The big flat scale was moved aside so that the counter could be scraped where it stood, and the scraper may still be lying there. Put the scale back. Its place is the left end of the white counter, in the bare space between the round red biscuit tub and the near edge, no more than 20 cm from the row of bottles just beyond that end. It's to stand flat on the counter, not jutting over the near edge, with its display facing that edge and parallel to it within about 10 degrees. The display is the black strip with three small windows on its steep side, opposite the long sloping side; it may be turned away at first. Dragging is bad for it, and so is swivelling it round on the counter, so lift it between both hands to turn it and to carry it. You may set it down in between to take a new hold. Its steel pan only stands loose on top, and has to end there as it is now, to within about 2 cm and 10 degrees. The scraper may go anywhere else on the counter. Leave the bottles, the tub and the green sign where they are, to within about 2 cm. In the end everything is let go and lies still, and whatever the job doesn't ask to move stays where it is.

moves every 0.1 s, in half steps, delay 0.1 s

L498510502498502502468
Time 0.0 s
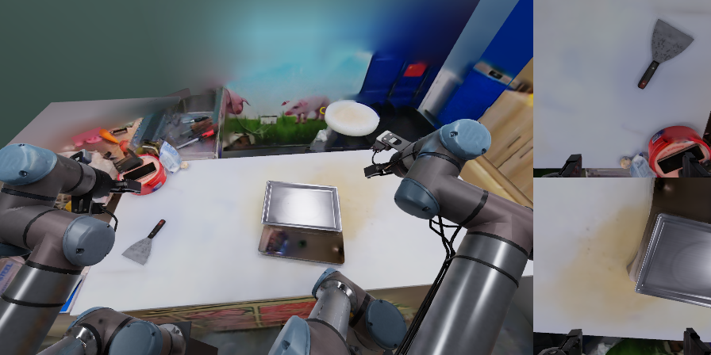C549 R592630373500587550400504491087 L388633359496588547400499492087

L493520505496504501468
L484548509491508504468
L476572516487512505490
L463606523480518506481
L454636527474524507500
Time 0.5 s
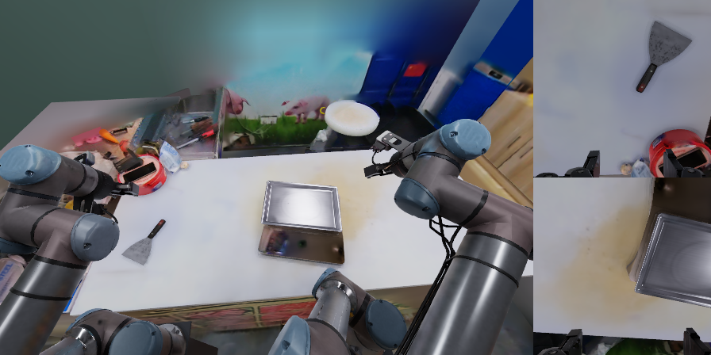C549 R592630373500587550400504491087 L386639361496590544400497496055

L447660532470528508500
L440676535465532509500
L438684536464532507500
L436688536464534507500
L436690536462534505500
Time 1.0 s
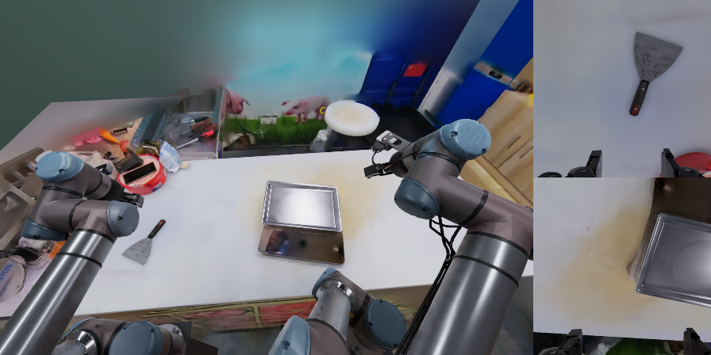C549 R592630373500587550400504491087 L378664366497596528401493513055

L434692536462536505500
L436690536465536503500
L436688536465536501500
L443670531469532500500
L447652528471528500500
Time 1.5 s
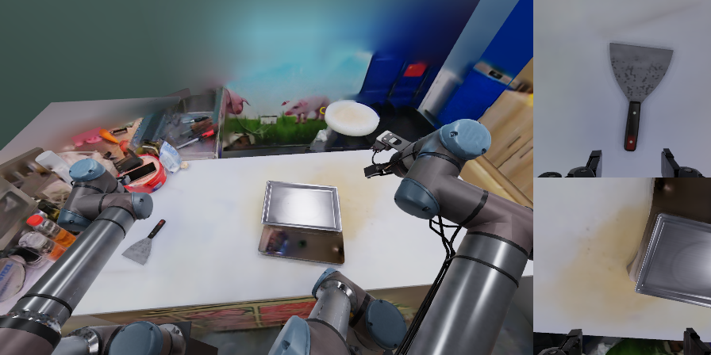C549 R592630373500587550400504491087 L369692372499599510405496532055

L459618522478522500500
L470588518484516499500
L479556512490512500500
L488534508494506499500
L493516505
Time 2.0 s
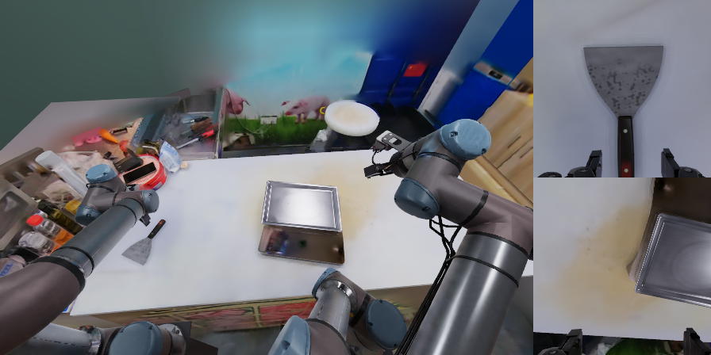C549 R592630373500587550400504491087 L364708374500600500409500541055

L495508503
L497502504
hold
hold
hold
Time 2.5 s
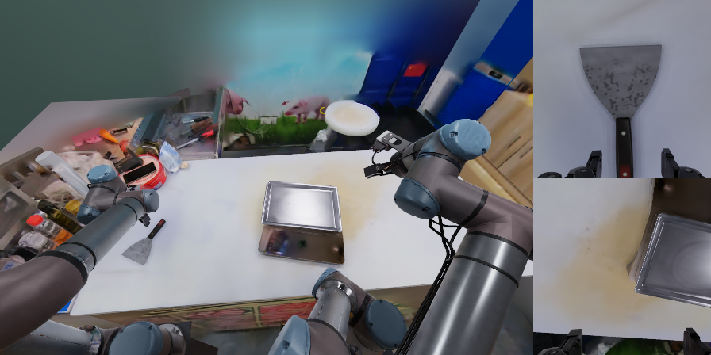C549 R592630373500587550400504491087 L363709374500600500409500541055

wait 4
L502512498500500500492
L504522499500498500492
L509550498500496500492
L513574496500494500490
L513598496500494502500
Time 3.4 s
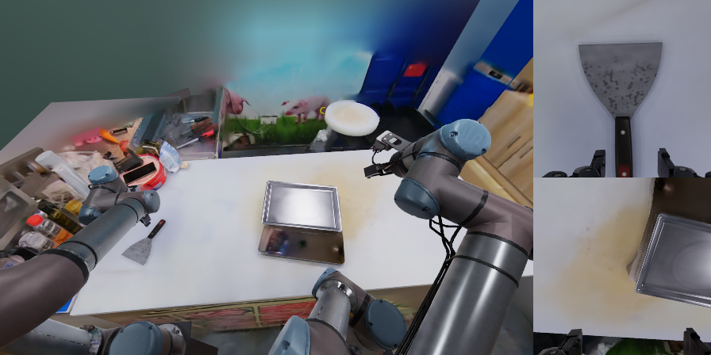C549 R592630373500587550400504491087 L363711375500600500409500541048

L513614496500494502500
L509612498
L505606497
L503584496
L503568496
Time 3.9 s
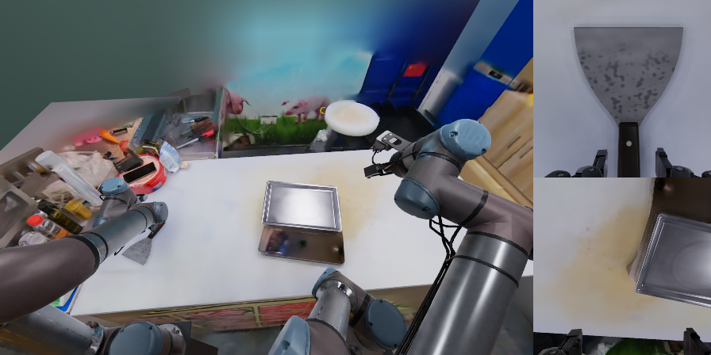C549 R592630373500587550400504491087 L365727375499600500408499538045

L501548496
L501534496
L500520498
L500512498
L500508498
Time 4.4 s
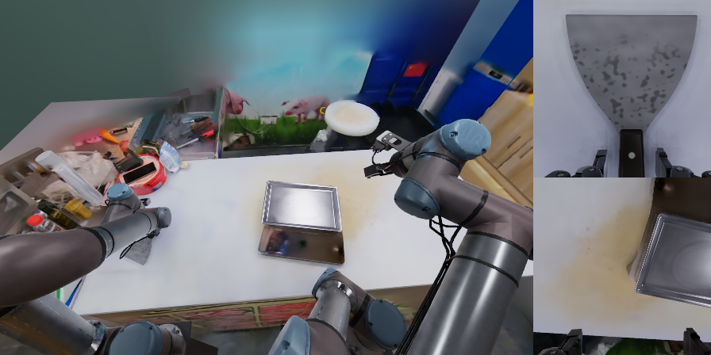C549 R592630373500587550400504491087 L365733375499600500408499538045

L500504498
L500504498
hold
L500504498
L500504498
L500506498
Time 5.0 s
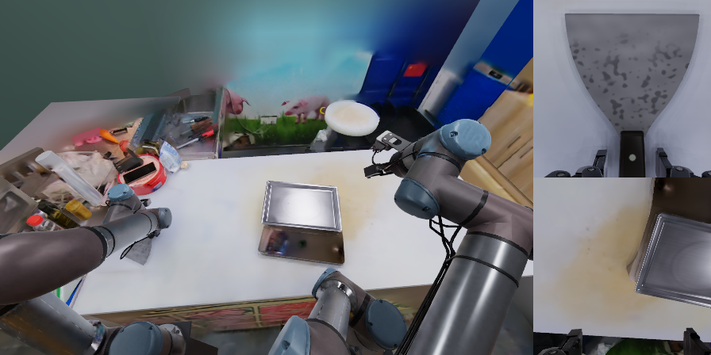C549 R592630373500587550400504491087 L365734374499600500408499538045

L500506500
L500506500
L500506500
L500508500
L500508500
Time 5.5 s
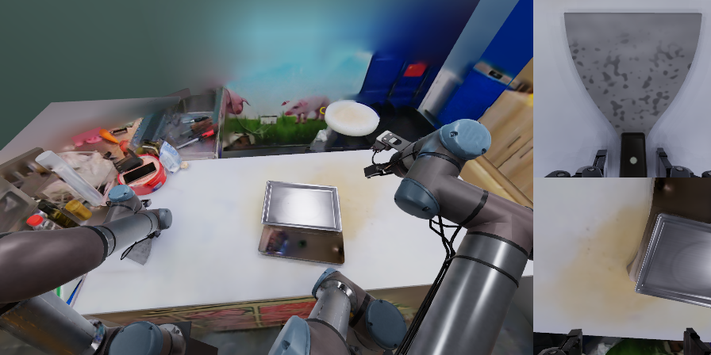C549 R592630373500587550400504491087 L365735374499600500408499538045

L500508502
L500508502
L500506502
L500500500
hold
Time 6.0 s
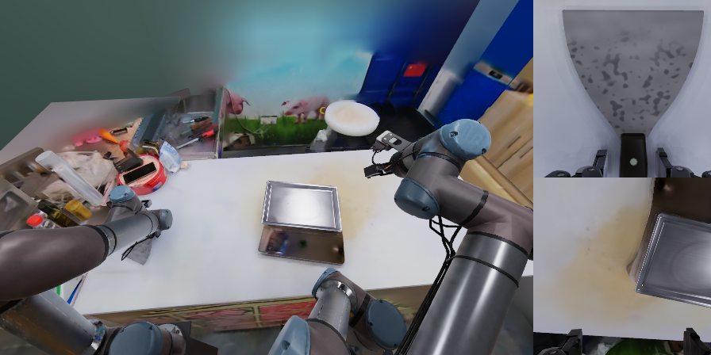C549 R592630373500587550400504491087 L365736374499600500408499538046

L500498500
L500496500
L500494500
L500492500
L500490502
L499490504
L499492504
L499494504
L500494502
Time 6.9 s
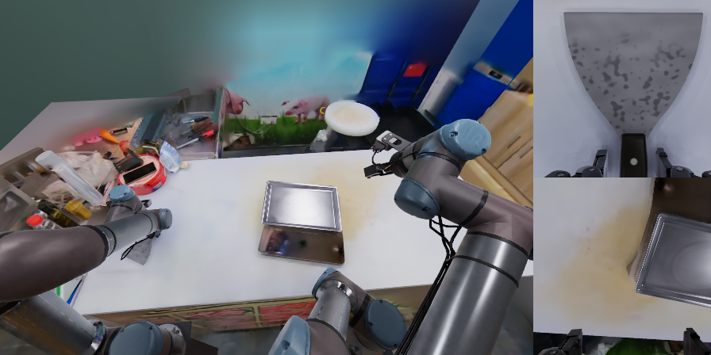C549 R592630373500587550400504491087 L365735374499600500408499538046

L500496502
L500496502
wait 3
L500498500
hold
hold
L500500500500500500460
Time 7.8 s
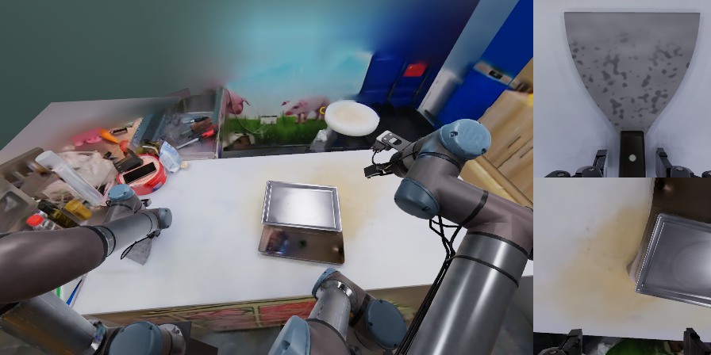C549 R592630373500587550400504491087 L365734375499600500408499538046

L500500500500500500460
L500500500500500500460
hold
L500500500500500500468
L500500500500500500475
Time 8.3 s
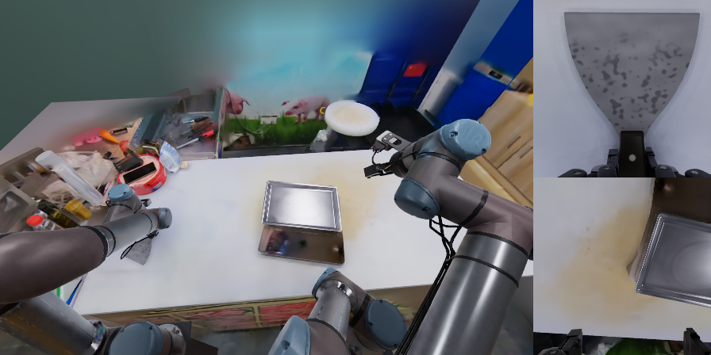C549 R592630373500587550400504491087 L365734375499600500408499538025

L500500500500500500475
L500500500500500500475
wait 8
L500492500
L500486500
L502468502
L503452505
L516438524
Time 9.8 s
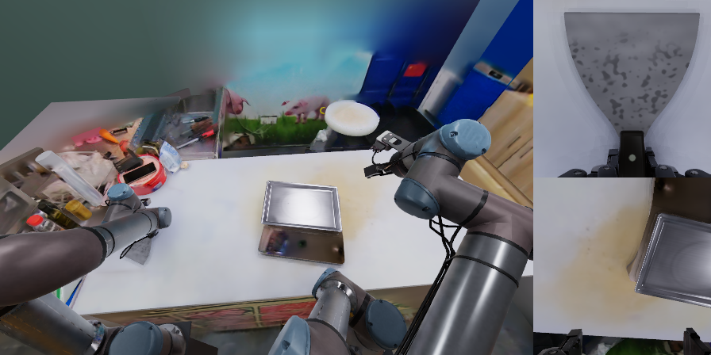C549 R592630373500587550400504491087 L365732375499600500408499538025

L527430540
L547438571
L562448596
L579464622
L592480641500502500490
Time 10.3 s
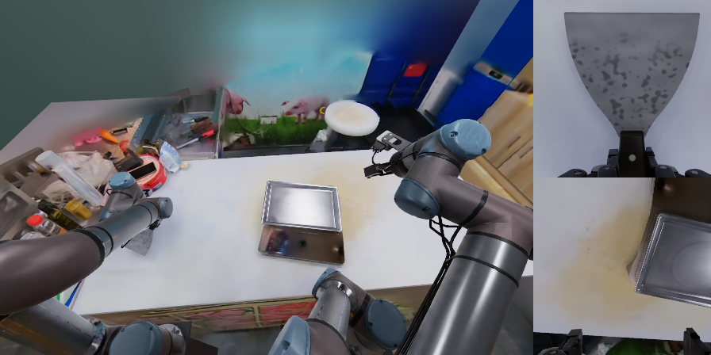C549 R592630373500587550400504491087 L371723384499600500408499538025

L601488655
L606494662
L610498665500504500490
L611500667
L611500667
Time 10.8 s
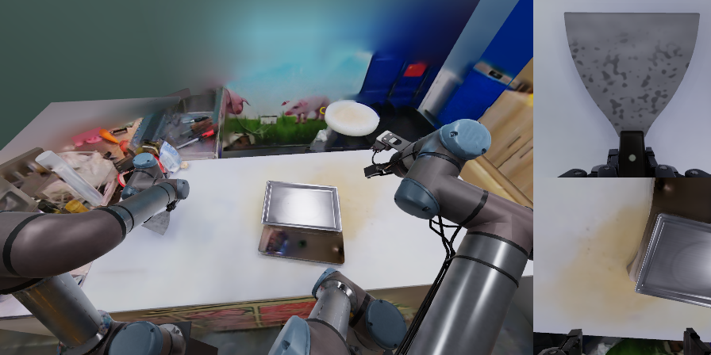C549 R592630373500587550400504491087 L384721405499600500408499539025

L611500669
L611500669
L611500669498502500490
L611502667
L611502667
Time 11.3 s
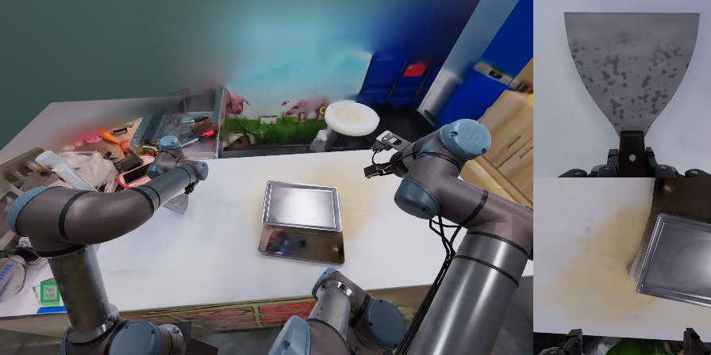C549 R592630373500587550400504491087 L401720431499600500408499540025

L607506660
L602508653500502498490
L586518630
L574528609
L554540576
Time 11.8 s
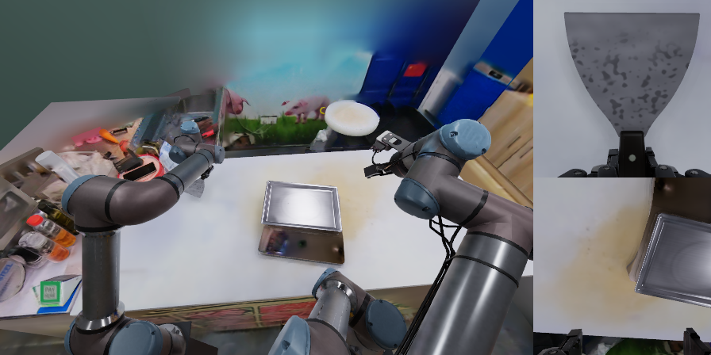C549 R592630373500587550400504491087 L416721455500600500409500541025

L536550552
L522554531
L513554517
L506544509
L503536505
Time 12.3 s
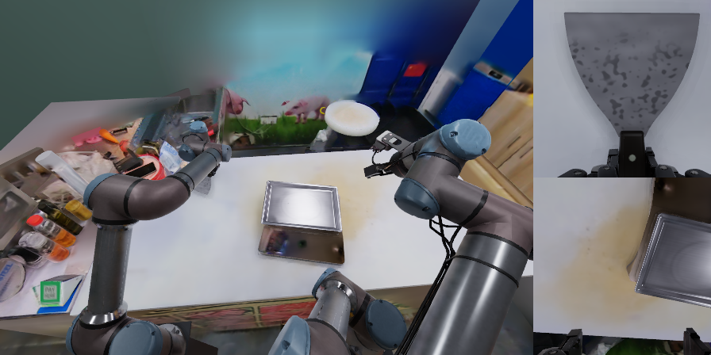C549 R592630373500587550400504491087 L421728463500600500409500541025

L504524501
L502518498
L502512498
L502508498
L502508498
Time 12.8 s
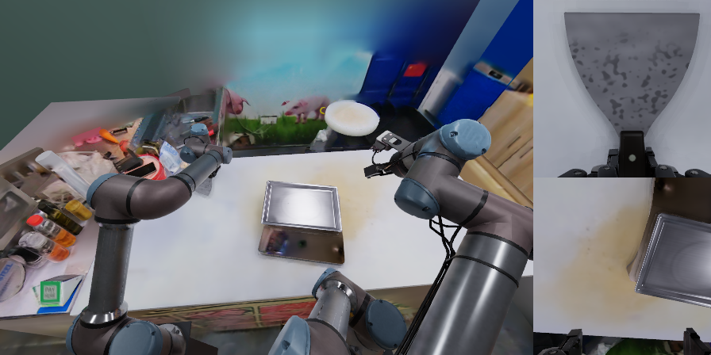C549 R592630373500587550400504491087 L421730463500600500409500541025

L502506498
L500504498
hold
hold
L500502500
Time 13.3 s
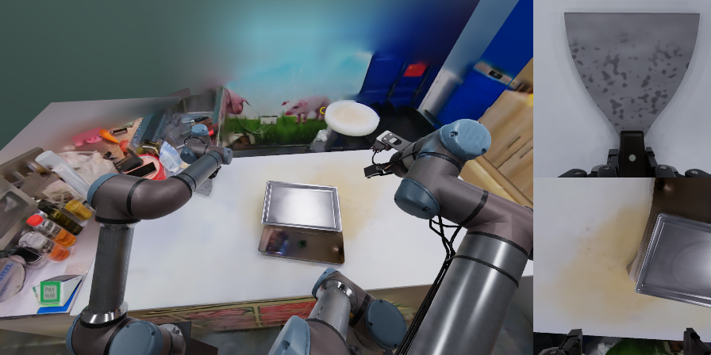C549 R592630373500587550400504491087 L422731463500600500409500541025

L500502502
L500504502
L500506502
L500506502
L500504502
L500506500
L500506500
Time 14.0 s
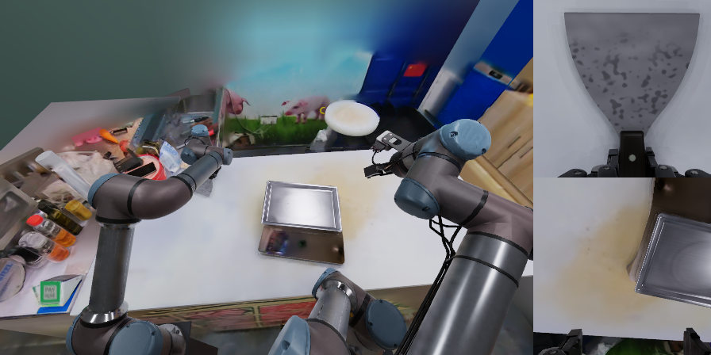C549 R592630373500587550400504491087 L422732463500600500409500541025

L500506500
L500506500
L500506500
L500508500
L500506500
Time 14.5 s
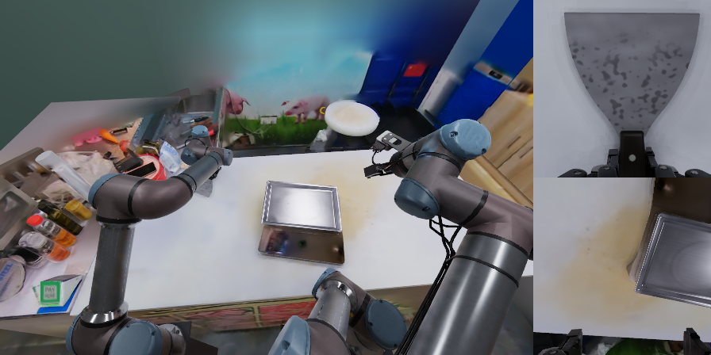C549 R592630373500587550400504491087 L422733463500600500409500541025

L500506500
L500506500
L500504500
L500504500
L500500500
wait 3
L500500500500500500527
L500500500500500500527
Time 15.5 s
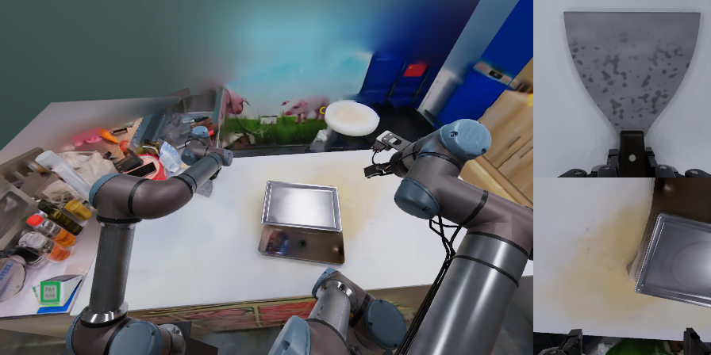C549 R592630373500587550400504491087 L422734463500600500409500541025

L500500500500500500527
L500500500500500500527
L500500500500500500521
L500500500500500500505
hold
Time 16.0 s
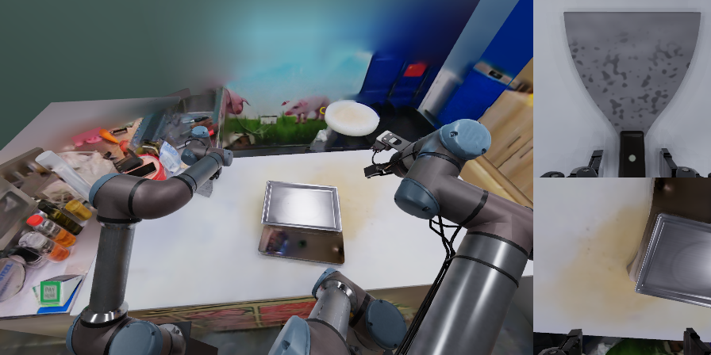C549 R592630373500587550400504491087 L422734463500600500409500541052

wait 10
R500504500500502502500 L500488500
R500508500499506506500 L500478500
R502522502495514513500 L505450495500504498536
R502536502492522521500 L510422492501510496536
R503556505487534532500 L520384480500520492536
R505572505483544542500 L530356471500528488536
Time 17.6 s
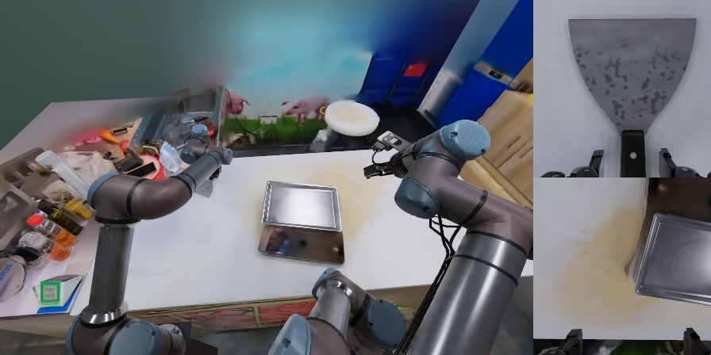C549 R592632373498587549400500496087 L422730462501600500410501543058

R507588505480556549500 L544342454501540484523
R507600505475562554500 L557334442502550480507
R507608505470568557500 L573350423503558476500
R507612507468572559500 L586370407503562474500
R509616508464576558500 L602402390506566471500
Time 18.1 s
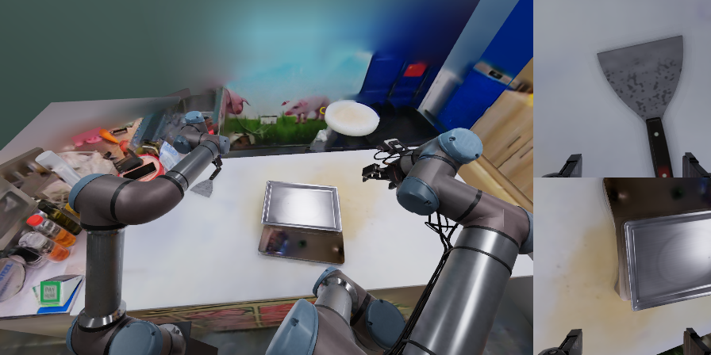C549 R593647374487591540408474530087 L430706454511599499423509563087

R509618508462578558500 L615430376508568471500
R509622508458580557500 L625454364510570469500
R507622505454582556500 L633472355513570468500
R507624505452582554500 L636482350515570468500
R507622505449582551500 L639490348517570467500
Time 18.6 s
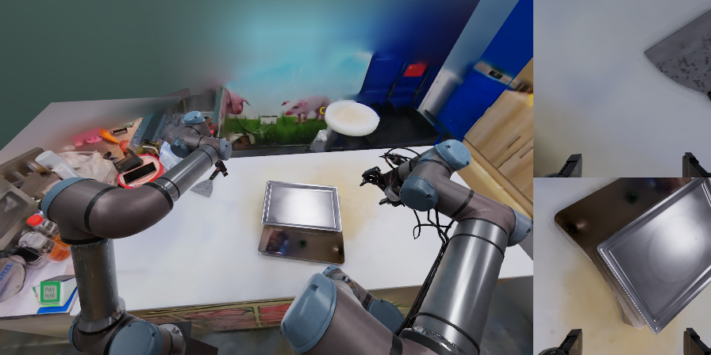C549 R595665376474592528439461569087 L449698434525597496452516586087

R507622505447582549500 L639492346519570467500
R509622508444580546500 L639494346521570466500
R509620508442580543500 L639494348523568466500
R509620508441578541500 L636494350525566466500
R507608507446570536500 L623494364524558470500
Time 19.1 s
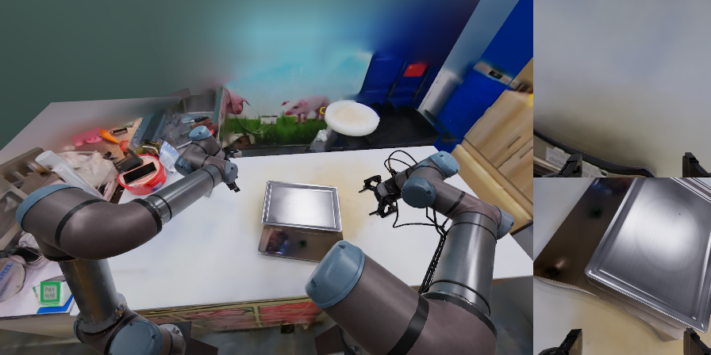C549 R596683377460590516483476595087 L470698412540591494489512599087

R505596505449562531500 L610494377522552472500
R503576505461548523500 L584494405519540477500
R504558503468536518500 L564496427514530482500
R502538502479522512500 L540496453510520490500
R502522500488514508500 L524496472505512493500
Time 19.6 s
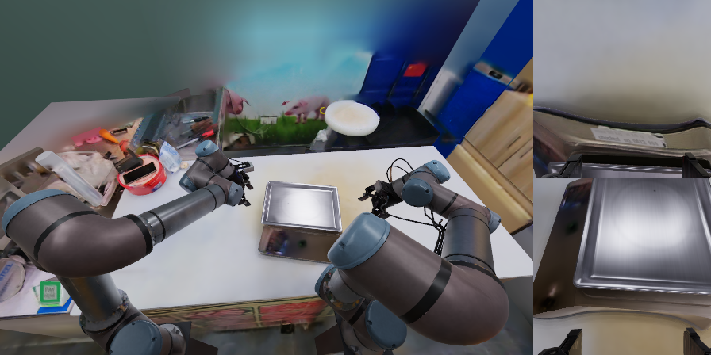C549 R597695378452587509511496599087 L483697397549587492511503599087

R502512500493508503500 L513496486505506497500
R500506500 L505496493
L503496496
L500496498
hold
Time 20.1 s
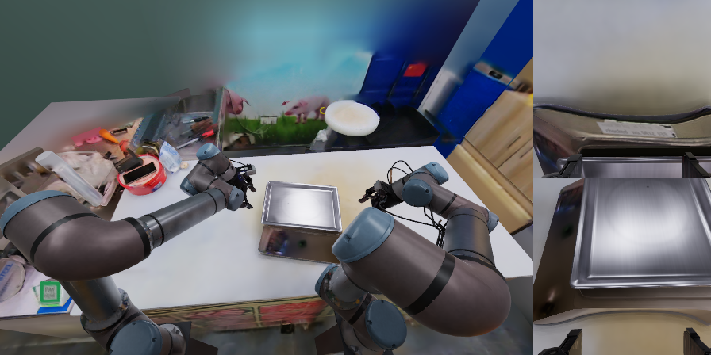C549 R597697378451587508515500599087 L486697394551586492515500599087

hold
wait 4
R500508502 L502510502
R497518504 L504520503
R495544507 L509546504
R489568512502498500500 L513574505
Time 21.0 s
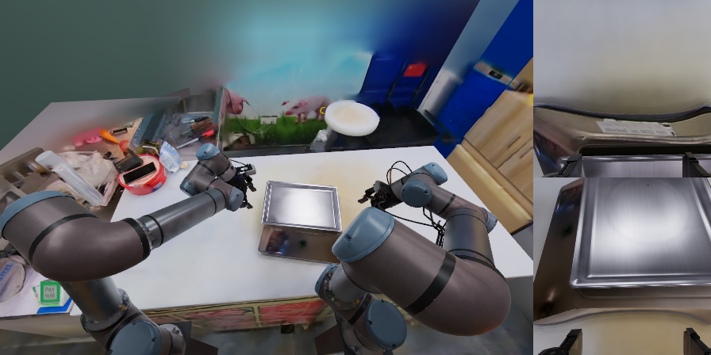C549 R597698378451587507515500599087 L486697394551586493515499599087

R485598515 L519602508
R480620520 L523624509
R476630520 L525634509498498500500
R474634519500498502500 L527638507
R474626515 L526630503
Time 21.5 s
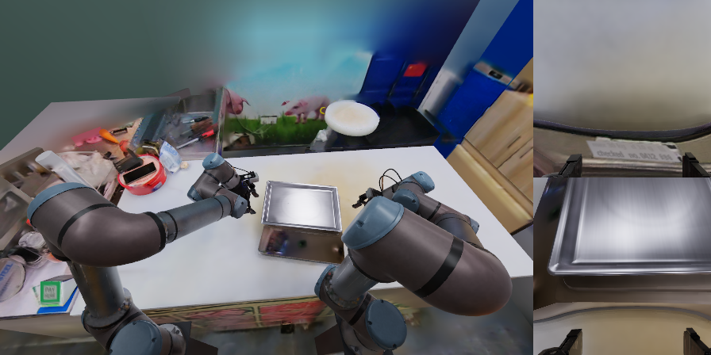C549 R594715381451587507514500599087 L489714396551586493515500599087

R475618511 L524622501
R476602507 L523606498
R478588506 L521592498
R481570504 L517574497
R485554503 L515558497
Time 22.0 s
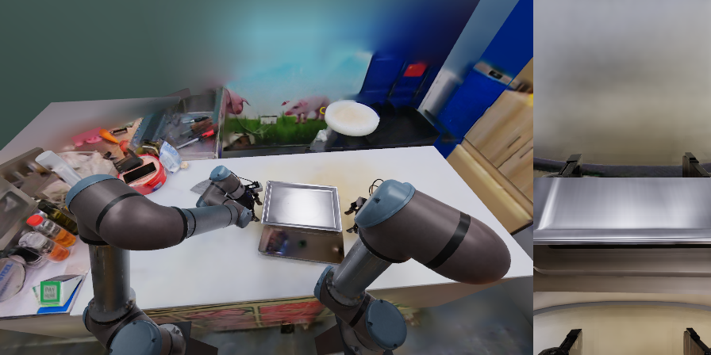C549 R591731382450586507514500599087 L492730396551586493514500599087

R487538502 L511542496
R491526502 L509530498
R494514501 L505520497
R496508501 L502512498
R498504502 L502508498
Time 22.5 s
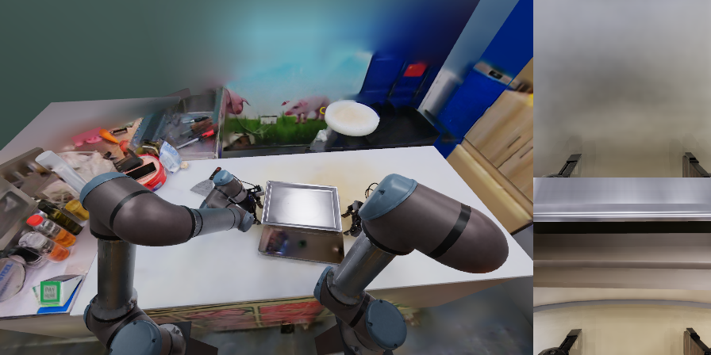C549 R589735382450586507514500599087 L494735396551586493514500599087

L500506498
L500504498
hold
hold
hold
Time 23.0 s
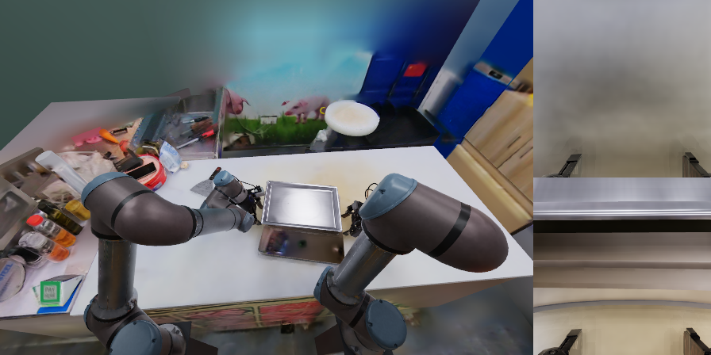C549 R589736382450586507514500599087 L494735396551586493514500599087

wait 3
R500502500 L500502502
R500504500 L500504502
L500504502
R500506500 L500506502
R500506500 L500506502
R500506500 L500504502
R500506500 L500504502
R500506498 L500506500
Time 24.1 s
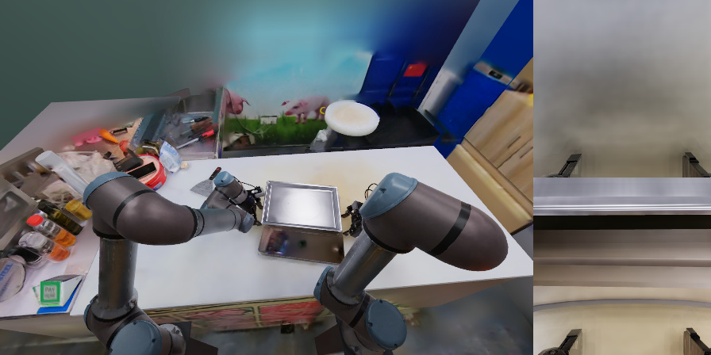C549 R589736382450586507514500599087 L494736396551586492514500599087

R500506498 L500504500
R500506498 L500506500
R500508500 L500506500
R500506500 L500506500
R500500500 L500500500
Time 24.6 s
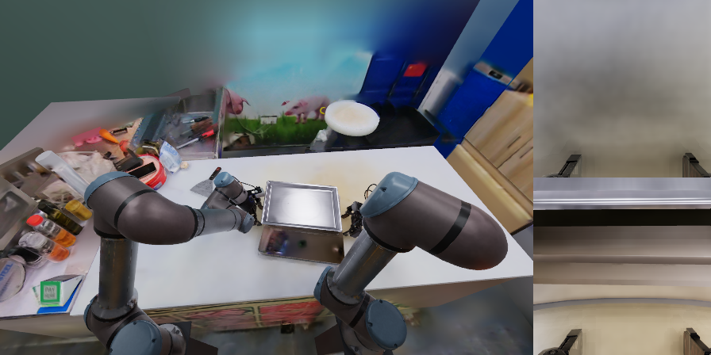C549 R589737382450586507514500599087 L494737396551586493514500599087

R500500500
L500498500
L500496500
L498494500
L498492498
L498490500
L500492500
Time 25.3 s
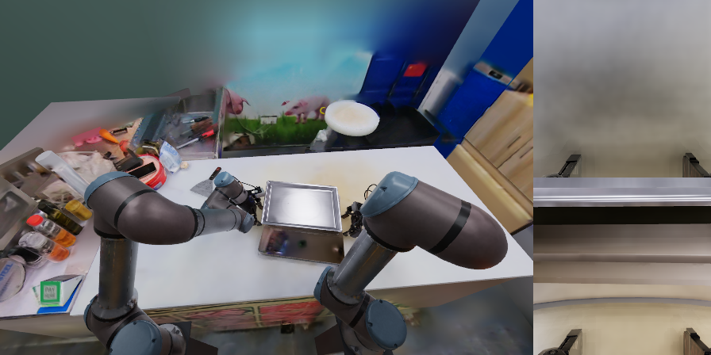C549 R589737382450586507514500599087 L494737396551586492514500599087

L500492500
L500494500
L500494500
L500496500
hold
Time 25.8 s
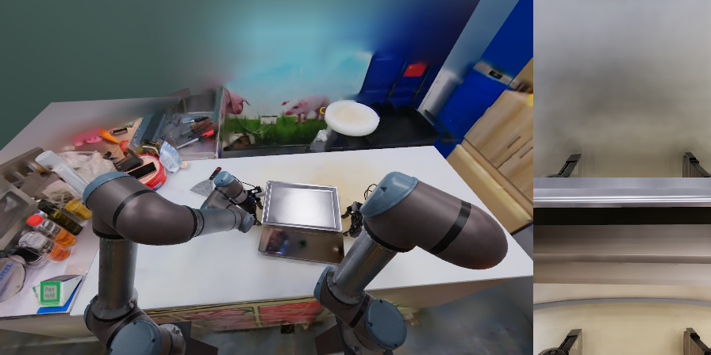C549 R589737382450586507514500599087 L494736396551586492514500599087

hold
R500502500
R500504500
R500504500
R500506500
R500508500
R498508498
R498508498
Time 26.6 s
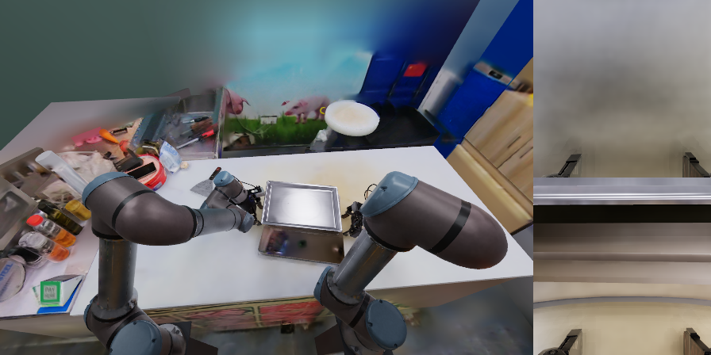C549 R589738383450586507514500599087 L494736396551586493514500599087

R498510498
R498508498
R500500500
hold
R500498500
R500496498
R500494498
R500496498
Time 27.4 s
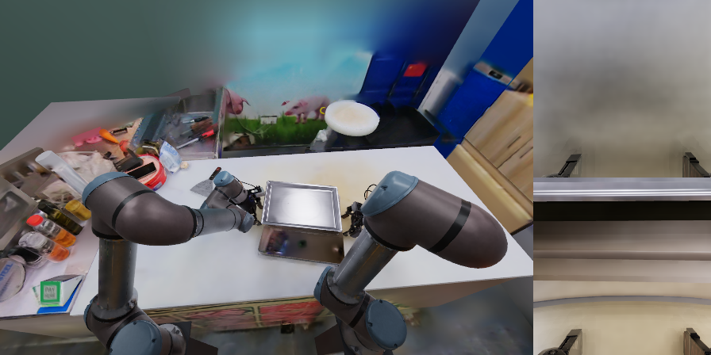C549 R589738383450586507514500599087 L494736396551586493514500599087

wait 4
R498498500 L502500500
R496498501 L504500501
R494498501 L504500501
R492498500 L506500501
R492498500 L508498502
R490498500 L508498502
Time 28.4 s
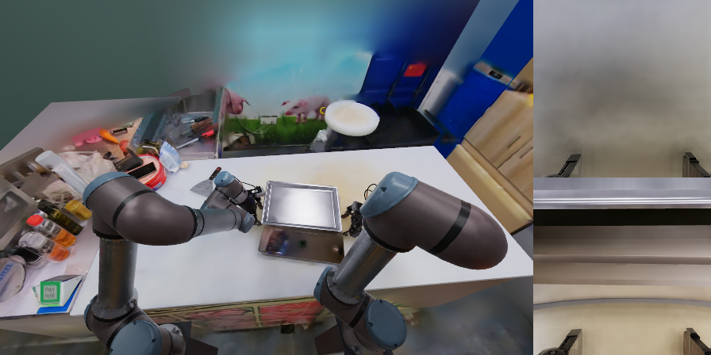C549 R589737383450586507514500599087 L494736396551586492514500599087

R490498500 L506498501
R490500500 L506498501
R492500500 L506500499
R492500500 L506500499
R492500500 L506500499
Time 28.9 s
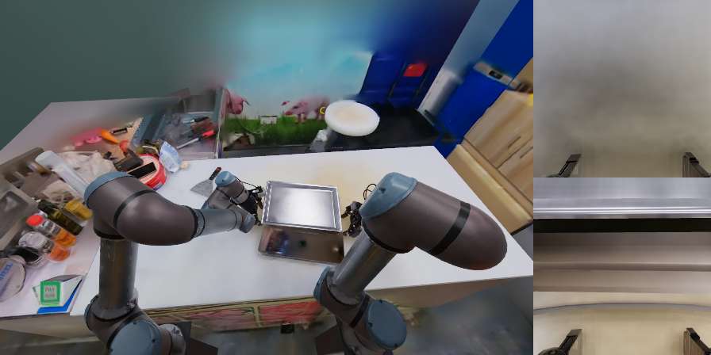C549 R588737383450586507514500599087 L495736396551586492514500599087

R494500501 L504500501
R494500501
R494500501
R494500501
R494500501
R494500501
R494500501
R494500501
R494500501
R494500501
R494500501
R494500501
R494500501
R494500501
R494500501
R494500501
R494500501
R492500500 L508496500
R492498500 L511496498
R492496500 L511494498
R492494500 L511492498
R492490500 L511486498
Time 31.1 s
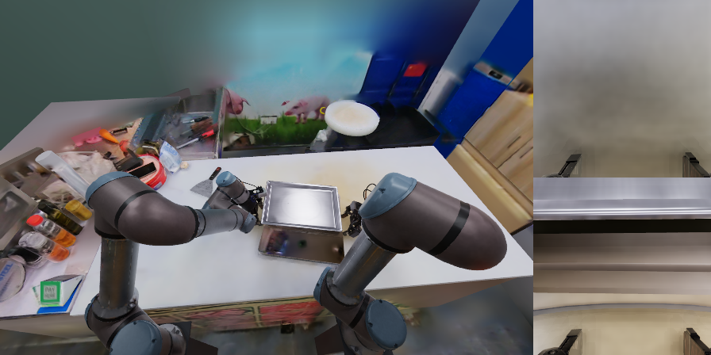C549 R588737383451587507514500599087 L496736396550586493514500599087

R490486500 L508480500
R490484500 L508476500
R490482500 L508472500
R492482500 L508470502
R492484500 L510472502
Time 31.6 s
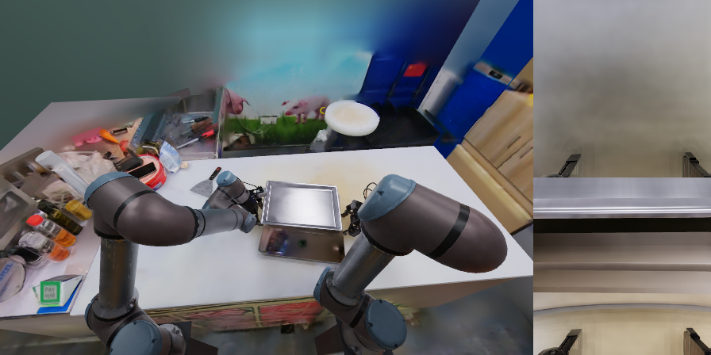C549 R588735383451587507514500599087 L496735395550586492514501599087

R492488500 L510476502
R492492500 L510478502
R492494500 L510482502
R492496500 L510482502
R492498500 L510484502
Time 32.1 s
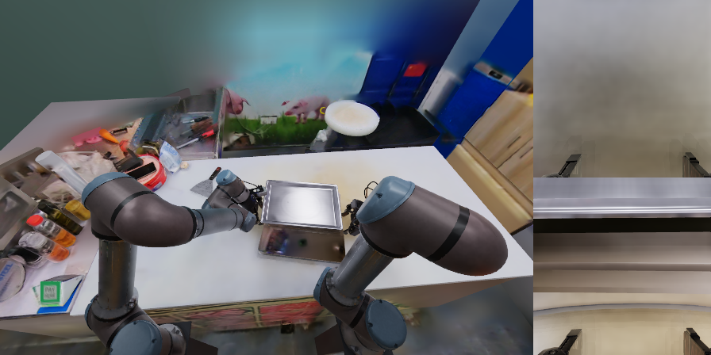C549 R588733383451587507514500599087 L496734395550586492514501599087

R492498500 L508484502
R492498498 L508486502
R492498498 L508486502
R492498498 L508486502
R492500498 L508486502
R492500500 L508486502
R492500500 L508486502
R492500500 L508486502
R492500500 L508486502
R492498500 L508484502
R492494500 L508482502
R492490500 L508476502
R492484500 L508472502
R491480506502496502500 L509468498503498496500
R492478511502494502500 L507466495503496496500
R490478520502490502500 L504466491503490496500
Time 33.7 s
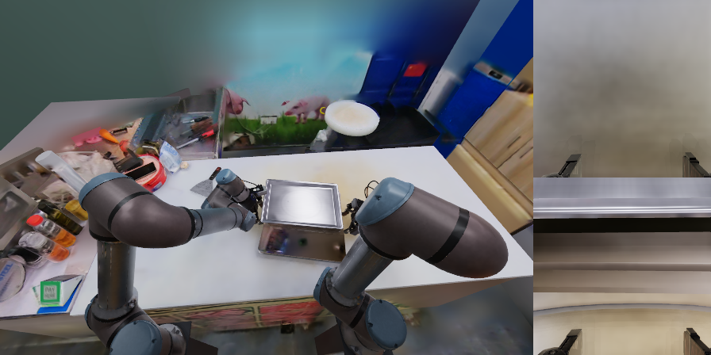C549 R588732383451587507514500599087 L496732395550586492514501599087

R486480528500486502500 L501468484503486496500
R485484534500482502500 L500470480503482496500
R484488540500478502500 L498474477501480496500
R483492542500476502500 L499478473501478496500
R481496543500476502500 L499482473501478496500
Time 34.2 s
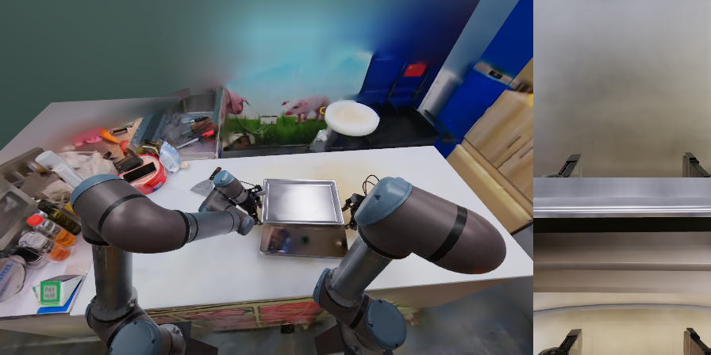C549 R587729388450587503505500600088 L495729392550586497505501600087

R481498545500474502500 L499484473503478496500
R479500543500476502500 L499486473503478496500
R477502542500476502500 L499486473503478496500
R477502542500476502500 L500486471503476496500
R475502542500474502500 L500486471503476496500
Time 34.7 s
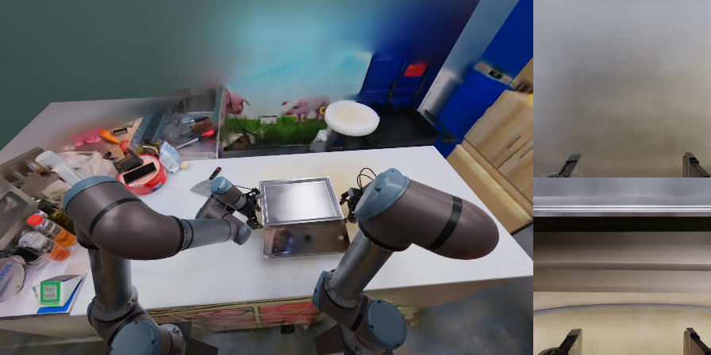C549 R586728395451587497493499600088 L493729388550586503493501600087

R476502540498476502500 L500486471502478498500
R474502540498476502500 L502486472502478498500
R472502539498476502500 L501486474502478498500
R471502541500474502500 L502486472503476496500
R472502539500476502500 L503486474503476496500
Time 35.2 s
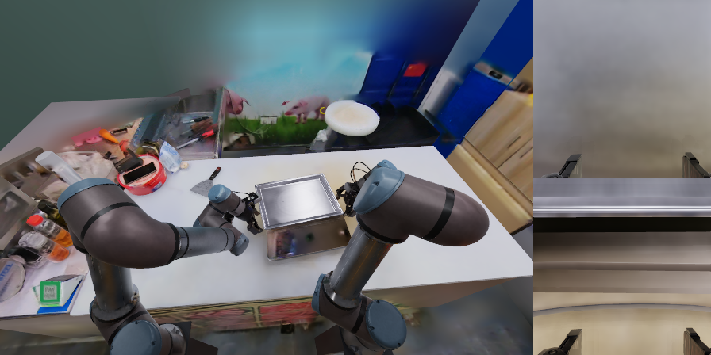C549 R583728401451587491481500598088 L492729383549587509481501598087

R470502539500476502500 L503486474503476496500
R468502538500476502500 L503486474503476496500
R466502538498474502500 L506488473503476496500
R466502536498476502500 L505488475503478496500
R464502536498476502500 L506488473503478496500
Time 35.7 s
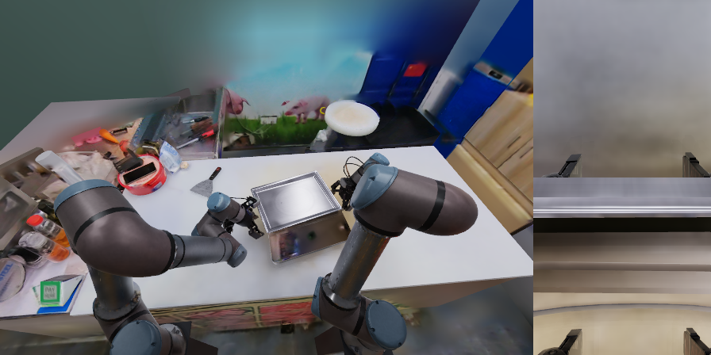C549 R580728408453587485469500595088 L492729378548587516468500595087

R463502533498476502500 L505486475503476496500
R461502533498474502500 L506486473503476496500
R461502533500476502500 L507486475503476496500
R459502531500476502500 L507486475503476496500
R459502531500476502500 L507486475503478496500
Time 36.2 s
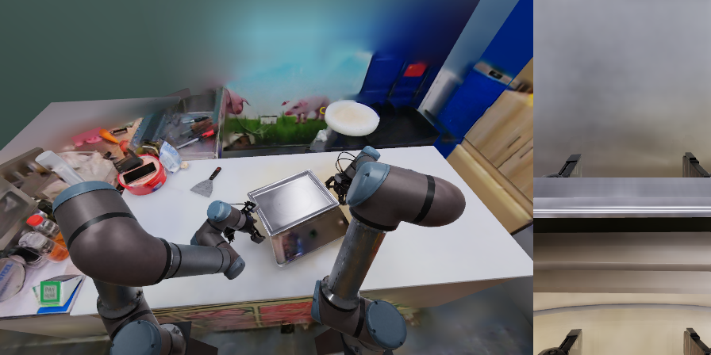C549 R576728414455587479457500591088 L492729373545587521457500590087

R457502530498476502500 L509486475503476496500
R458502528498476502500 L509486475503478496500
R456502526498476502500 L509488477503478496500
R456502526498476502500 L509488477503478496500
R454502525498476502500 L509488475503478496500
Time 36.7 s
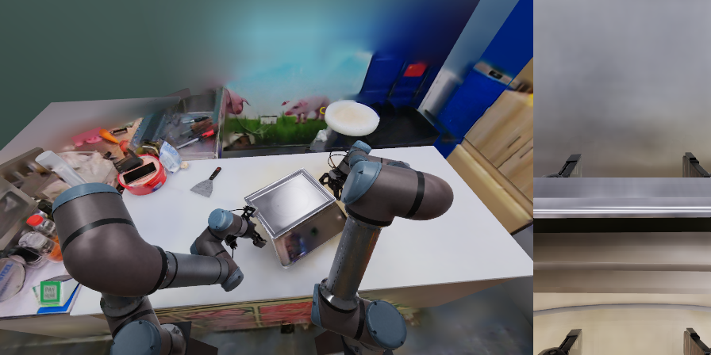C549 R571728419458587474447500585088 L492729369542587527447500585087

R454502523498476502500 L509486477503478496500
R453502523498476502500 L511486478503478496500
R451502521498476502500 L511486478503478496500
R451502521498476502500 L511486478503478496500
R451502519498478502500 L511486478503478496500
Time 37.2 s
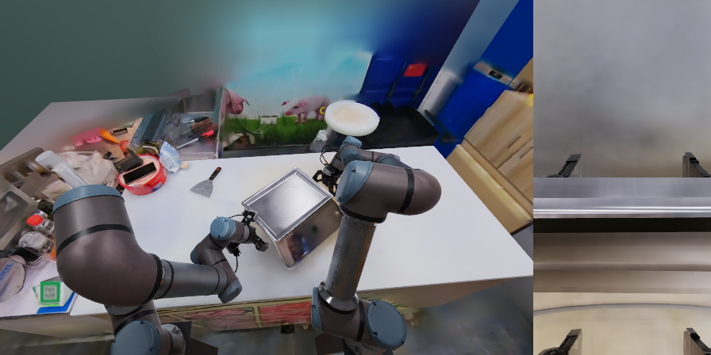C549 R566728423461587470438500579088 L493729365539587531438500579087

R449502518498478502500 L511486478503478496500
R450502516498478502500 L510488480503478496500
R448502516498478502500 L510488480503478496500
R448502514498478502500 L510490480502478498500
R447502512498478502500 L508490479502478498500
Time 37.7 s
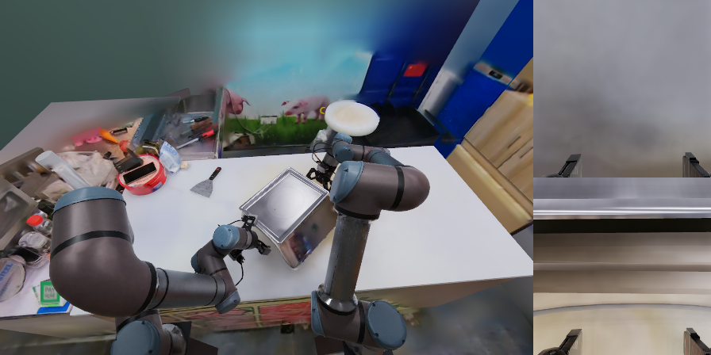C549 R560728426465587465430500571088 L494729361536586535430500571087

R447502512498478502500 L508488479502478498500
R447504510498478502500 L508488479502478498500
R447504510498480502500 L508488481503480496500
R447504508498480502500 L508490481503480496500
R446502505498480502500 L508490481503480496500
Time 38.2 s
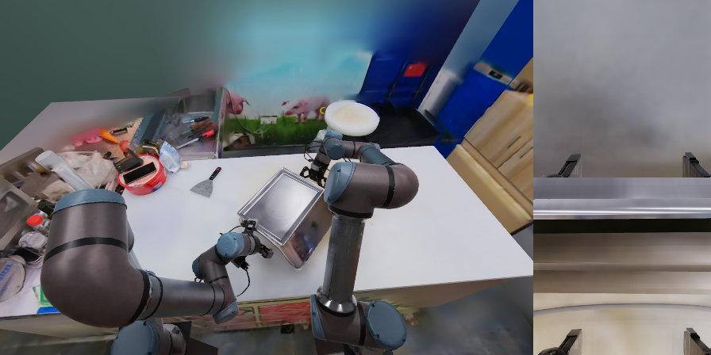C549 R552728430469587461422500562088 L495728357531587539422500562087

R446502505498480502500 L508490481502480498500
R446502505498480502500 L507490483502480498500
R446502503498480500500 L507490483502480498500
R444502503498480500500 L507490483502480498500
R445502501498480500500 L506492483502480498500
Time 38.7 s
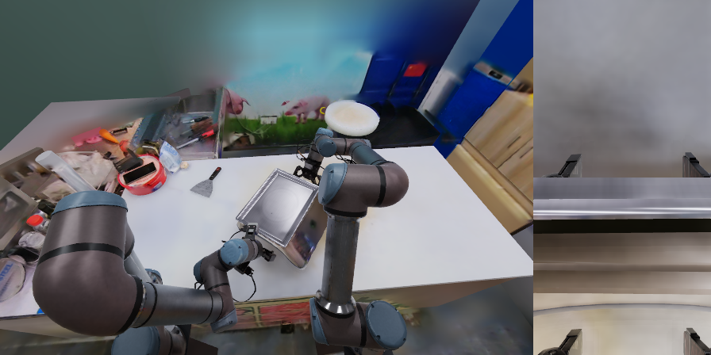C549 R546728431472587459416499555088 L495728353527586542416500555087

R445502499498480502500 L506492483502480498500
R445502499498482502500 L505492485502482498500
R445502497496482501500 L505492485502482498500
R445502497496482501500 L505492485502482498500
R446502495496482499500 L505492485502482498500
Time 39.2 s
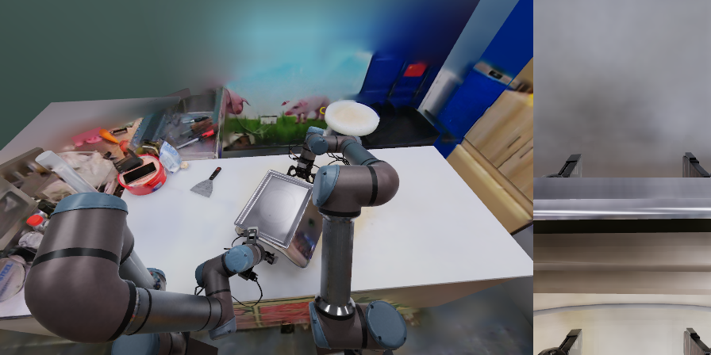C549 R538728432477587456411499545088 L496728350522586545411499546087

R446502495498482500500 L505492487502482498500
R444502493498482500500 L503492486502482498500
R444502493498482500500 L503492486502482498500
R446502493498482502500 L503490486502482498500
R447504491498484502500 L502490488502484498500
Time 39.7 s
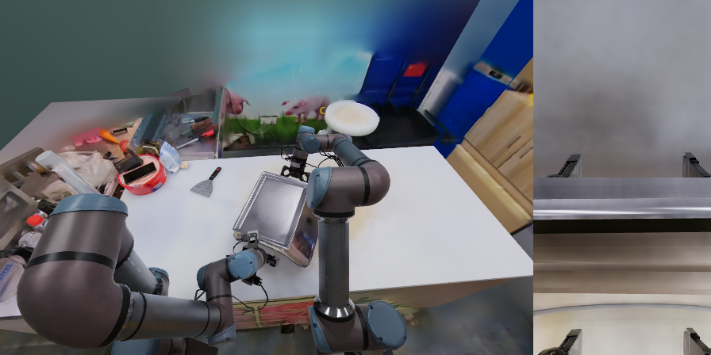C549 R531728433482587454407500537087 L496728347518587547407499537087

R447504489498484502500 L502490488502484498500
R447502489498484500500 L502490488503484496500
R447502489498484500500 L502490488503484496500
R445502487498484500500 L502492488503484496500
R445502487498484500500 L500492488502484498500
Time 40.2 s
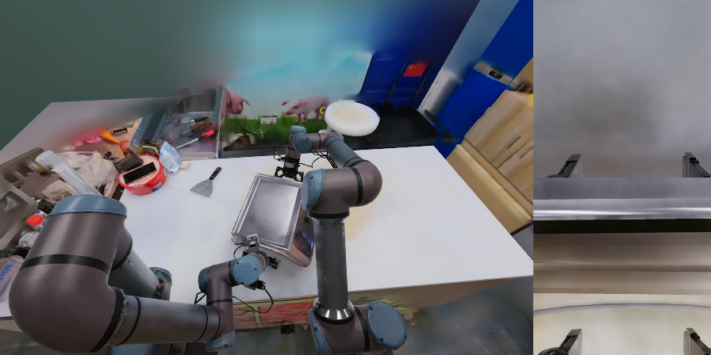C549 R525728432485587453405500530087 L496728344515586548405499531087

R446502485498484502500 L500492490502484498500
R448502485496484501500 L500492490502484498500
R448502483496486499500 L500492490502484498500
R446502483496486499500 L498490489502484498500
R447502481498486500500 L498490489502484498500
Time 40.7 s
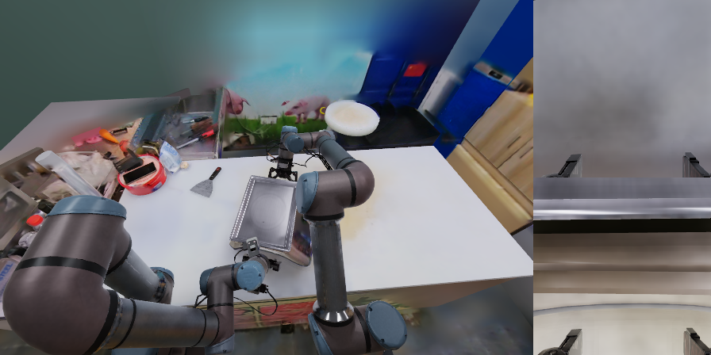C549 R517728431489587452402500522087 L496728341511586549403499522087

R449502482498486500500 L498492489502486498500
R449502482498486500500 L498492491502486498500
R449504480498486500500 L496492491504486499500
R447504479496486499500 L496492491504486499500
R449504480496486501500 L494492491504488499500
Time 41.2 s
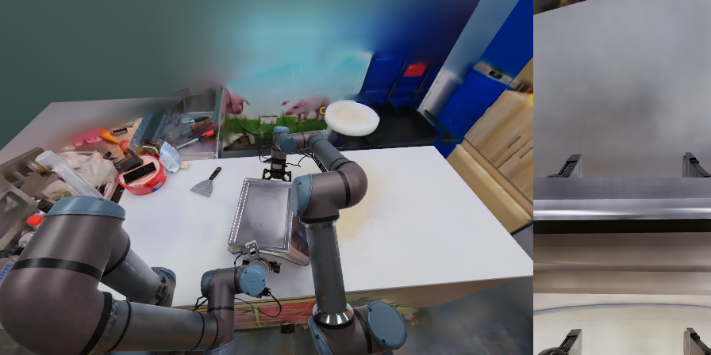C549 R510728430492587452401500515087 L495728338507586550401499515087

R449502478496488501500 L494492491502488498500
R449502478496488501500 L492492490502488498500
R450502476498488500500 L492492488502488498500
R450502476498488500500 L492492488502488498500
R450502476498488500500 L492492490502488498500
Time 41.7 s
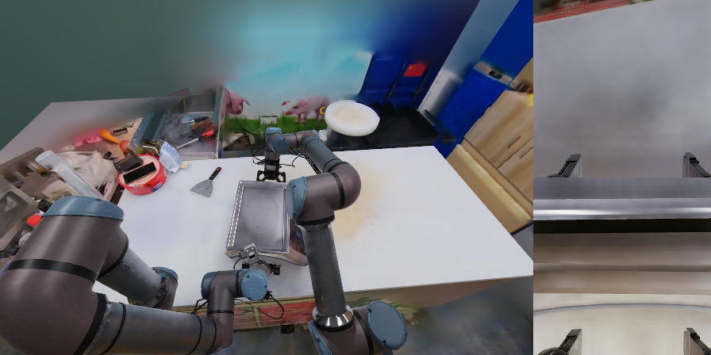C549 R503728428495587451400500509087 L494728336504586550400499509087

R450502476498488500500 L490492490502488498500
R450502476496488499500 L490494490502488498500
R450502476496488499500 L490494490502488498500
R450502474496490499500 L488494489502488498500
R450502474498490500500 L486494489502490500500
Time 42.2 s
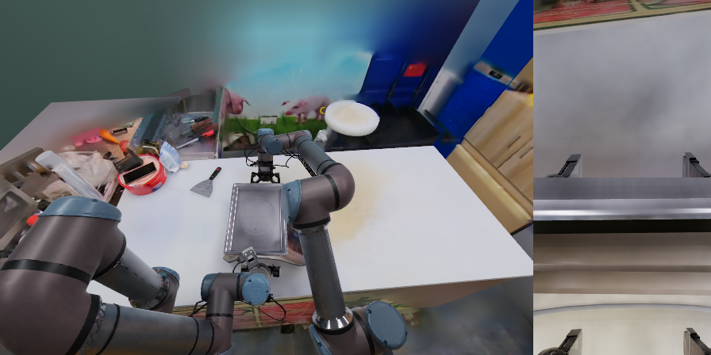C549 R497728426498587451400500504087 L493728333502586551400499504087

R452502474498490500500 L486494489502490500500
R462502478498492500500 L487494493502492500500
R464504476498492500500 L489496494502494500500
R466506477496494499500 L489498494502494500500
R470508478496494499500 L489500496502494500500
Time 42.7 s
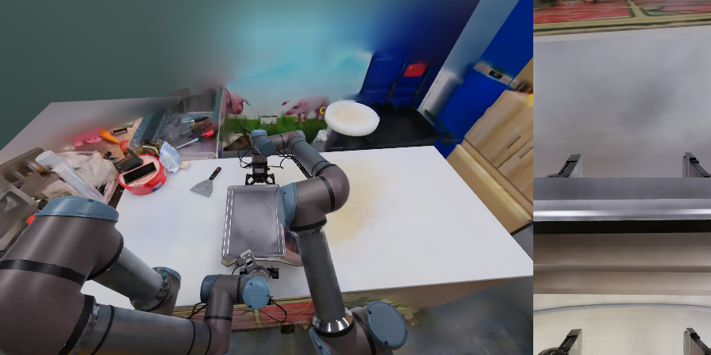C549 R490728424501587451400500499087 L491728331499586551400499499087

R470510478496494499500 L489504496502494498500
R471512480 L491506496
R473514480 L491508496
R477512481498496500500 L492506498
R481514484 L494508499502496500500
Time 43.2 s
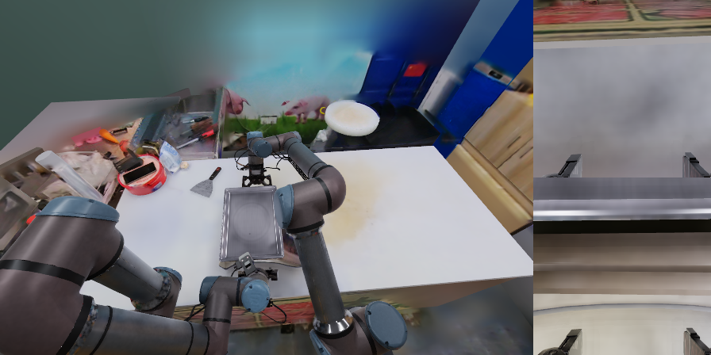C549 R487730422502587450400500496087 L490729329498586551400500497087

R483516484 L494508501
R485518485 L494510501
R486516487 L494510501
R488516487 L496510501
R490516488 L497510504
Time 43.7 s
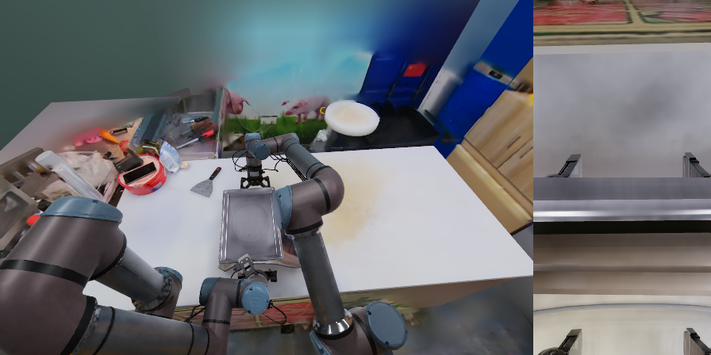C549 R485731421502587451400500495087 L489731329497586551400499495087

R492516488 L497510504
R492514488 L499508504
R492514488 L499508504
R494514489 L499508506
R494514489 L499506506
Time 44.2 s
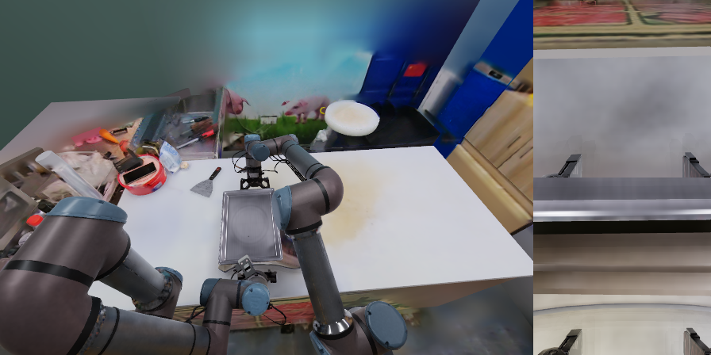C549 R485733421502587451400500495087 L489732329497586551400499495087

R494512489 L499506506
R494510489 L499504506
R494510489 L499504506
R494510491 L499504506
R494512491 L499504506
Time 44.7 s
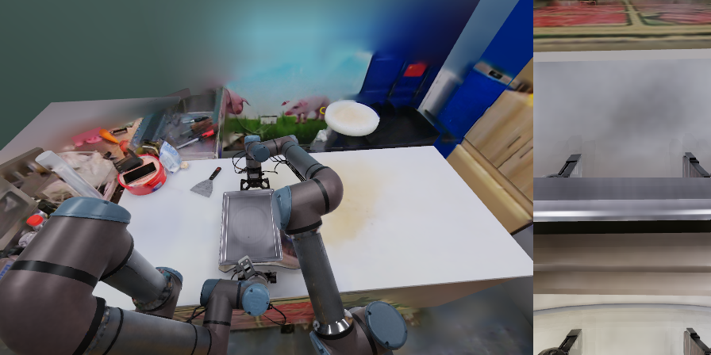C549 R485734421502587451400500495087 L489734329497586551400499495087

R494510491 L499504506
R494510491 L499504506
R494510491 L499504506
R494510491 L499504506
R494510489 L499504506
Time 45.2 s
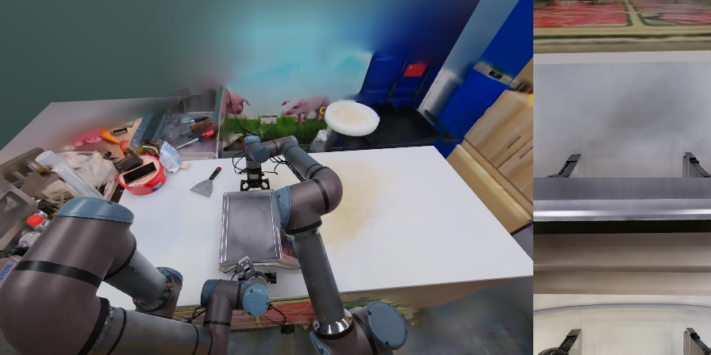C549 R485735421502587451400500495087 L489735329497586551400499495087

R494510489 L499502506
R494508489 L499502506
R494506489 L499500506
R494506489 L499498506
R494504489 L499498506
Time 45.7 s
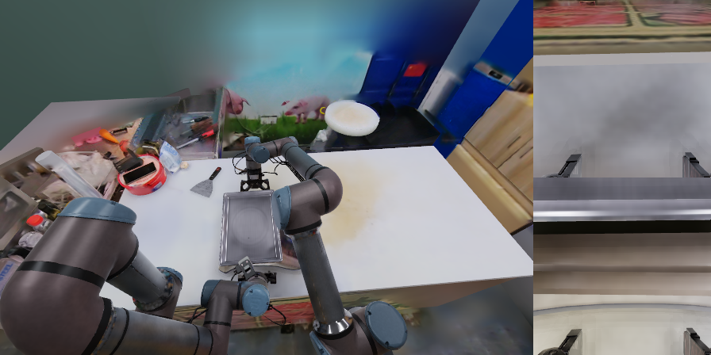C549 R485736421502587451400500495087 L489736329497586551400499495087

R494504489 L499498506
R494504489 L499498506
R494504489 L499496506
R494504489 L499496506
R494504489 L499496506
R494504489 L499496506
R494504489 L499496506
R494504489 L499496506
R494506491 L499498506
R494508491 L499498506
R494508491 L499500506
R494508491 L499500506
R493506493 L499500504
R493506495 L500498502
R494502499 L500496498
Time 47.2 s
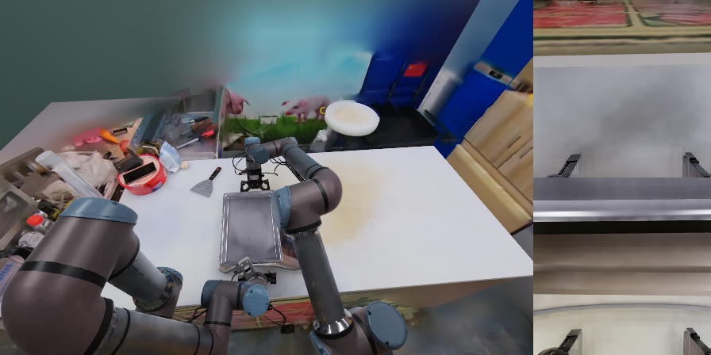C549 R485737421503587451400500495087 L489736329497586551400499495087

R493498503 L501492494
R495494507 L500488492
R496490509 L500484490
R496488507498498500500 L500482492
R497484505 L500482492
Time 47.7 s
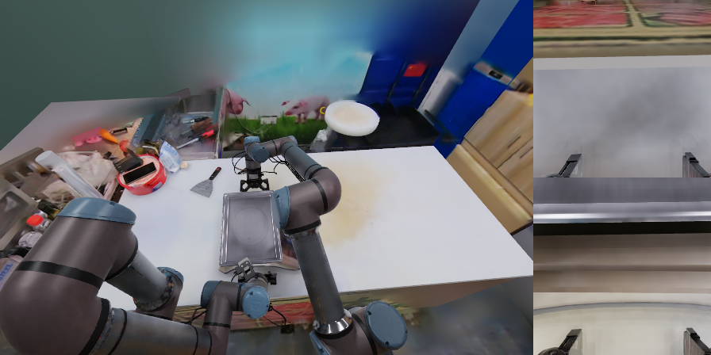C549 R484736422503587450400500495087 L489735327497586551400499495087

R499470504 L499468494
R499456504 L499456496500500498500
R499426506 L500428492
R498400510 L498404489
R499368516504500501500 L499376485
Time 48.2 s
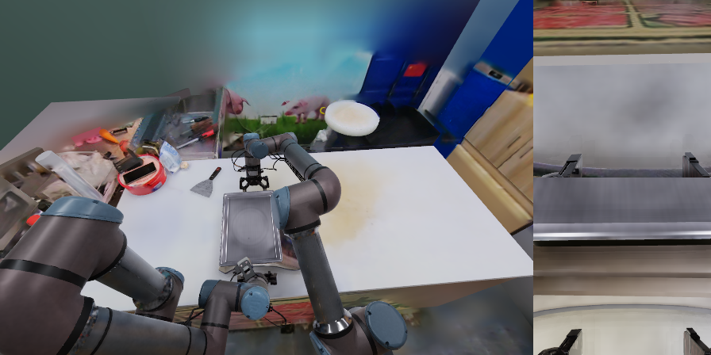C549 R484729423503586449400500494087 L489728326497586552400500495087

R500346520506500501500 L498354481
R510342512512500500500 L486346489
R522344502516500501500 L474346499496500499500
R544366474522500502500 L450368527488500500500
R565390450526500501500 L431390549482500498500
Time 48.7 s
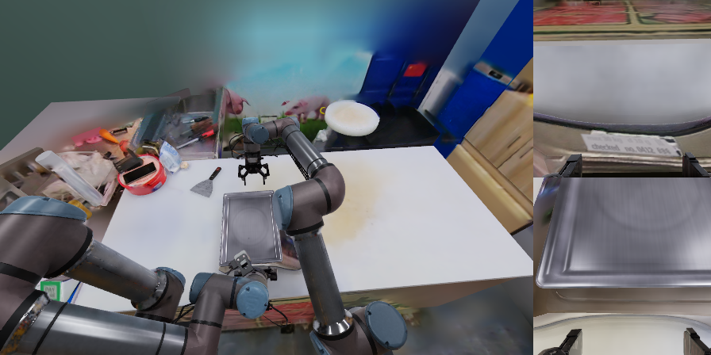C549 R486706424503589454400500494087 L488706325498586551400500495087

R590424418530500502500 L406422583474500499500
R610450391535500501500 L387448608470500498500
R626470372538500502500 L371468625465500499500
R634484360540500502500 L365478636464500497500
R640492353540500502500 L359484641462500496500
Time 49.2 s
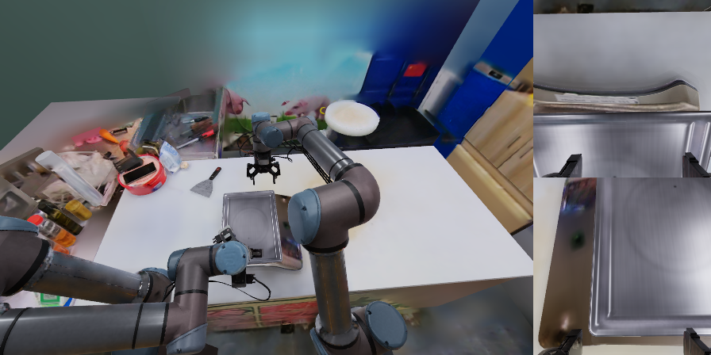C549 R501696411502595470400500494087 L473697339498593537400499495087

R643496349540500502500 L357488645460500496500
R639496348540500502500 L358490647460500496500
R635496348540500502500 L362490648460500496500
R610498347540500502500 L386492650462500496500
R586500346540500502500 L408494651462500496500
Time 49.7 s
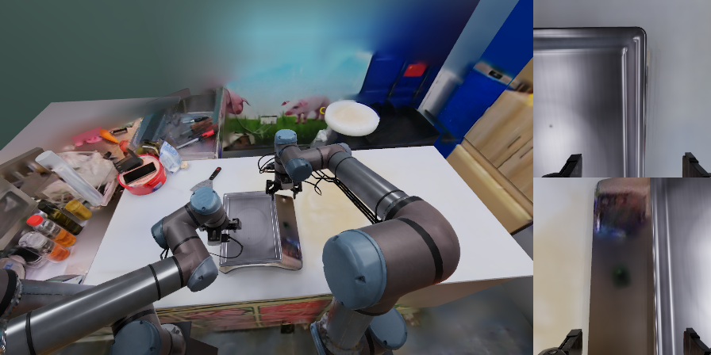C549 R521695388501600491400500494087 L452695361499599517400499495087

R540504343540500502500 L453498654462500496500
R503506342540500502500 L491502655460500496500
R457508340540502502500 L537506659460500496500
R424510338540500502500 L570508661460500496500
R402510338538500502500 L594510662460500498500
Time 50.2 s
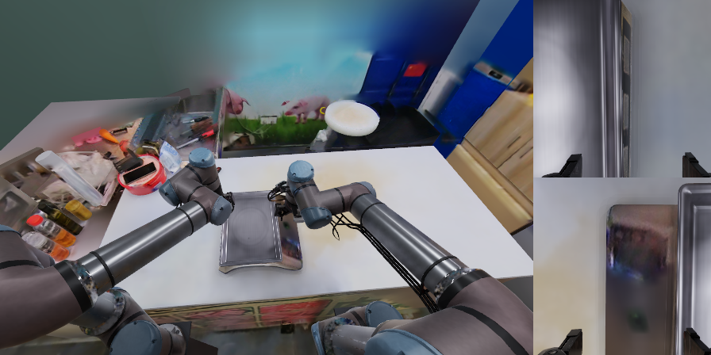C549 R523695365500599512400501495087 L450695385500600497400500495087

R390510337538500502500 L608510662462500498500
R384510336538500504500 L614510664462500498500
R380508335540500504500 L618512663462500498500
R382508337540500504500 L617512660462500498500
R382508337538500504500 L616512656462500498500
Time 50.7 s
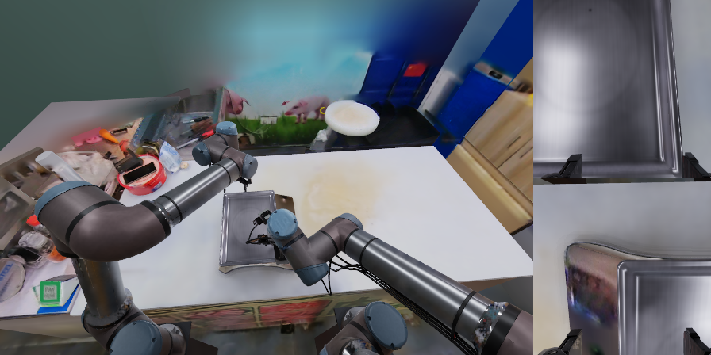C549 R506696341499595532400501495087 L467696410501597477400500495087

R393508354534500503500 L605510639466500497500
R404508369530500502500 L591510624468500498500
R427506398524500503500 L571508596476500499500
R442502421520500502500 L551506571482500498500
R463502450512500502500 L532506543488500500500
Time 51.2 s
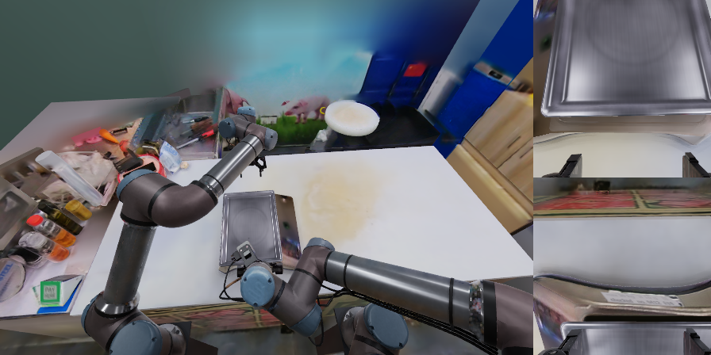C549 R493697322499589546400501495087 L481697428502593462400500495087

R478502469508500502500 L518504524492500498500
R487502483 L508502512
R493502493 L501502506
R497502495 L500500502
R498500498
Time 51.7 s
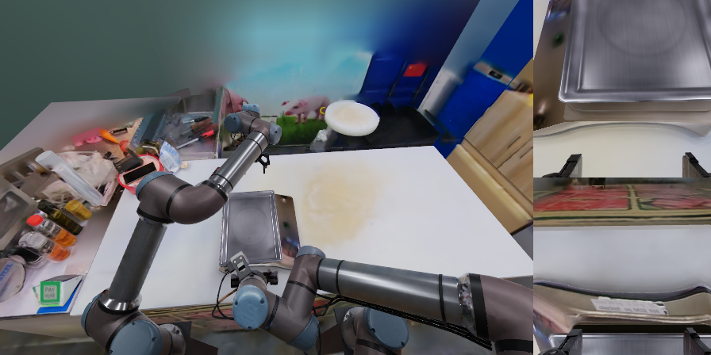C549 R489697317498587550400500495087 L484698432502591459400500495087

hold
hold
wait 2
R499510504 L498510498
R501520506 L499520496498500502500
R500548510 L500546490496500501500
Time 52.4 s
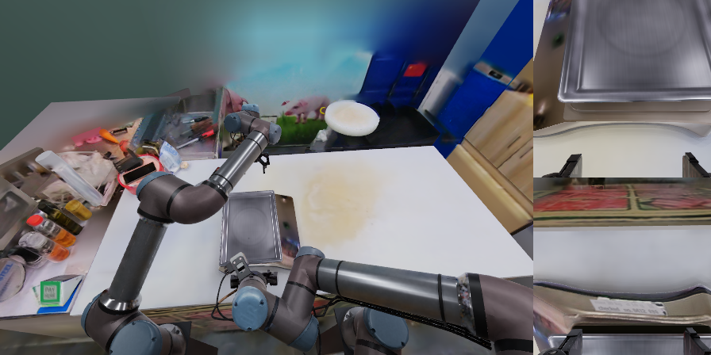C549 R489697317498587550400500495087 L484698432502591458400500495087

R503572515 L501568484494500501500
R502602521 L500598478490500500500
R503624525502500500500 L502622472488500500500
R504634529 L502632470486500499500
R504638529 L502638468486500499500
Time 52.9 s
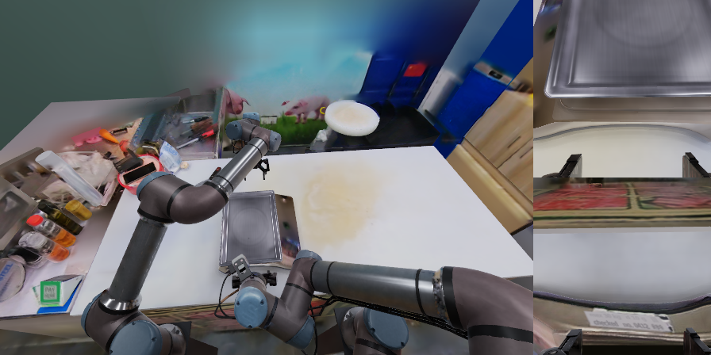C549 R489711320498586550400500495087 L484711429502589454400500495087

R505628527 L502628470490500500500
R505620526 L502620472492500500500
R504604523 L501604474
R504590521 L503592476
R503570517 L502572480
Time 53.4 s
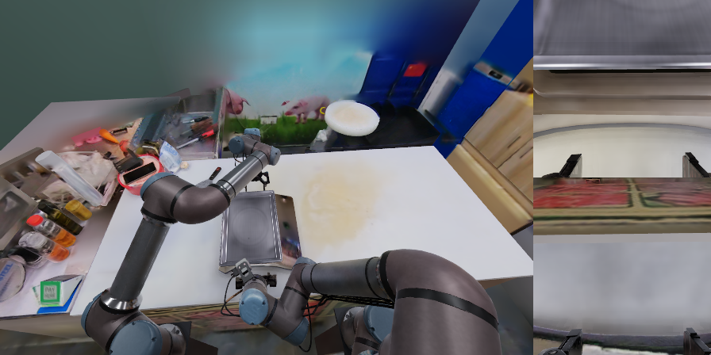C549 R489727324498586551400500495087 L484727425502586450400500495087

R503556515 L502558482
R502540511 L503540486
R502528509 L502528490
R501518504 L501518494
R502510502 L501510496
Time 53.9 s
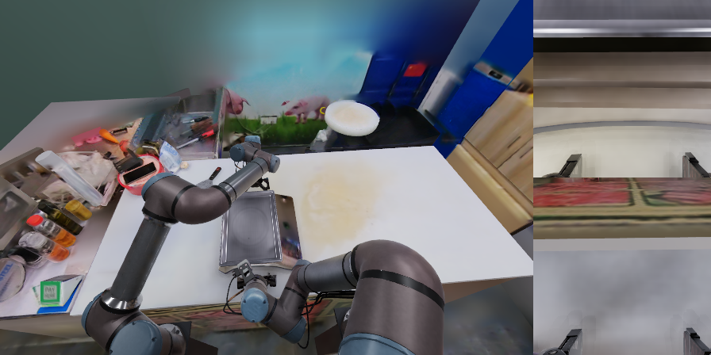C549 R489736326498586551400500495087 L484736423502586449400500495087

R502506500 L500506498
L502504498
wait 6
R500500500 L498500500
R500502500 L498502500
R500504500 L498504500
R500506500 L500504500
R500506500 L500506502
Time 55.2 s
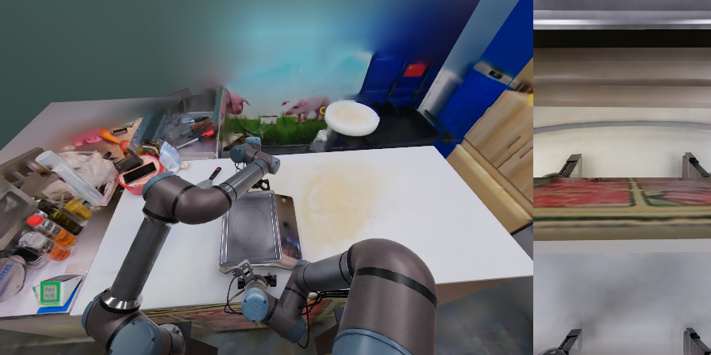C549 R489737326498586551400500495087 L484737422502586449400499495087

R500500500 L500500500
R500500500
L500498500
L498496500
L498496498
R500500500
R500502500
hold
R500506500
R500508500
R500508500
R500508500
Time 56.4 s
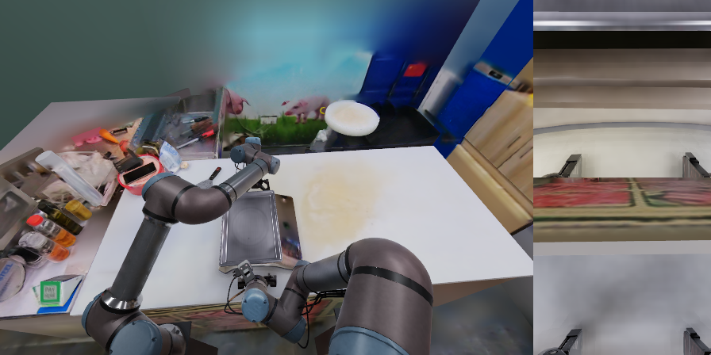C549 R489737326497586551400500495087 L484737422502586449400499495087

R500508500
R500508500
R500500500
hold
R500498500
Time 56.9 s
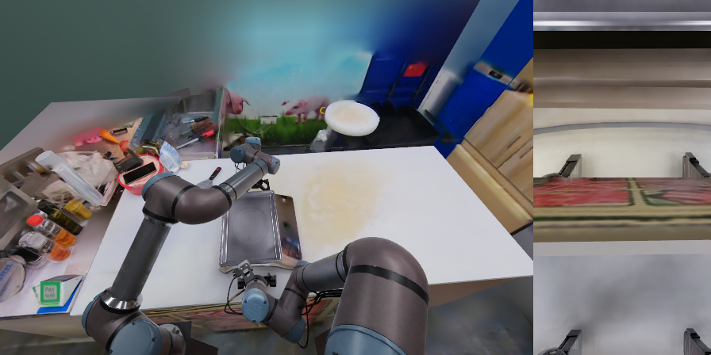C549 R489738327497586551400500495088 L484737422502586449400499495087

R500496498
R500494500
R500494500
R498496502
hold
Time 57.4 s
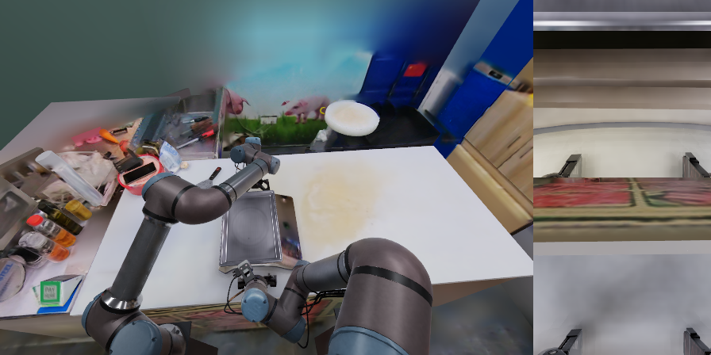C549 R489737326498586551400500495087 L484737422502586449400499495087

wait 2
R500498502
R499498504 L500496498
R501498506 L500494498
R501498506 L501494496
R501498506 L503494496
R501498506 L503492495
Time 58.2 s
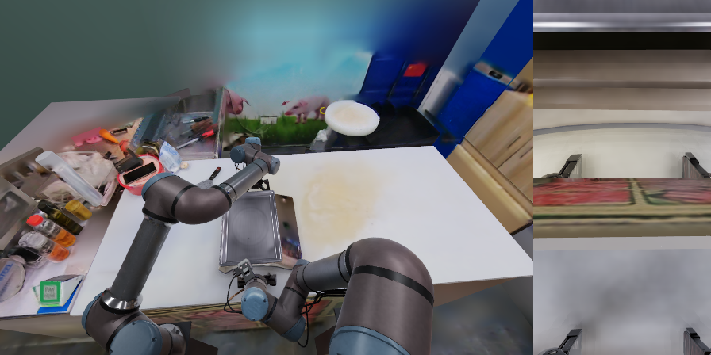C549 R489737327498586551400500495087 L484737422502586449400499495087

R501498506 L503492496
R501498506 L503494496
R501498506 L501494496
R499500506 L501494496
R499500506 L501494496
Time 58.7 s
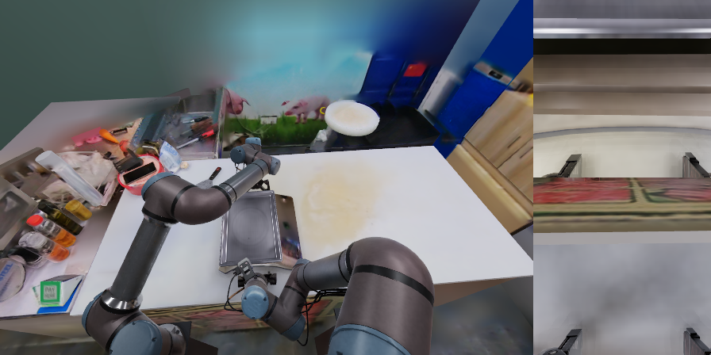C549 R489737328498586551400500495087 L484737421502586449400499495087

R499500504 L501494496
R499500504 L500494498
R499500504 L502494498
L502494500
L502494500
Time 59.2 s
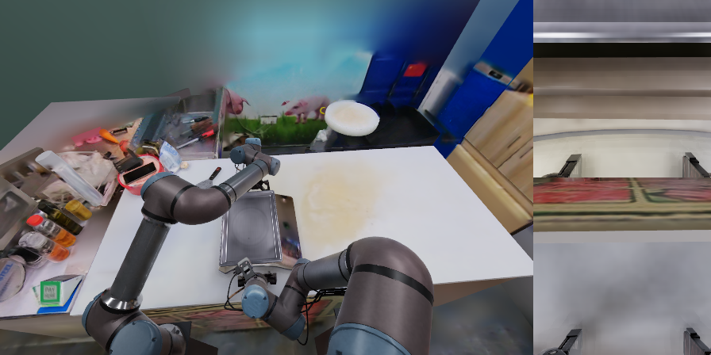C549 R489737328498586551400500495087 L484737421502586449400499495087

L502494500
L500496500
L500496500
L500496498
R499498504 L500496498
R499498504 L500496498
R499498504 L500496498
R499498504
R499498504
R499498504
R499498504
R499498504
R499498506 L501496494
R499496506 L501496494
R499494506 L501494494
R499492506 L501492494
R499486506 L503488495
R498482508 L503484495
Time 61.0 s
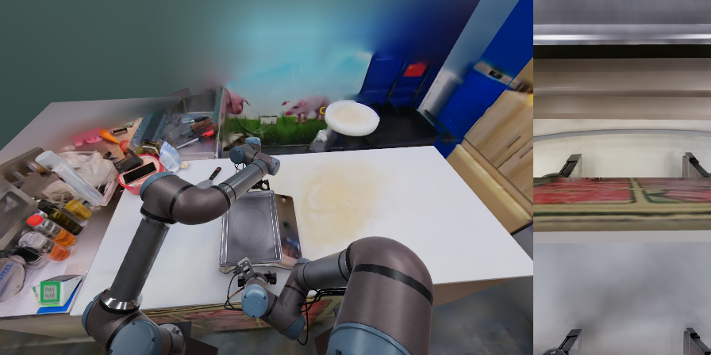C549 R489737328498587550400501495087 L484736421502587450400499495087

R498478508 L503482495
R496476507 L503480495
R496476507 L503480496
R496478507 L503482496
R496482507 L503486496
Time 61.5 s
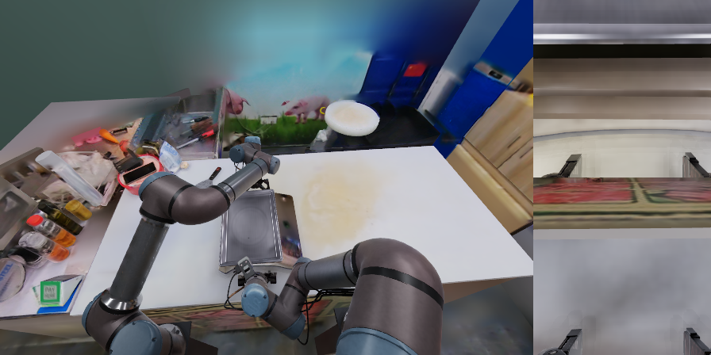C549 R490735328498587550400501495087 L484734421502586450400499495087

R496484507 L503488496
R496488507 L503490496
R496490507 L503492496
R496490507 L503494496
R496492507 L503494496
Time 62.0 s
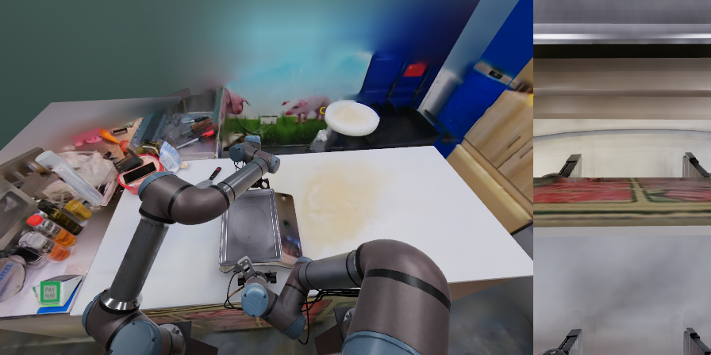C549 R490734328498587550400501495087 L484733421502586450400499495087

R496492507 L503496496
R496492507 L503496496
R496492507 L503496496
R496492507 L503496496
R496492507 L503496496
R496492507 L503496496
R496492507 L503496496
R496492507 L503496496
R496490507 L503494496
R496488507 L503490496
R496482507 L503486496
R496478507 L501480494
R495474505 L497476493
R493470505504498503500 L493474493498498500500
R491470502504496503500 L484476491498496500500
R488472500504494503500 L474478487498492500500
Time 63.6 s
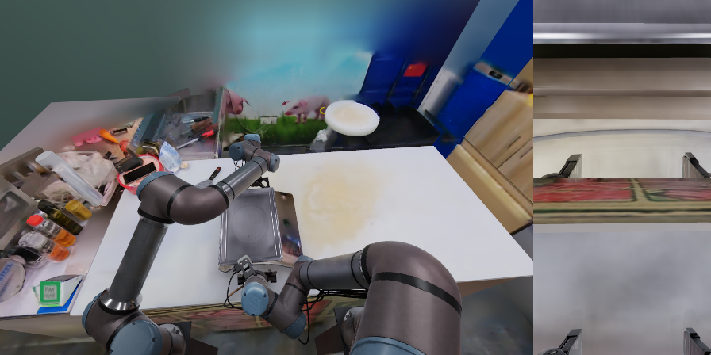C549 R490732328498587550400501495087 L484730421502587450400499495087

R488476500504492503500 L466482485498490500500
R486480497502490502500 L462484484498490500500
R486484499502490502500 L460488484498490500500
R486488497502490502500 L458492483498488500500
R486490497504490501500 L459494482498488500500
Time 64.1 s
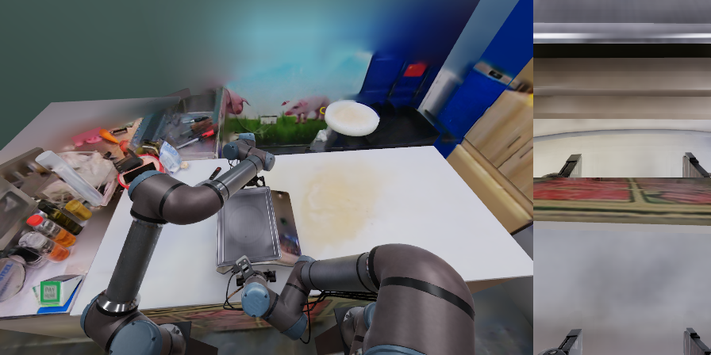C549 R488729327495587550401500490087 L478728419504586450401499490087

R484490497504490501500 L456496483498488500500
R484492497504490501500 L458498483498488500500
R486492499504490501500 L458498483498488500500
R486494499502488502500 L458498483500488500500
R484494499502488502500 L456498483500488500500
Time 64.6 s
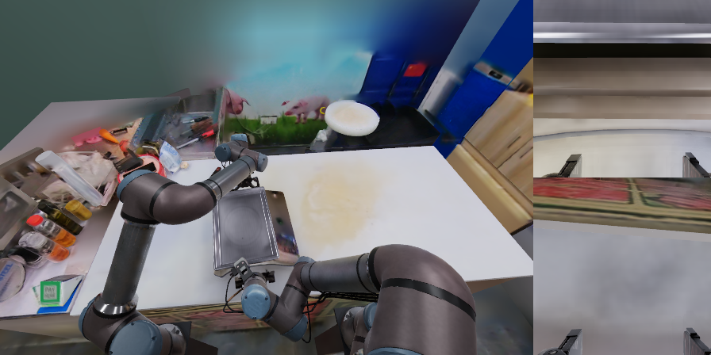C549 R486729326492586550401501484087 L471728417507586450401499484087

R484494499502488502500 L456496483500488500500
R486494499502490502500 L458496483498490500500
R485494501502490502500 L458496483498488500500
R485494501502490500500 L458498483498488500500
R485494501502490500500 L458498483498488498500
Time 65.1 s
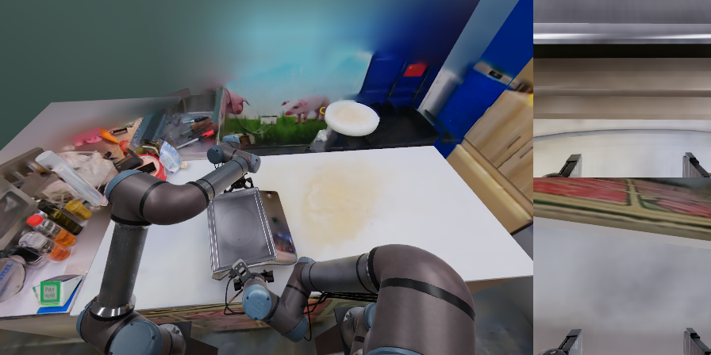C549 R485729325489587549402500479087 L465728415509587451402499479087

R485494501502488500500 L458498483498488498500
R484494501504490503500 L460498484498488498500
R483494503504490503500 L458498483498488500500
R483494503504490503500 L458498483498488500500
R483494503502488502500 L459498482498488500500
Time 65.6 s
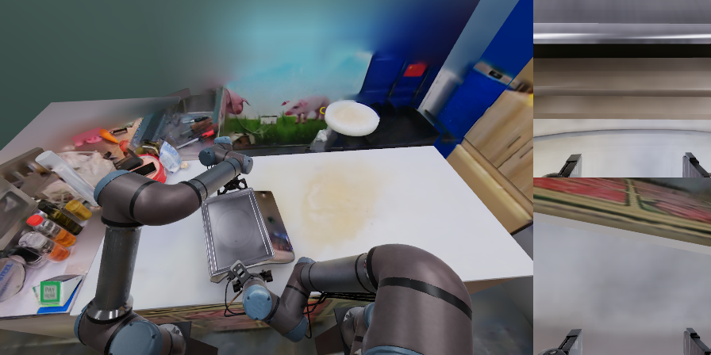C549 R483729324487586548404500473087 L457728413513586452404499473087

R483494503502488502500 L457498481498488500500
R483494503502488502500 L461496482498490500500
R483494503502490502500 L460496484498488500500
R483494505502490502500 L460496484498488498500
R483494505502490500500 L458498483498488498500
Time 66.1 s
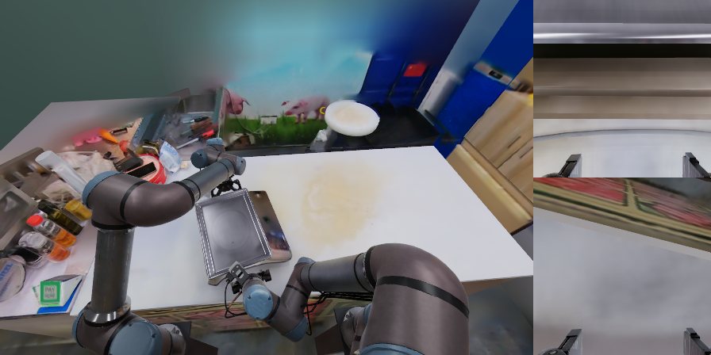C549 R481729324484587547406500467087 L450728411515586452405499467087

R483494505502488500500 L458498483500488498500
R483494505504490503500 L458498483500488500500
R482492507504490503500 L458498483500488500500
R482492507504490503500 L458498483498488500500
R482492507502488502500 L458498483498488500500
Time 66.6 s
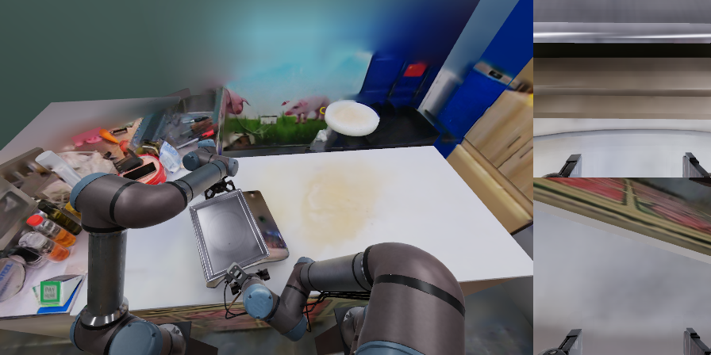C549 R479729324481586546408500462087 L443728409518587454408499462087

R482494507502488502500 L458498483498488500500
R482494507502488502500 L460498484498488498500
R480494508502488502500 L458498483500488498500
R480492508502490502500 L458498483500488498500
R480492510502490502500 L458498483500488500500
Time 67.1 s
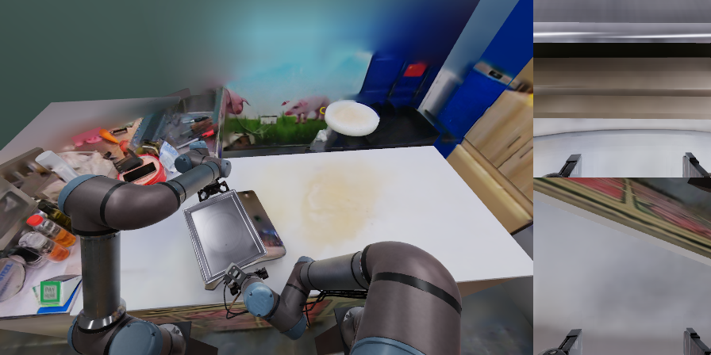C549 R478729324479587545410500457087 L437728407521586454410499457087

R480492510504490503500 L458498483498488500500
R480492510504490503500 L460498484498488500500
R480492510504488503500 L460498484498488500500
R480492510502488502500 L458498483498488498500
R480492510502488502500 L459498482498488498500
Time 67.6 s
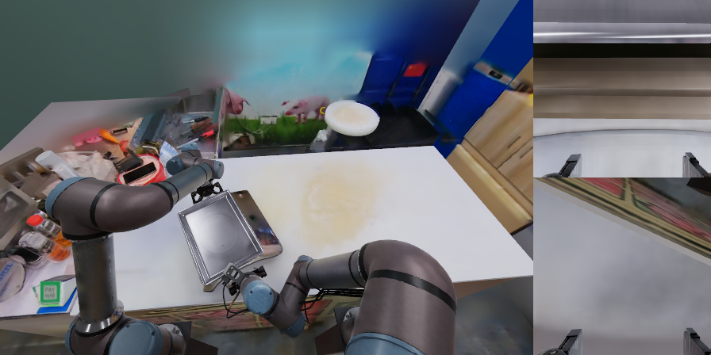C549 R476729325476587544413500451087 L430728405524587456413499451087

R477492512502488502500 L459498482498488498500
R480492510502490502500 L460498484498488498500
R477492512504490503500 L460498484498488500500
R477490512504488503500 L460498484500488500500
R477490512504488503500 L459498482500488500500
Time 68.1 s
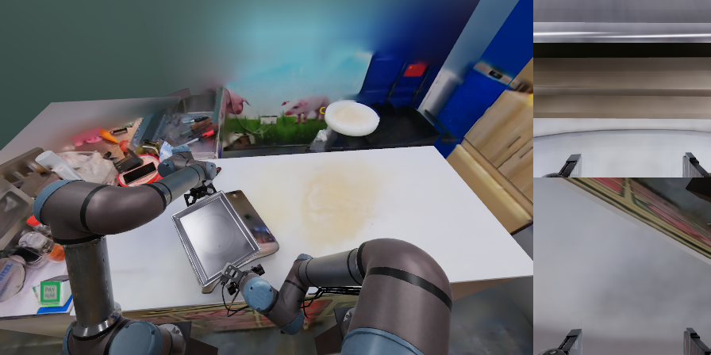C549 R473729325473587542416500446087 L423728403526586457416499446087

R477490512504488503500 L459498482500488500500
R477490512502488502500 L461498482498488500500
R477490514502488502500 L461498482498488498500
R477492514502488502500 L459498482498488498500
R477492514502488502500 L459498482498488498500
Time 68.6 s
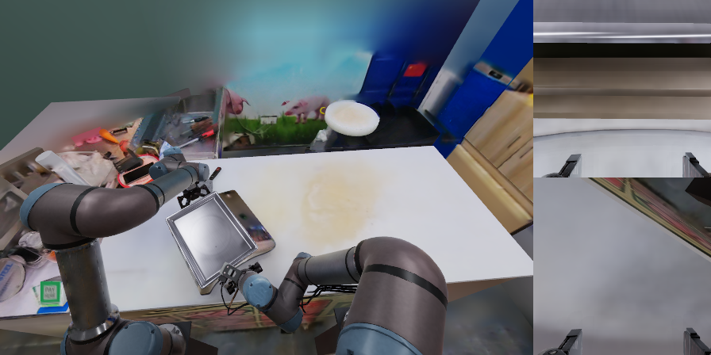C549 R471729326471587540419500442087 L417728401528587459419499442087

R477492514502488502500 L459498482498488498500
R477490514503490505500 L460498484498488498500
R477490514503490505500 L460498484498488500500
R477490514503488505500 L460498484498488500500
R474492515504488503500 L460498484500488500500
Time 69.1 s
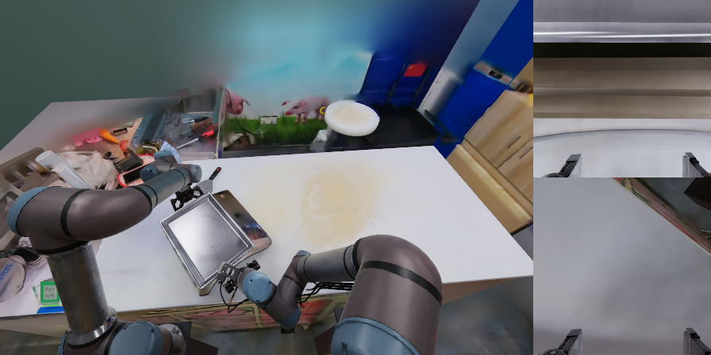C549 R469729327469587539422500437087 L410728398531586460422499437087

R474492515502488502500 L459498482500488500500
R474492515502488502500 L461498482500488498500
R474492515502488502500 L461498482498488498500
R474492515502488502500 L461498482498488498500
R474492515502488502500 L461498482498486498500
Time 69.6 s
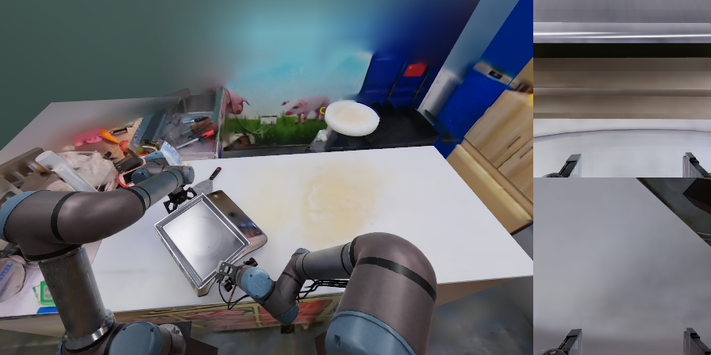C549 R467729328466587537426500432087 L403727396533587463426499433087

R474490515502488502500 L459498482498486498500
R476490516502488502500 L461500482498486498500
R476490516504488503500 L461500482498488498500
R474492515504488503500 L461500482498488500500
R474492517504488503500 L461498482500488500500
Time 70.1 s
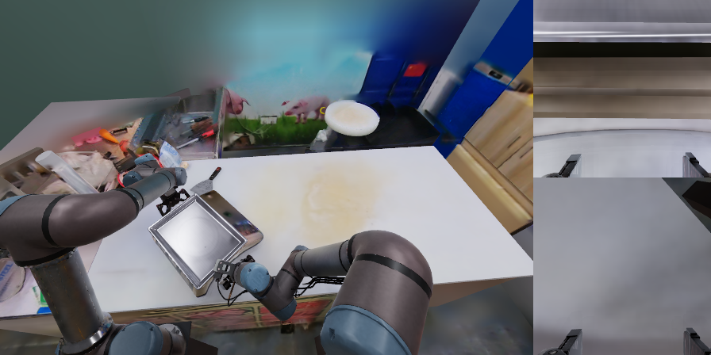C549 R464729330464587534431500428087 L397728394536586465431499428087

R472492517501488504500 L459498482500486500500
R474492517501488504500 L461498482500488500500
R472490517501488504500 L461498482500488498500
R472490517502488502500 L461498480498488498500
R472490519502488502500 L459498480498486498500
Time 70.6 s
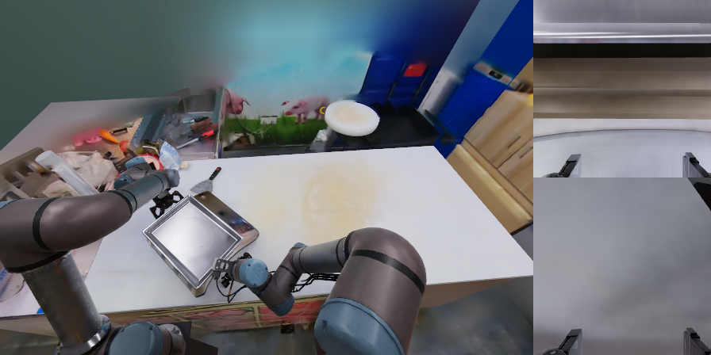C549 R461729332462587532436500423087 L389727391538587468436499423087

R472492519502486502500 L459498480498486498500
R474492519502488502500 L461500480498486498500
R472492519502488502500 L461500480498486498500
R472492519504488503500 L461500480500486498500
R472492519504488503500 L461498480500488500500
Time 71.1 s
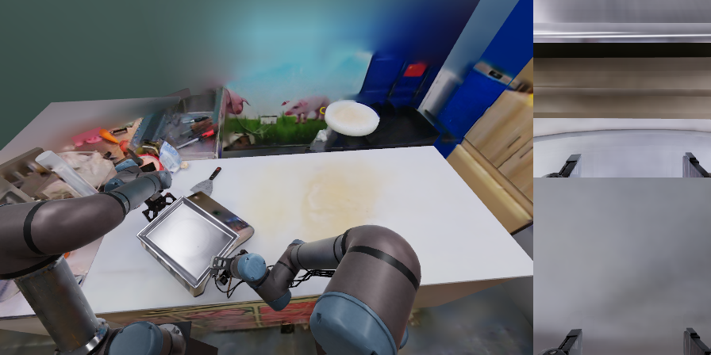C549 R458729334460587529441500419087 L383728388540586470441499419087

R472492519504486503500 L461498480500488500500
R472492519502486502500 L463498482498488500500
R472492519502486502500 L461498482498488498500
R469490520501486504500 L461500480498486498500
R469492520501486504500 L459500480498486498500
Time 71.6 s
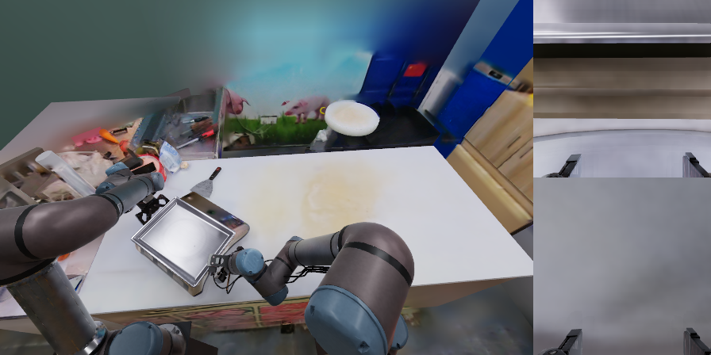C549 R455729336458587527446500416087 L376727385542587473446499416087

R469492520502486502500 L459498480498486498500
R470492518502488502500 L461498480500486498500
R467492520502488502500 L463498480500486498500
R467492520502488502500 L463498480500486498500
R467492520502486502500 L461498480500486500500
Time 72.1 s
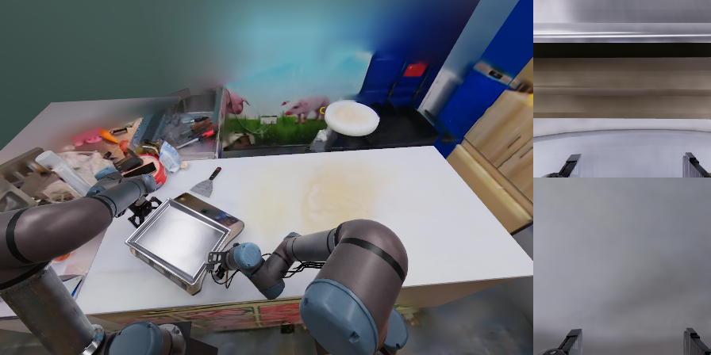C549 R451729339456587524452500412087 L369727382544587476452499412087

R467492522502486502500 L461498480498486498500
R467490522502486502500 L463500480498486498500
R467490522501486504500 L463500480498486498500
R467492522501486504500 L462500478498486498500
R465492522501486504500 L462500478500486498500
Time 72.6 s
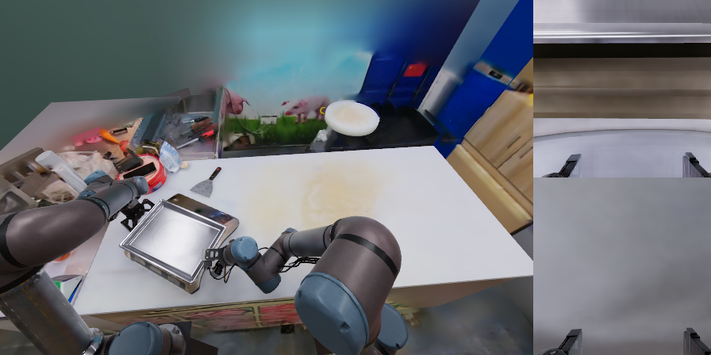C549 R448729341455587520458499409087 L363727379545587479459499409087

R465492522502486502500 L461498480500486498500
R465492522502486502500 L463498480500486498500
R465492522502486502500 L463498480500486498500
R465492522502486502500 L463498480500486498500
R463492523502486502500 L461498480500486498500
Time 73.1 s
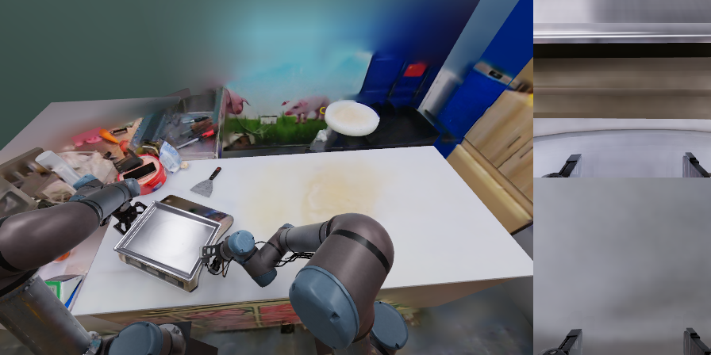C549 R444729344453587517465499406087 L356727376547587482465500406087

R463490523501486504500 L462498478498486498500
R463490523501486504500 L463498480498486498500
R463490523501486504500 L464498478498486498500
R463492523502486502500 L462498478498486498500
R460492525502484502500 L462500478500486498500
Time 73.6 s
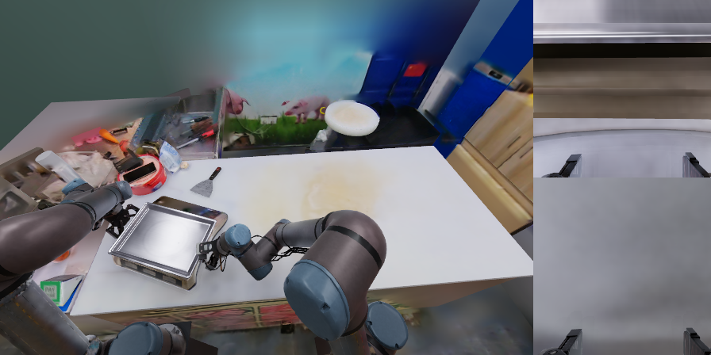C549 R439729347452587514471499404087 L350727373548587485472499404087

R460492525502484502500 L462500478500486498500
R460492525502486502500 L463500480500486500500
R460492525502486502500 L463500480500486500500
R458492524502486502500 L464500478500486498500
R458492524501484504500 L462500478498486498500
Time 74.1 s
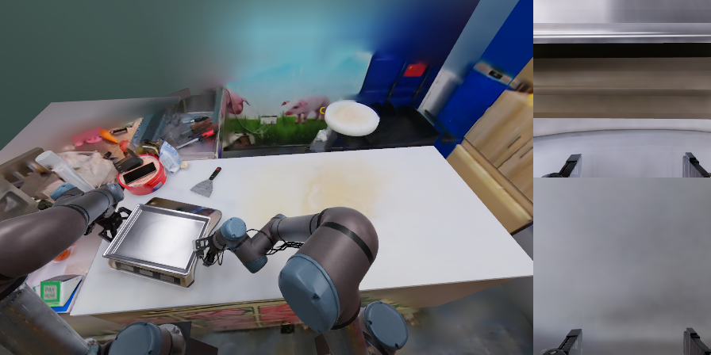C549 R435729351451587510478499402087 L344727370549587489479500402087

R456490526501484504500 L460500476498484498500
R458490524501484504500 L462500478498486498500
R458490526501484504500 L462500478498484498500
R456492526502484502500 L464500478500484498500
R456492526502484502500 L462500478500484498500
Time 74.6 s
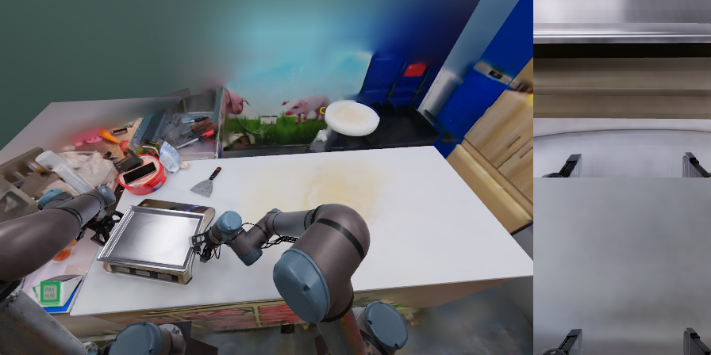C549 R429729354450586506486499401087 L337727367549587493487499401087

R454492525502484502500 L462500478500484498500
R454492525502484502500 L464502478500484498500
R454492525500484502500 L464502478500484498500
R452492525500484502500 L464502478500484498500
R452492525499484504500 L465502481500486498500
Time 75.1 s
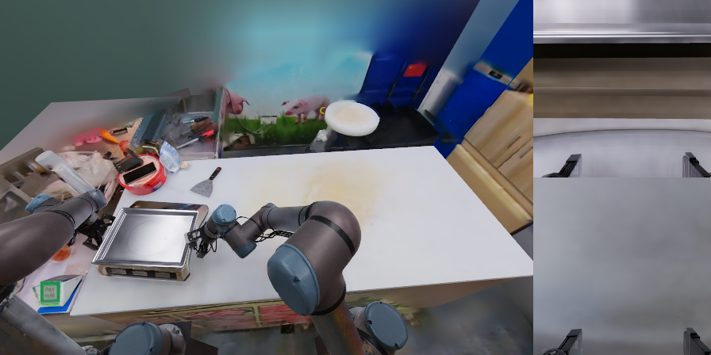C549 R424729358450587502494499400087 L331727363550587497495500400087

R454494525501486504500 L465502481498486498500
R462492519501488504500 L475502485498490498500
R464496517501490504500 L476506487498490498500
R468498516502490502500 L480508488498490498500
R468500516502490502500 L480508488500490498500
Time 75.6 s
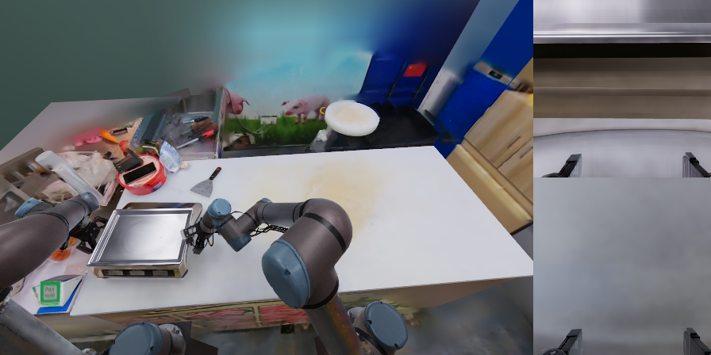C549 R419730361450586499501499400087 L326727360550587500501499400087

R471502514502490502500 L484512489500492498500
R471504513502492502500 L485514491500492498500
R474506509500492502500 L487516491500494498500
R478506508500494502500 L491514494
R481506504 L495514495
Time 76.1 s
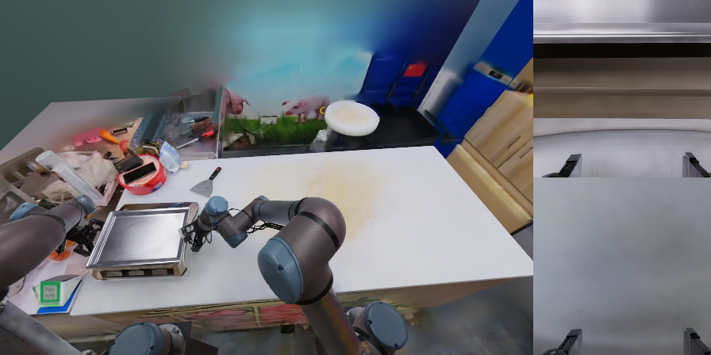C549 R416731364450587497505499400087 L323729359550587502505500400087

R483506505 L497516495500496498500
R485506503 L499516496
R485504503501496504500 L501516496
R487504502 L502514498
R487502502 L504514499
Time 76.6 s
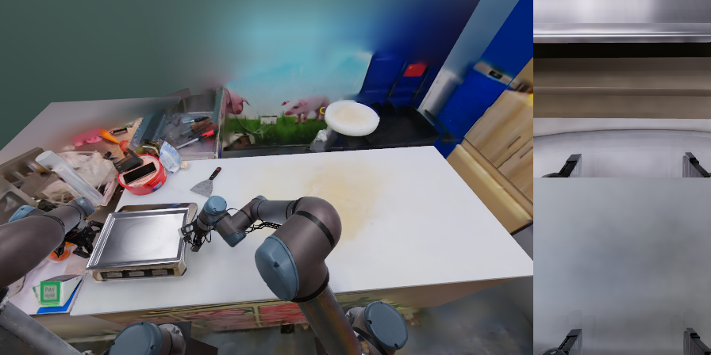C549 R415733364450587496506499400087 L322731358550587503506500400087

R489502502 L504514501
R490502500 L506514501
R490500500 L506512501
R490500498 L506512501
R490500498 L506510501
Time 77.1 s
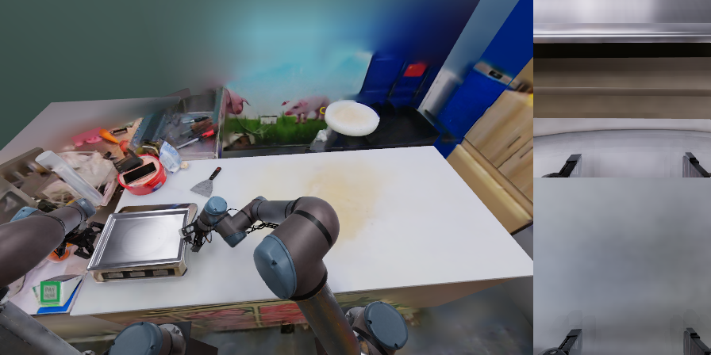C549 R415735365450586496507499400087 L322732358550587503507500400087

R490500498 L506510501
R490500498 L506510501
R490500498 L506512499
R490500498 L506512499
R492500498 L506512499
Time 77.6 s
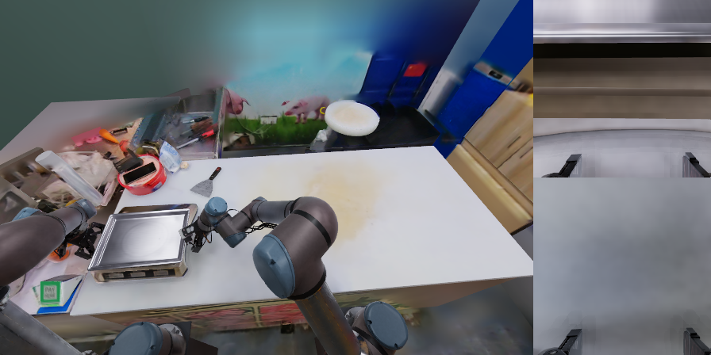C549 R414736365450586496507499400087 L322733358549587503507500400087

R493500496 L506512499
R493498496 L506510501
R493498496 L506508501
R493498496 L506506501
R493498496 L506504501
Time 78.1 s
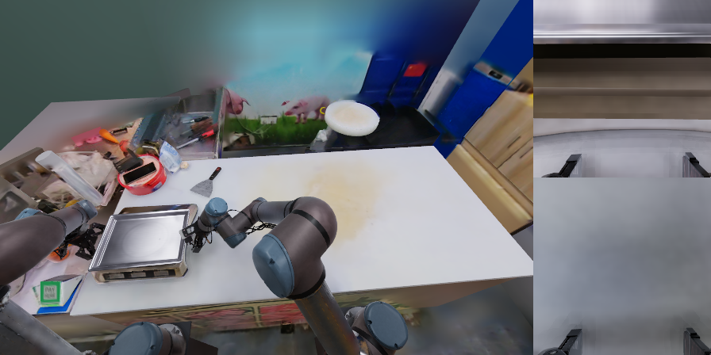C549 R414737365450586496507499400087 L322735358550587503507500400087

R493496496 L504504501
R493496496 L504504501
R493496496 L504504501
R493496496 L504502501
R493496496 L504502501
R493496496 L504502501
R493496496 L504502501
R495496497 L504502501
R495496497 L506502501
R495496497 L506502501
R495496497 L506502501
R495496497 L504502501
R495498497 L504504501
R495498497 L504506501
R496498497 L502506500
L502506502
R498500498 L500506502
R502496498 L496502501500500502500
R506494499 L492498500499500504500
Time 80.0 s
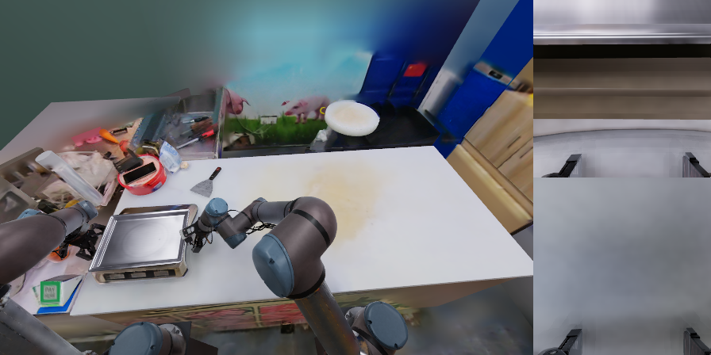C549 R414737365449586496507500400087 L322736358550587503507499400087

R511490498 L487492502498500510500
R513486498 L484488501499500514500
R510482500 L485482501499500516500
R510480500 L488480498499500516500
R510468500 L492466498498500520500
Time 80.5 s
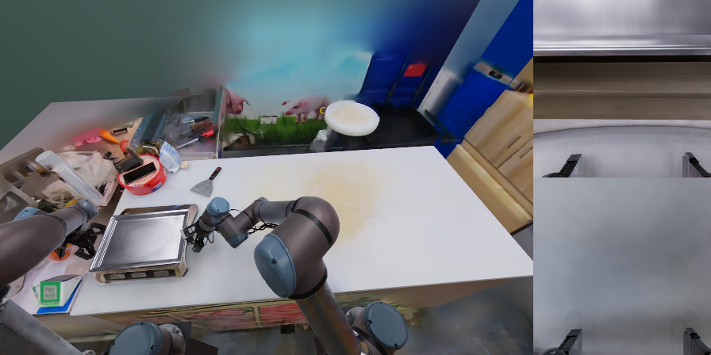C549 R416735365449586496507500400087 L320734358545589502507499400087

R511456498 L494450499500500522500
R515430499 L496424499498500528500
R520408500 L496400499497500534500
R527380499 L496376499497500534500
R531358500 L494358499497500536500
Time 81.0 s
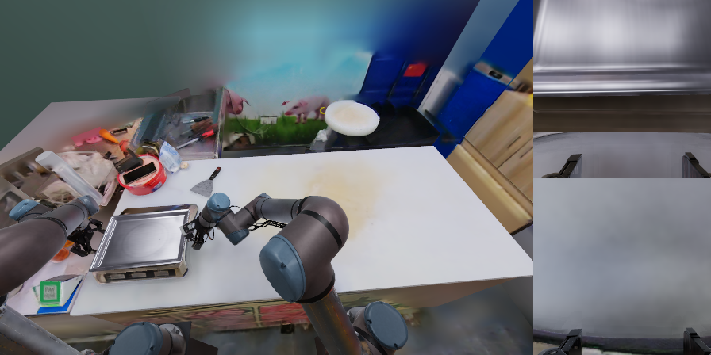C549 R418725365449586496507500400087 L319723358532595502507499400087

R535340499 L496344499498500532500
R537328499 L496336499498500530500
R535336501 L496346499499500524500
R533348500 L496358499500500522500
R526380501 L498388500499500516500
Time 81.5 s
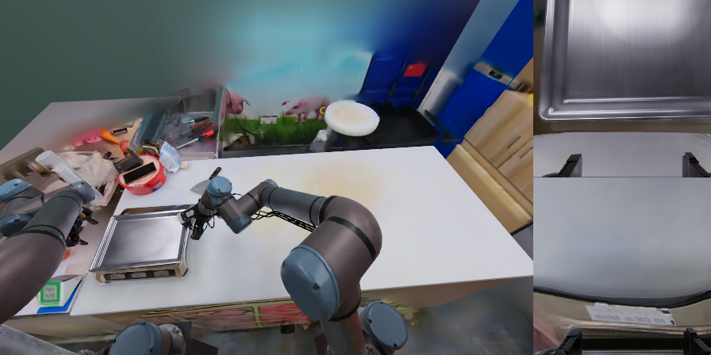C549 R423701365449586496507500400087 L319700358517599501507499400087

R520408500 L498414500500500512500
R514440501 L498444500498500508500
R508464500 L498468500
R504482499 L498482500
R502492498 L498492502
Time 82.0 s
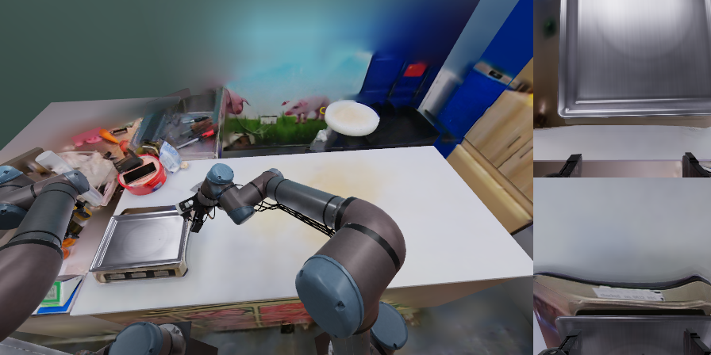C549 R425691365449586496507500400087 L319691358512599500507499400087

L498496502
hold
hold
hold
hold
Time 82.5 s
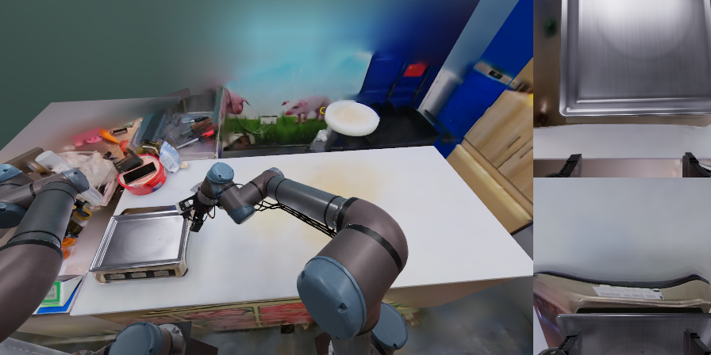C549 R425690365449586496507500400087 L319690358512599500507499400087

hold
hold
hold
hold
hold
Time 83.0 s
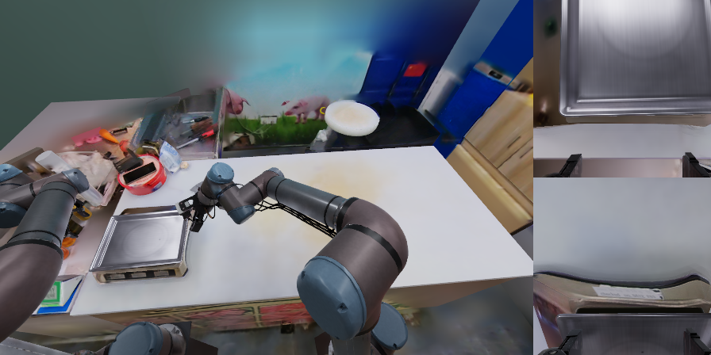C549 R425690365449586496507500400087 L319690358512599500507499400087

hold
hold
hold
hold
hold
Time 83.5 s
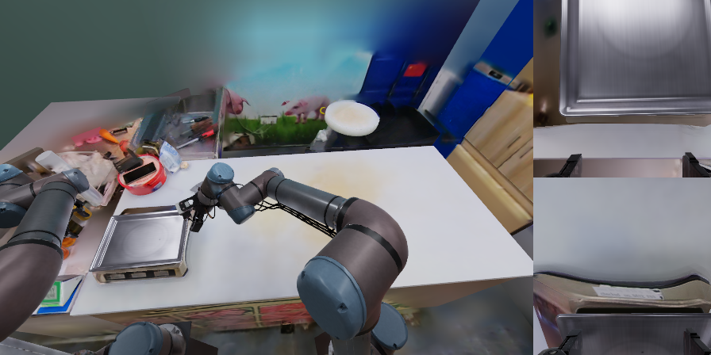C549 R425690365449586496507500400087 L319690358512599500507499400087

done
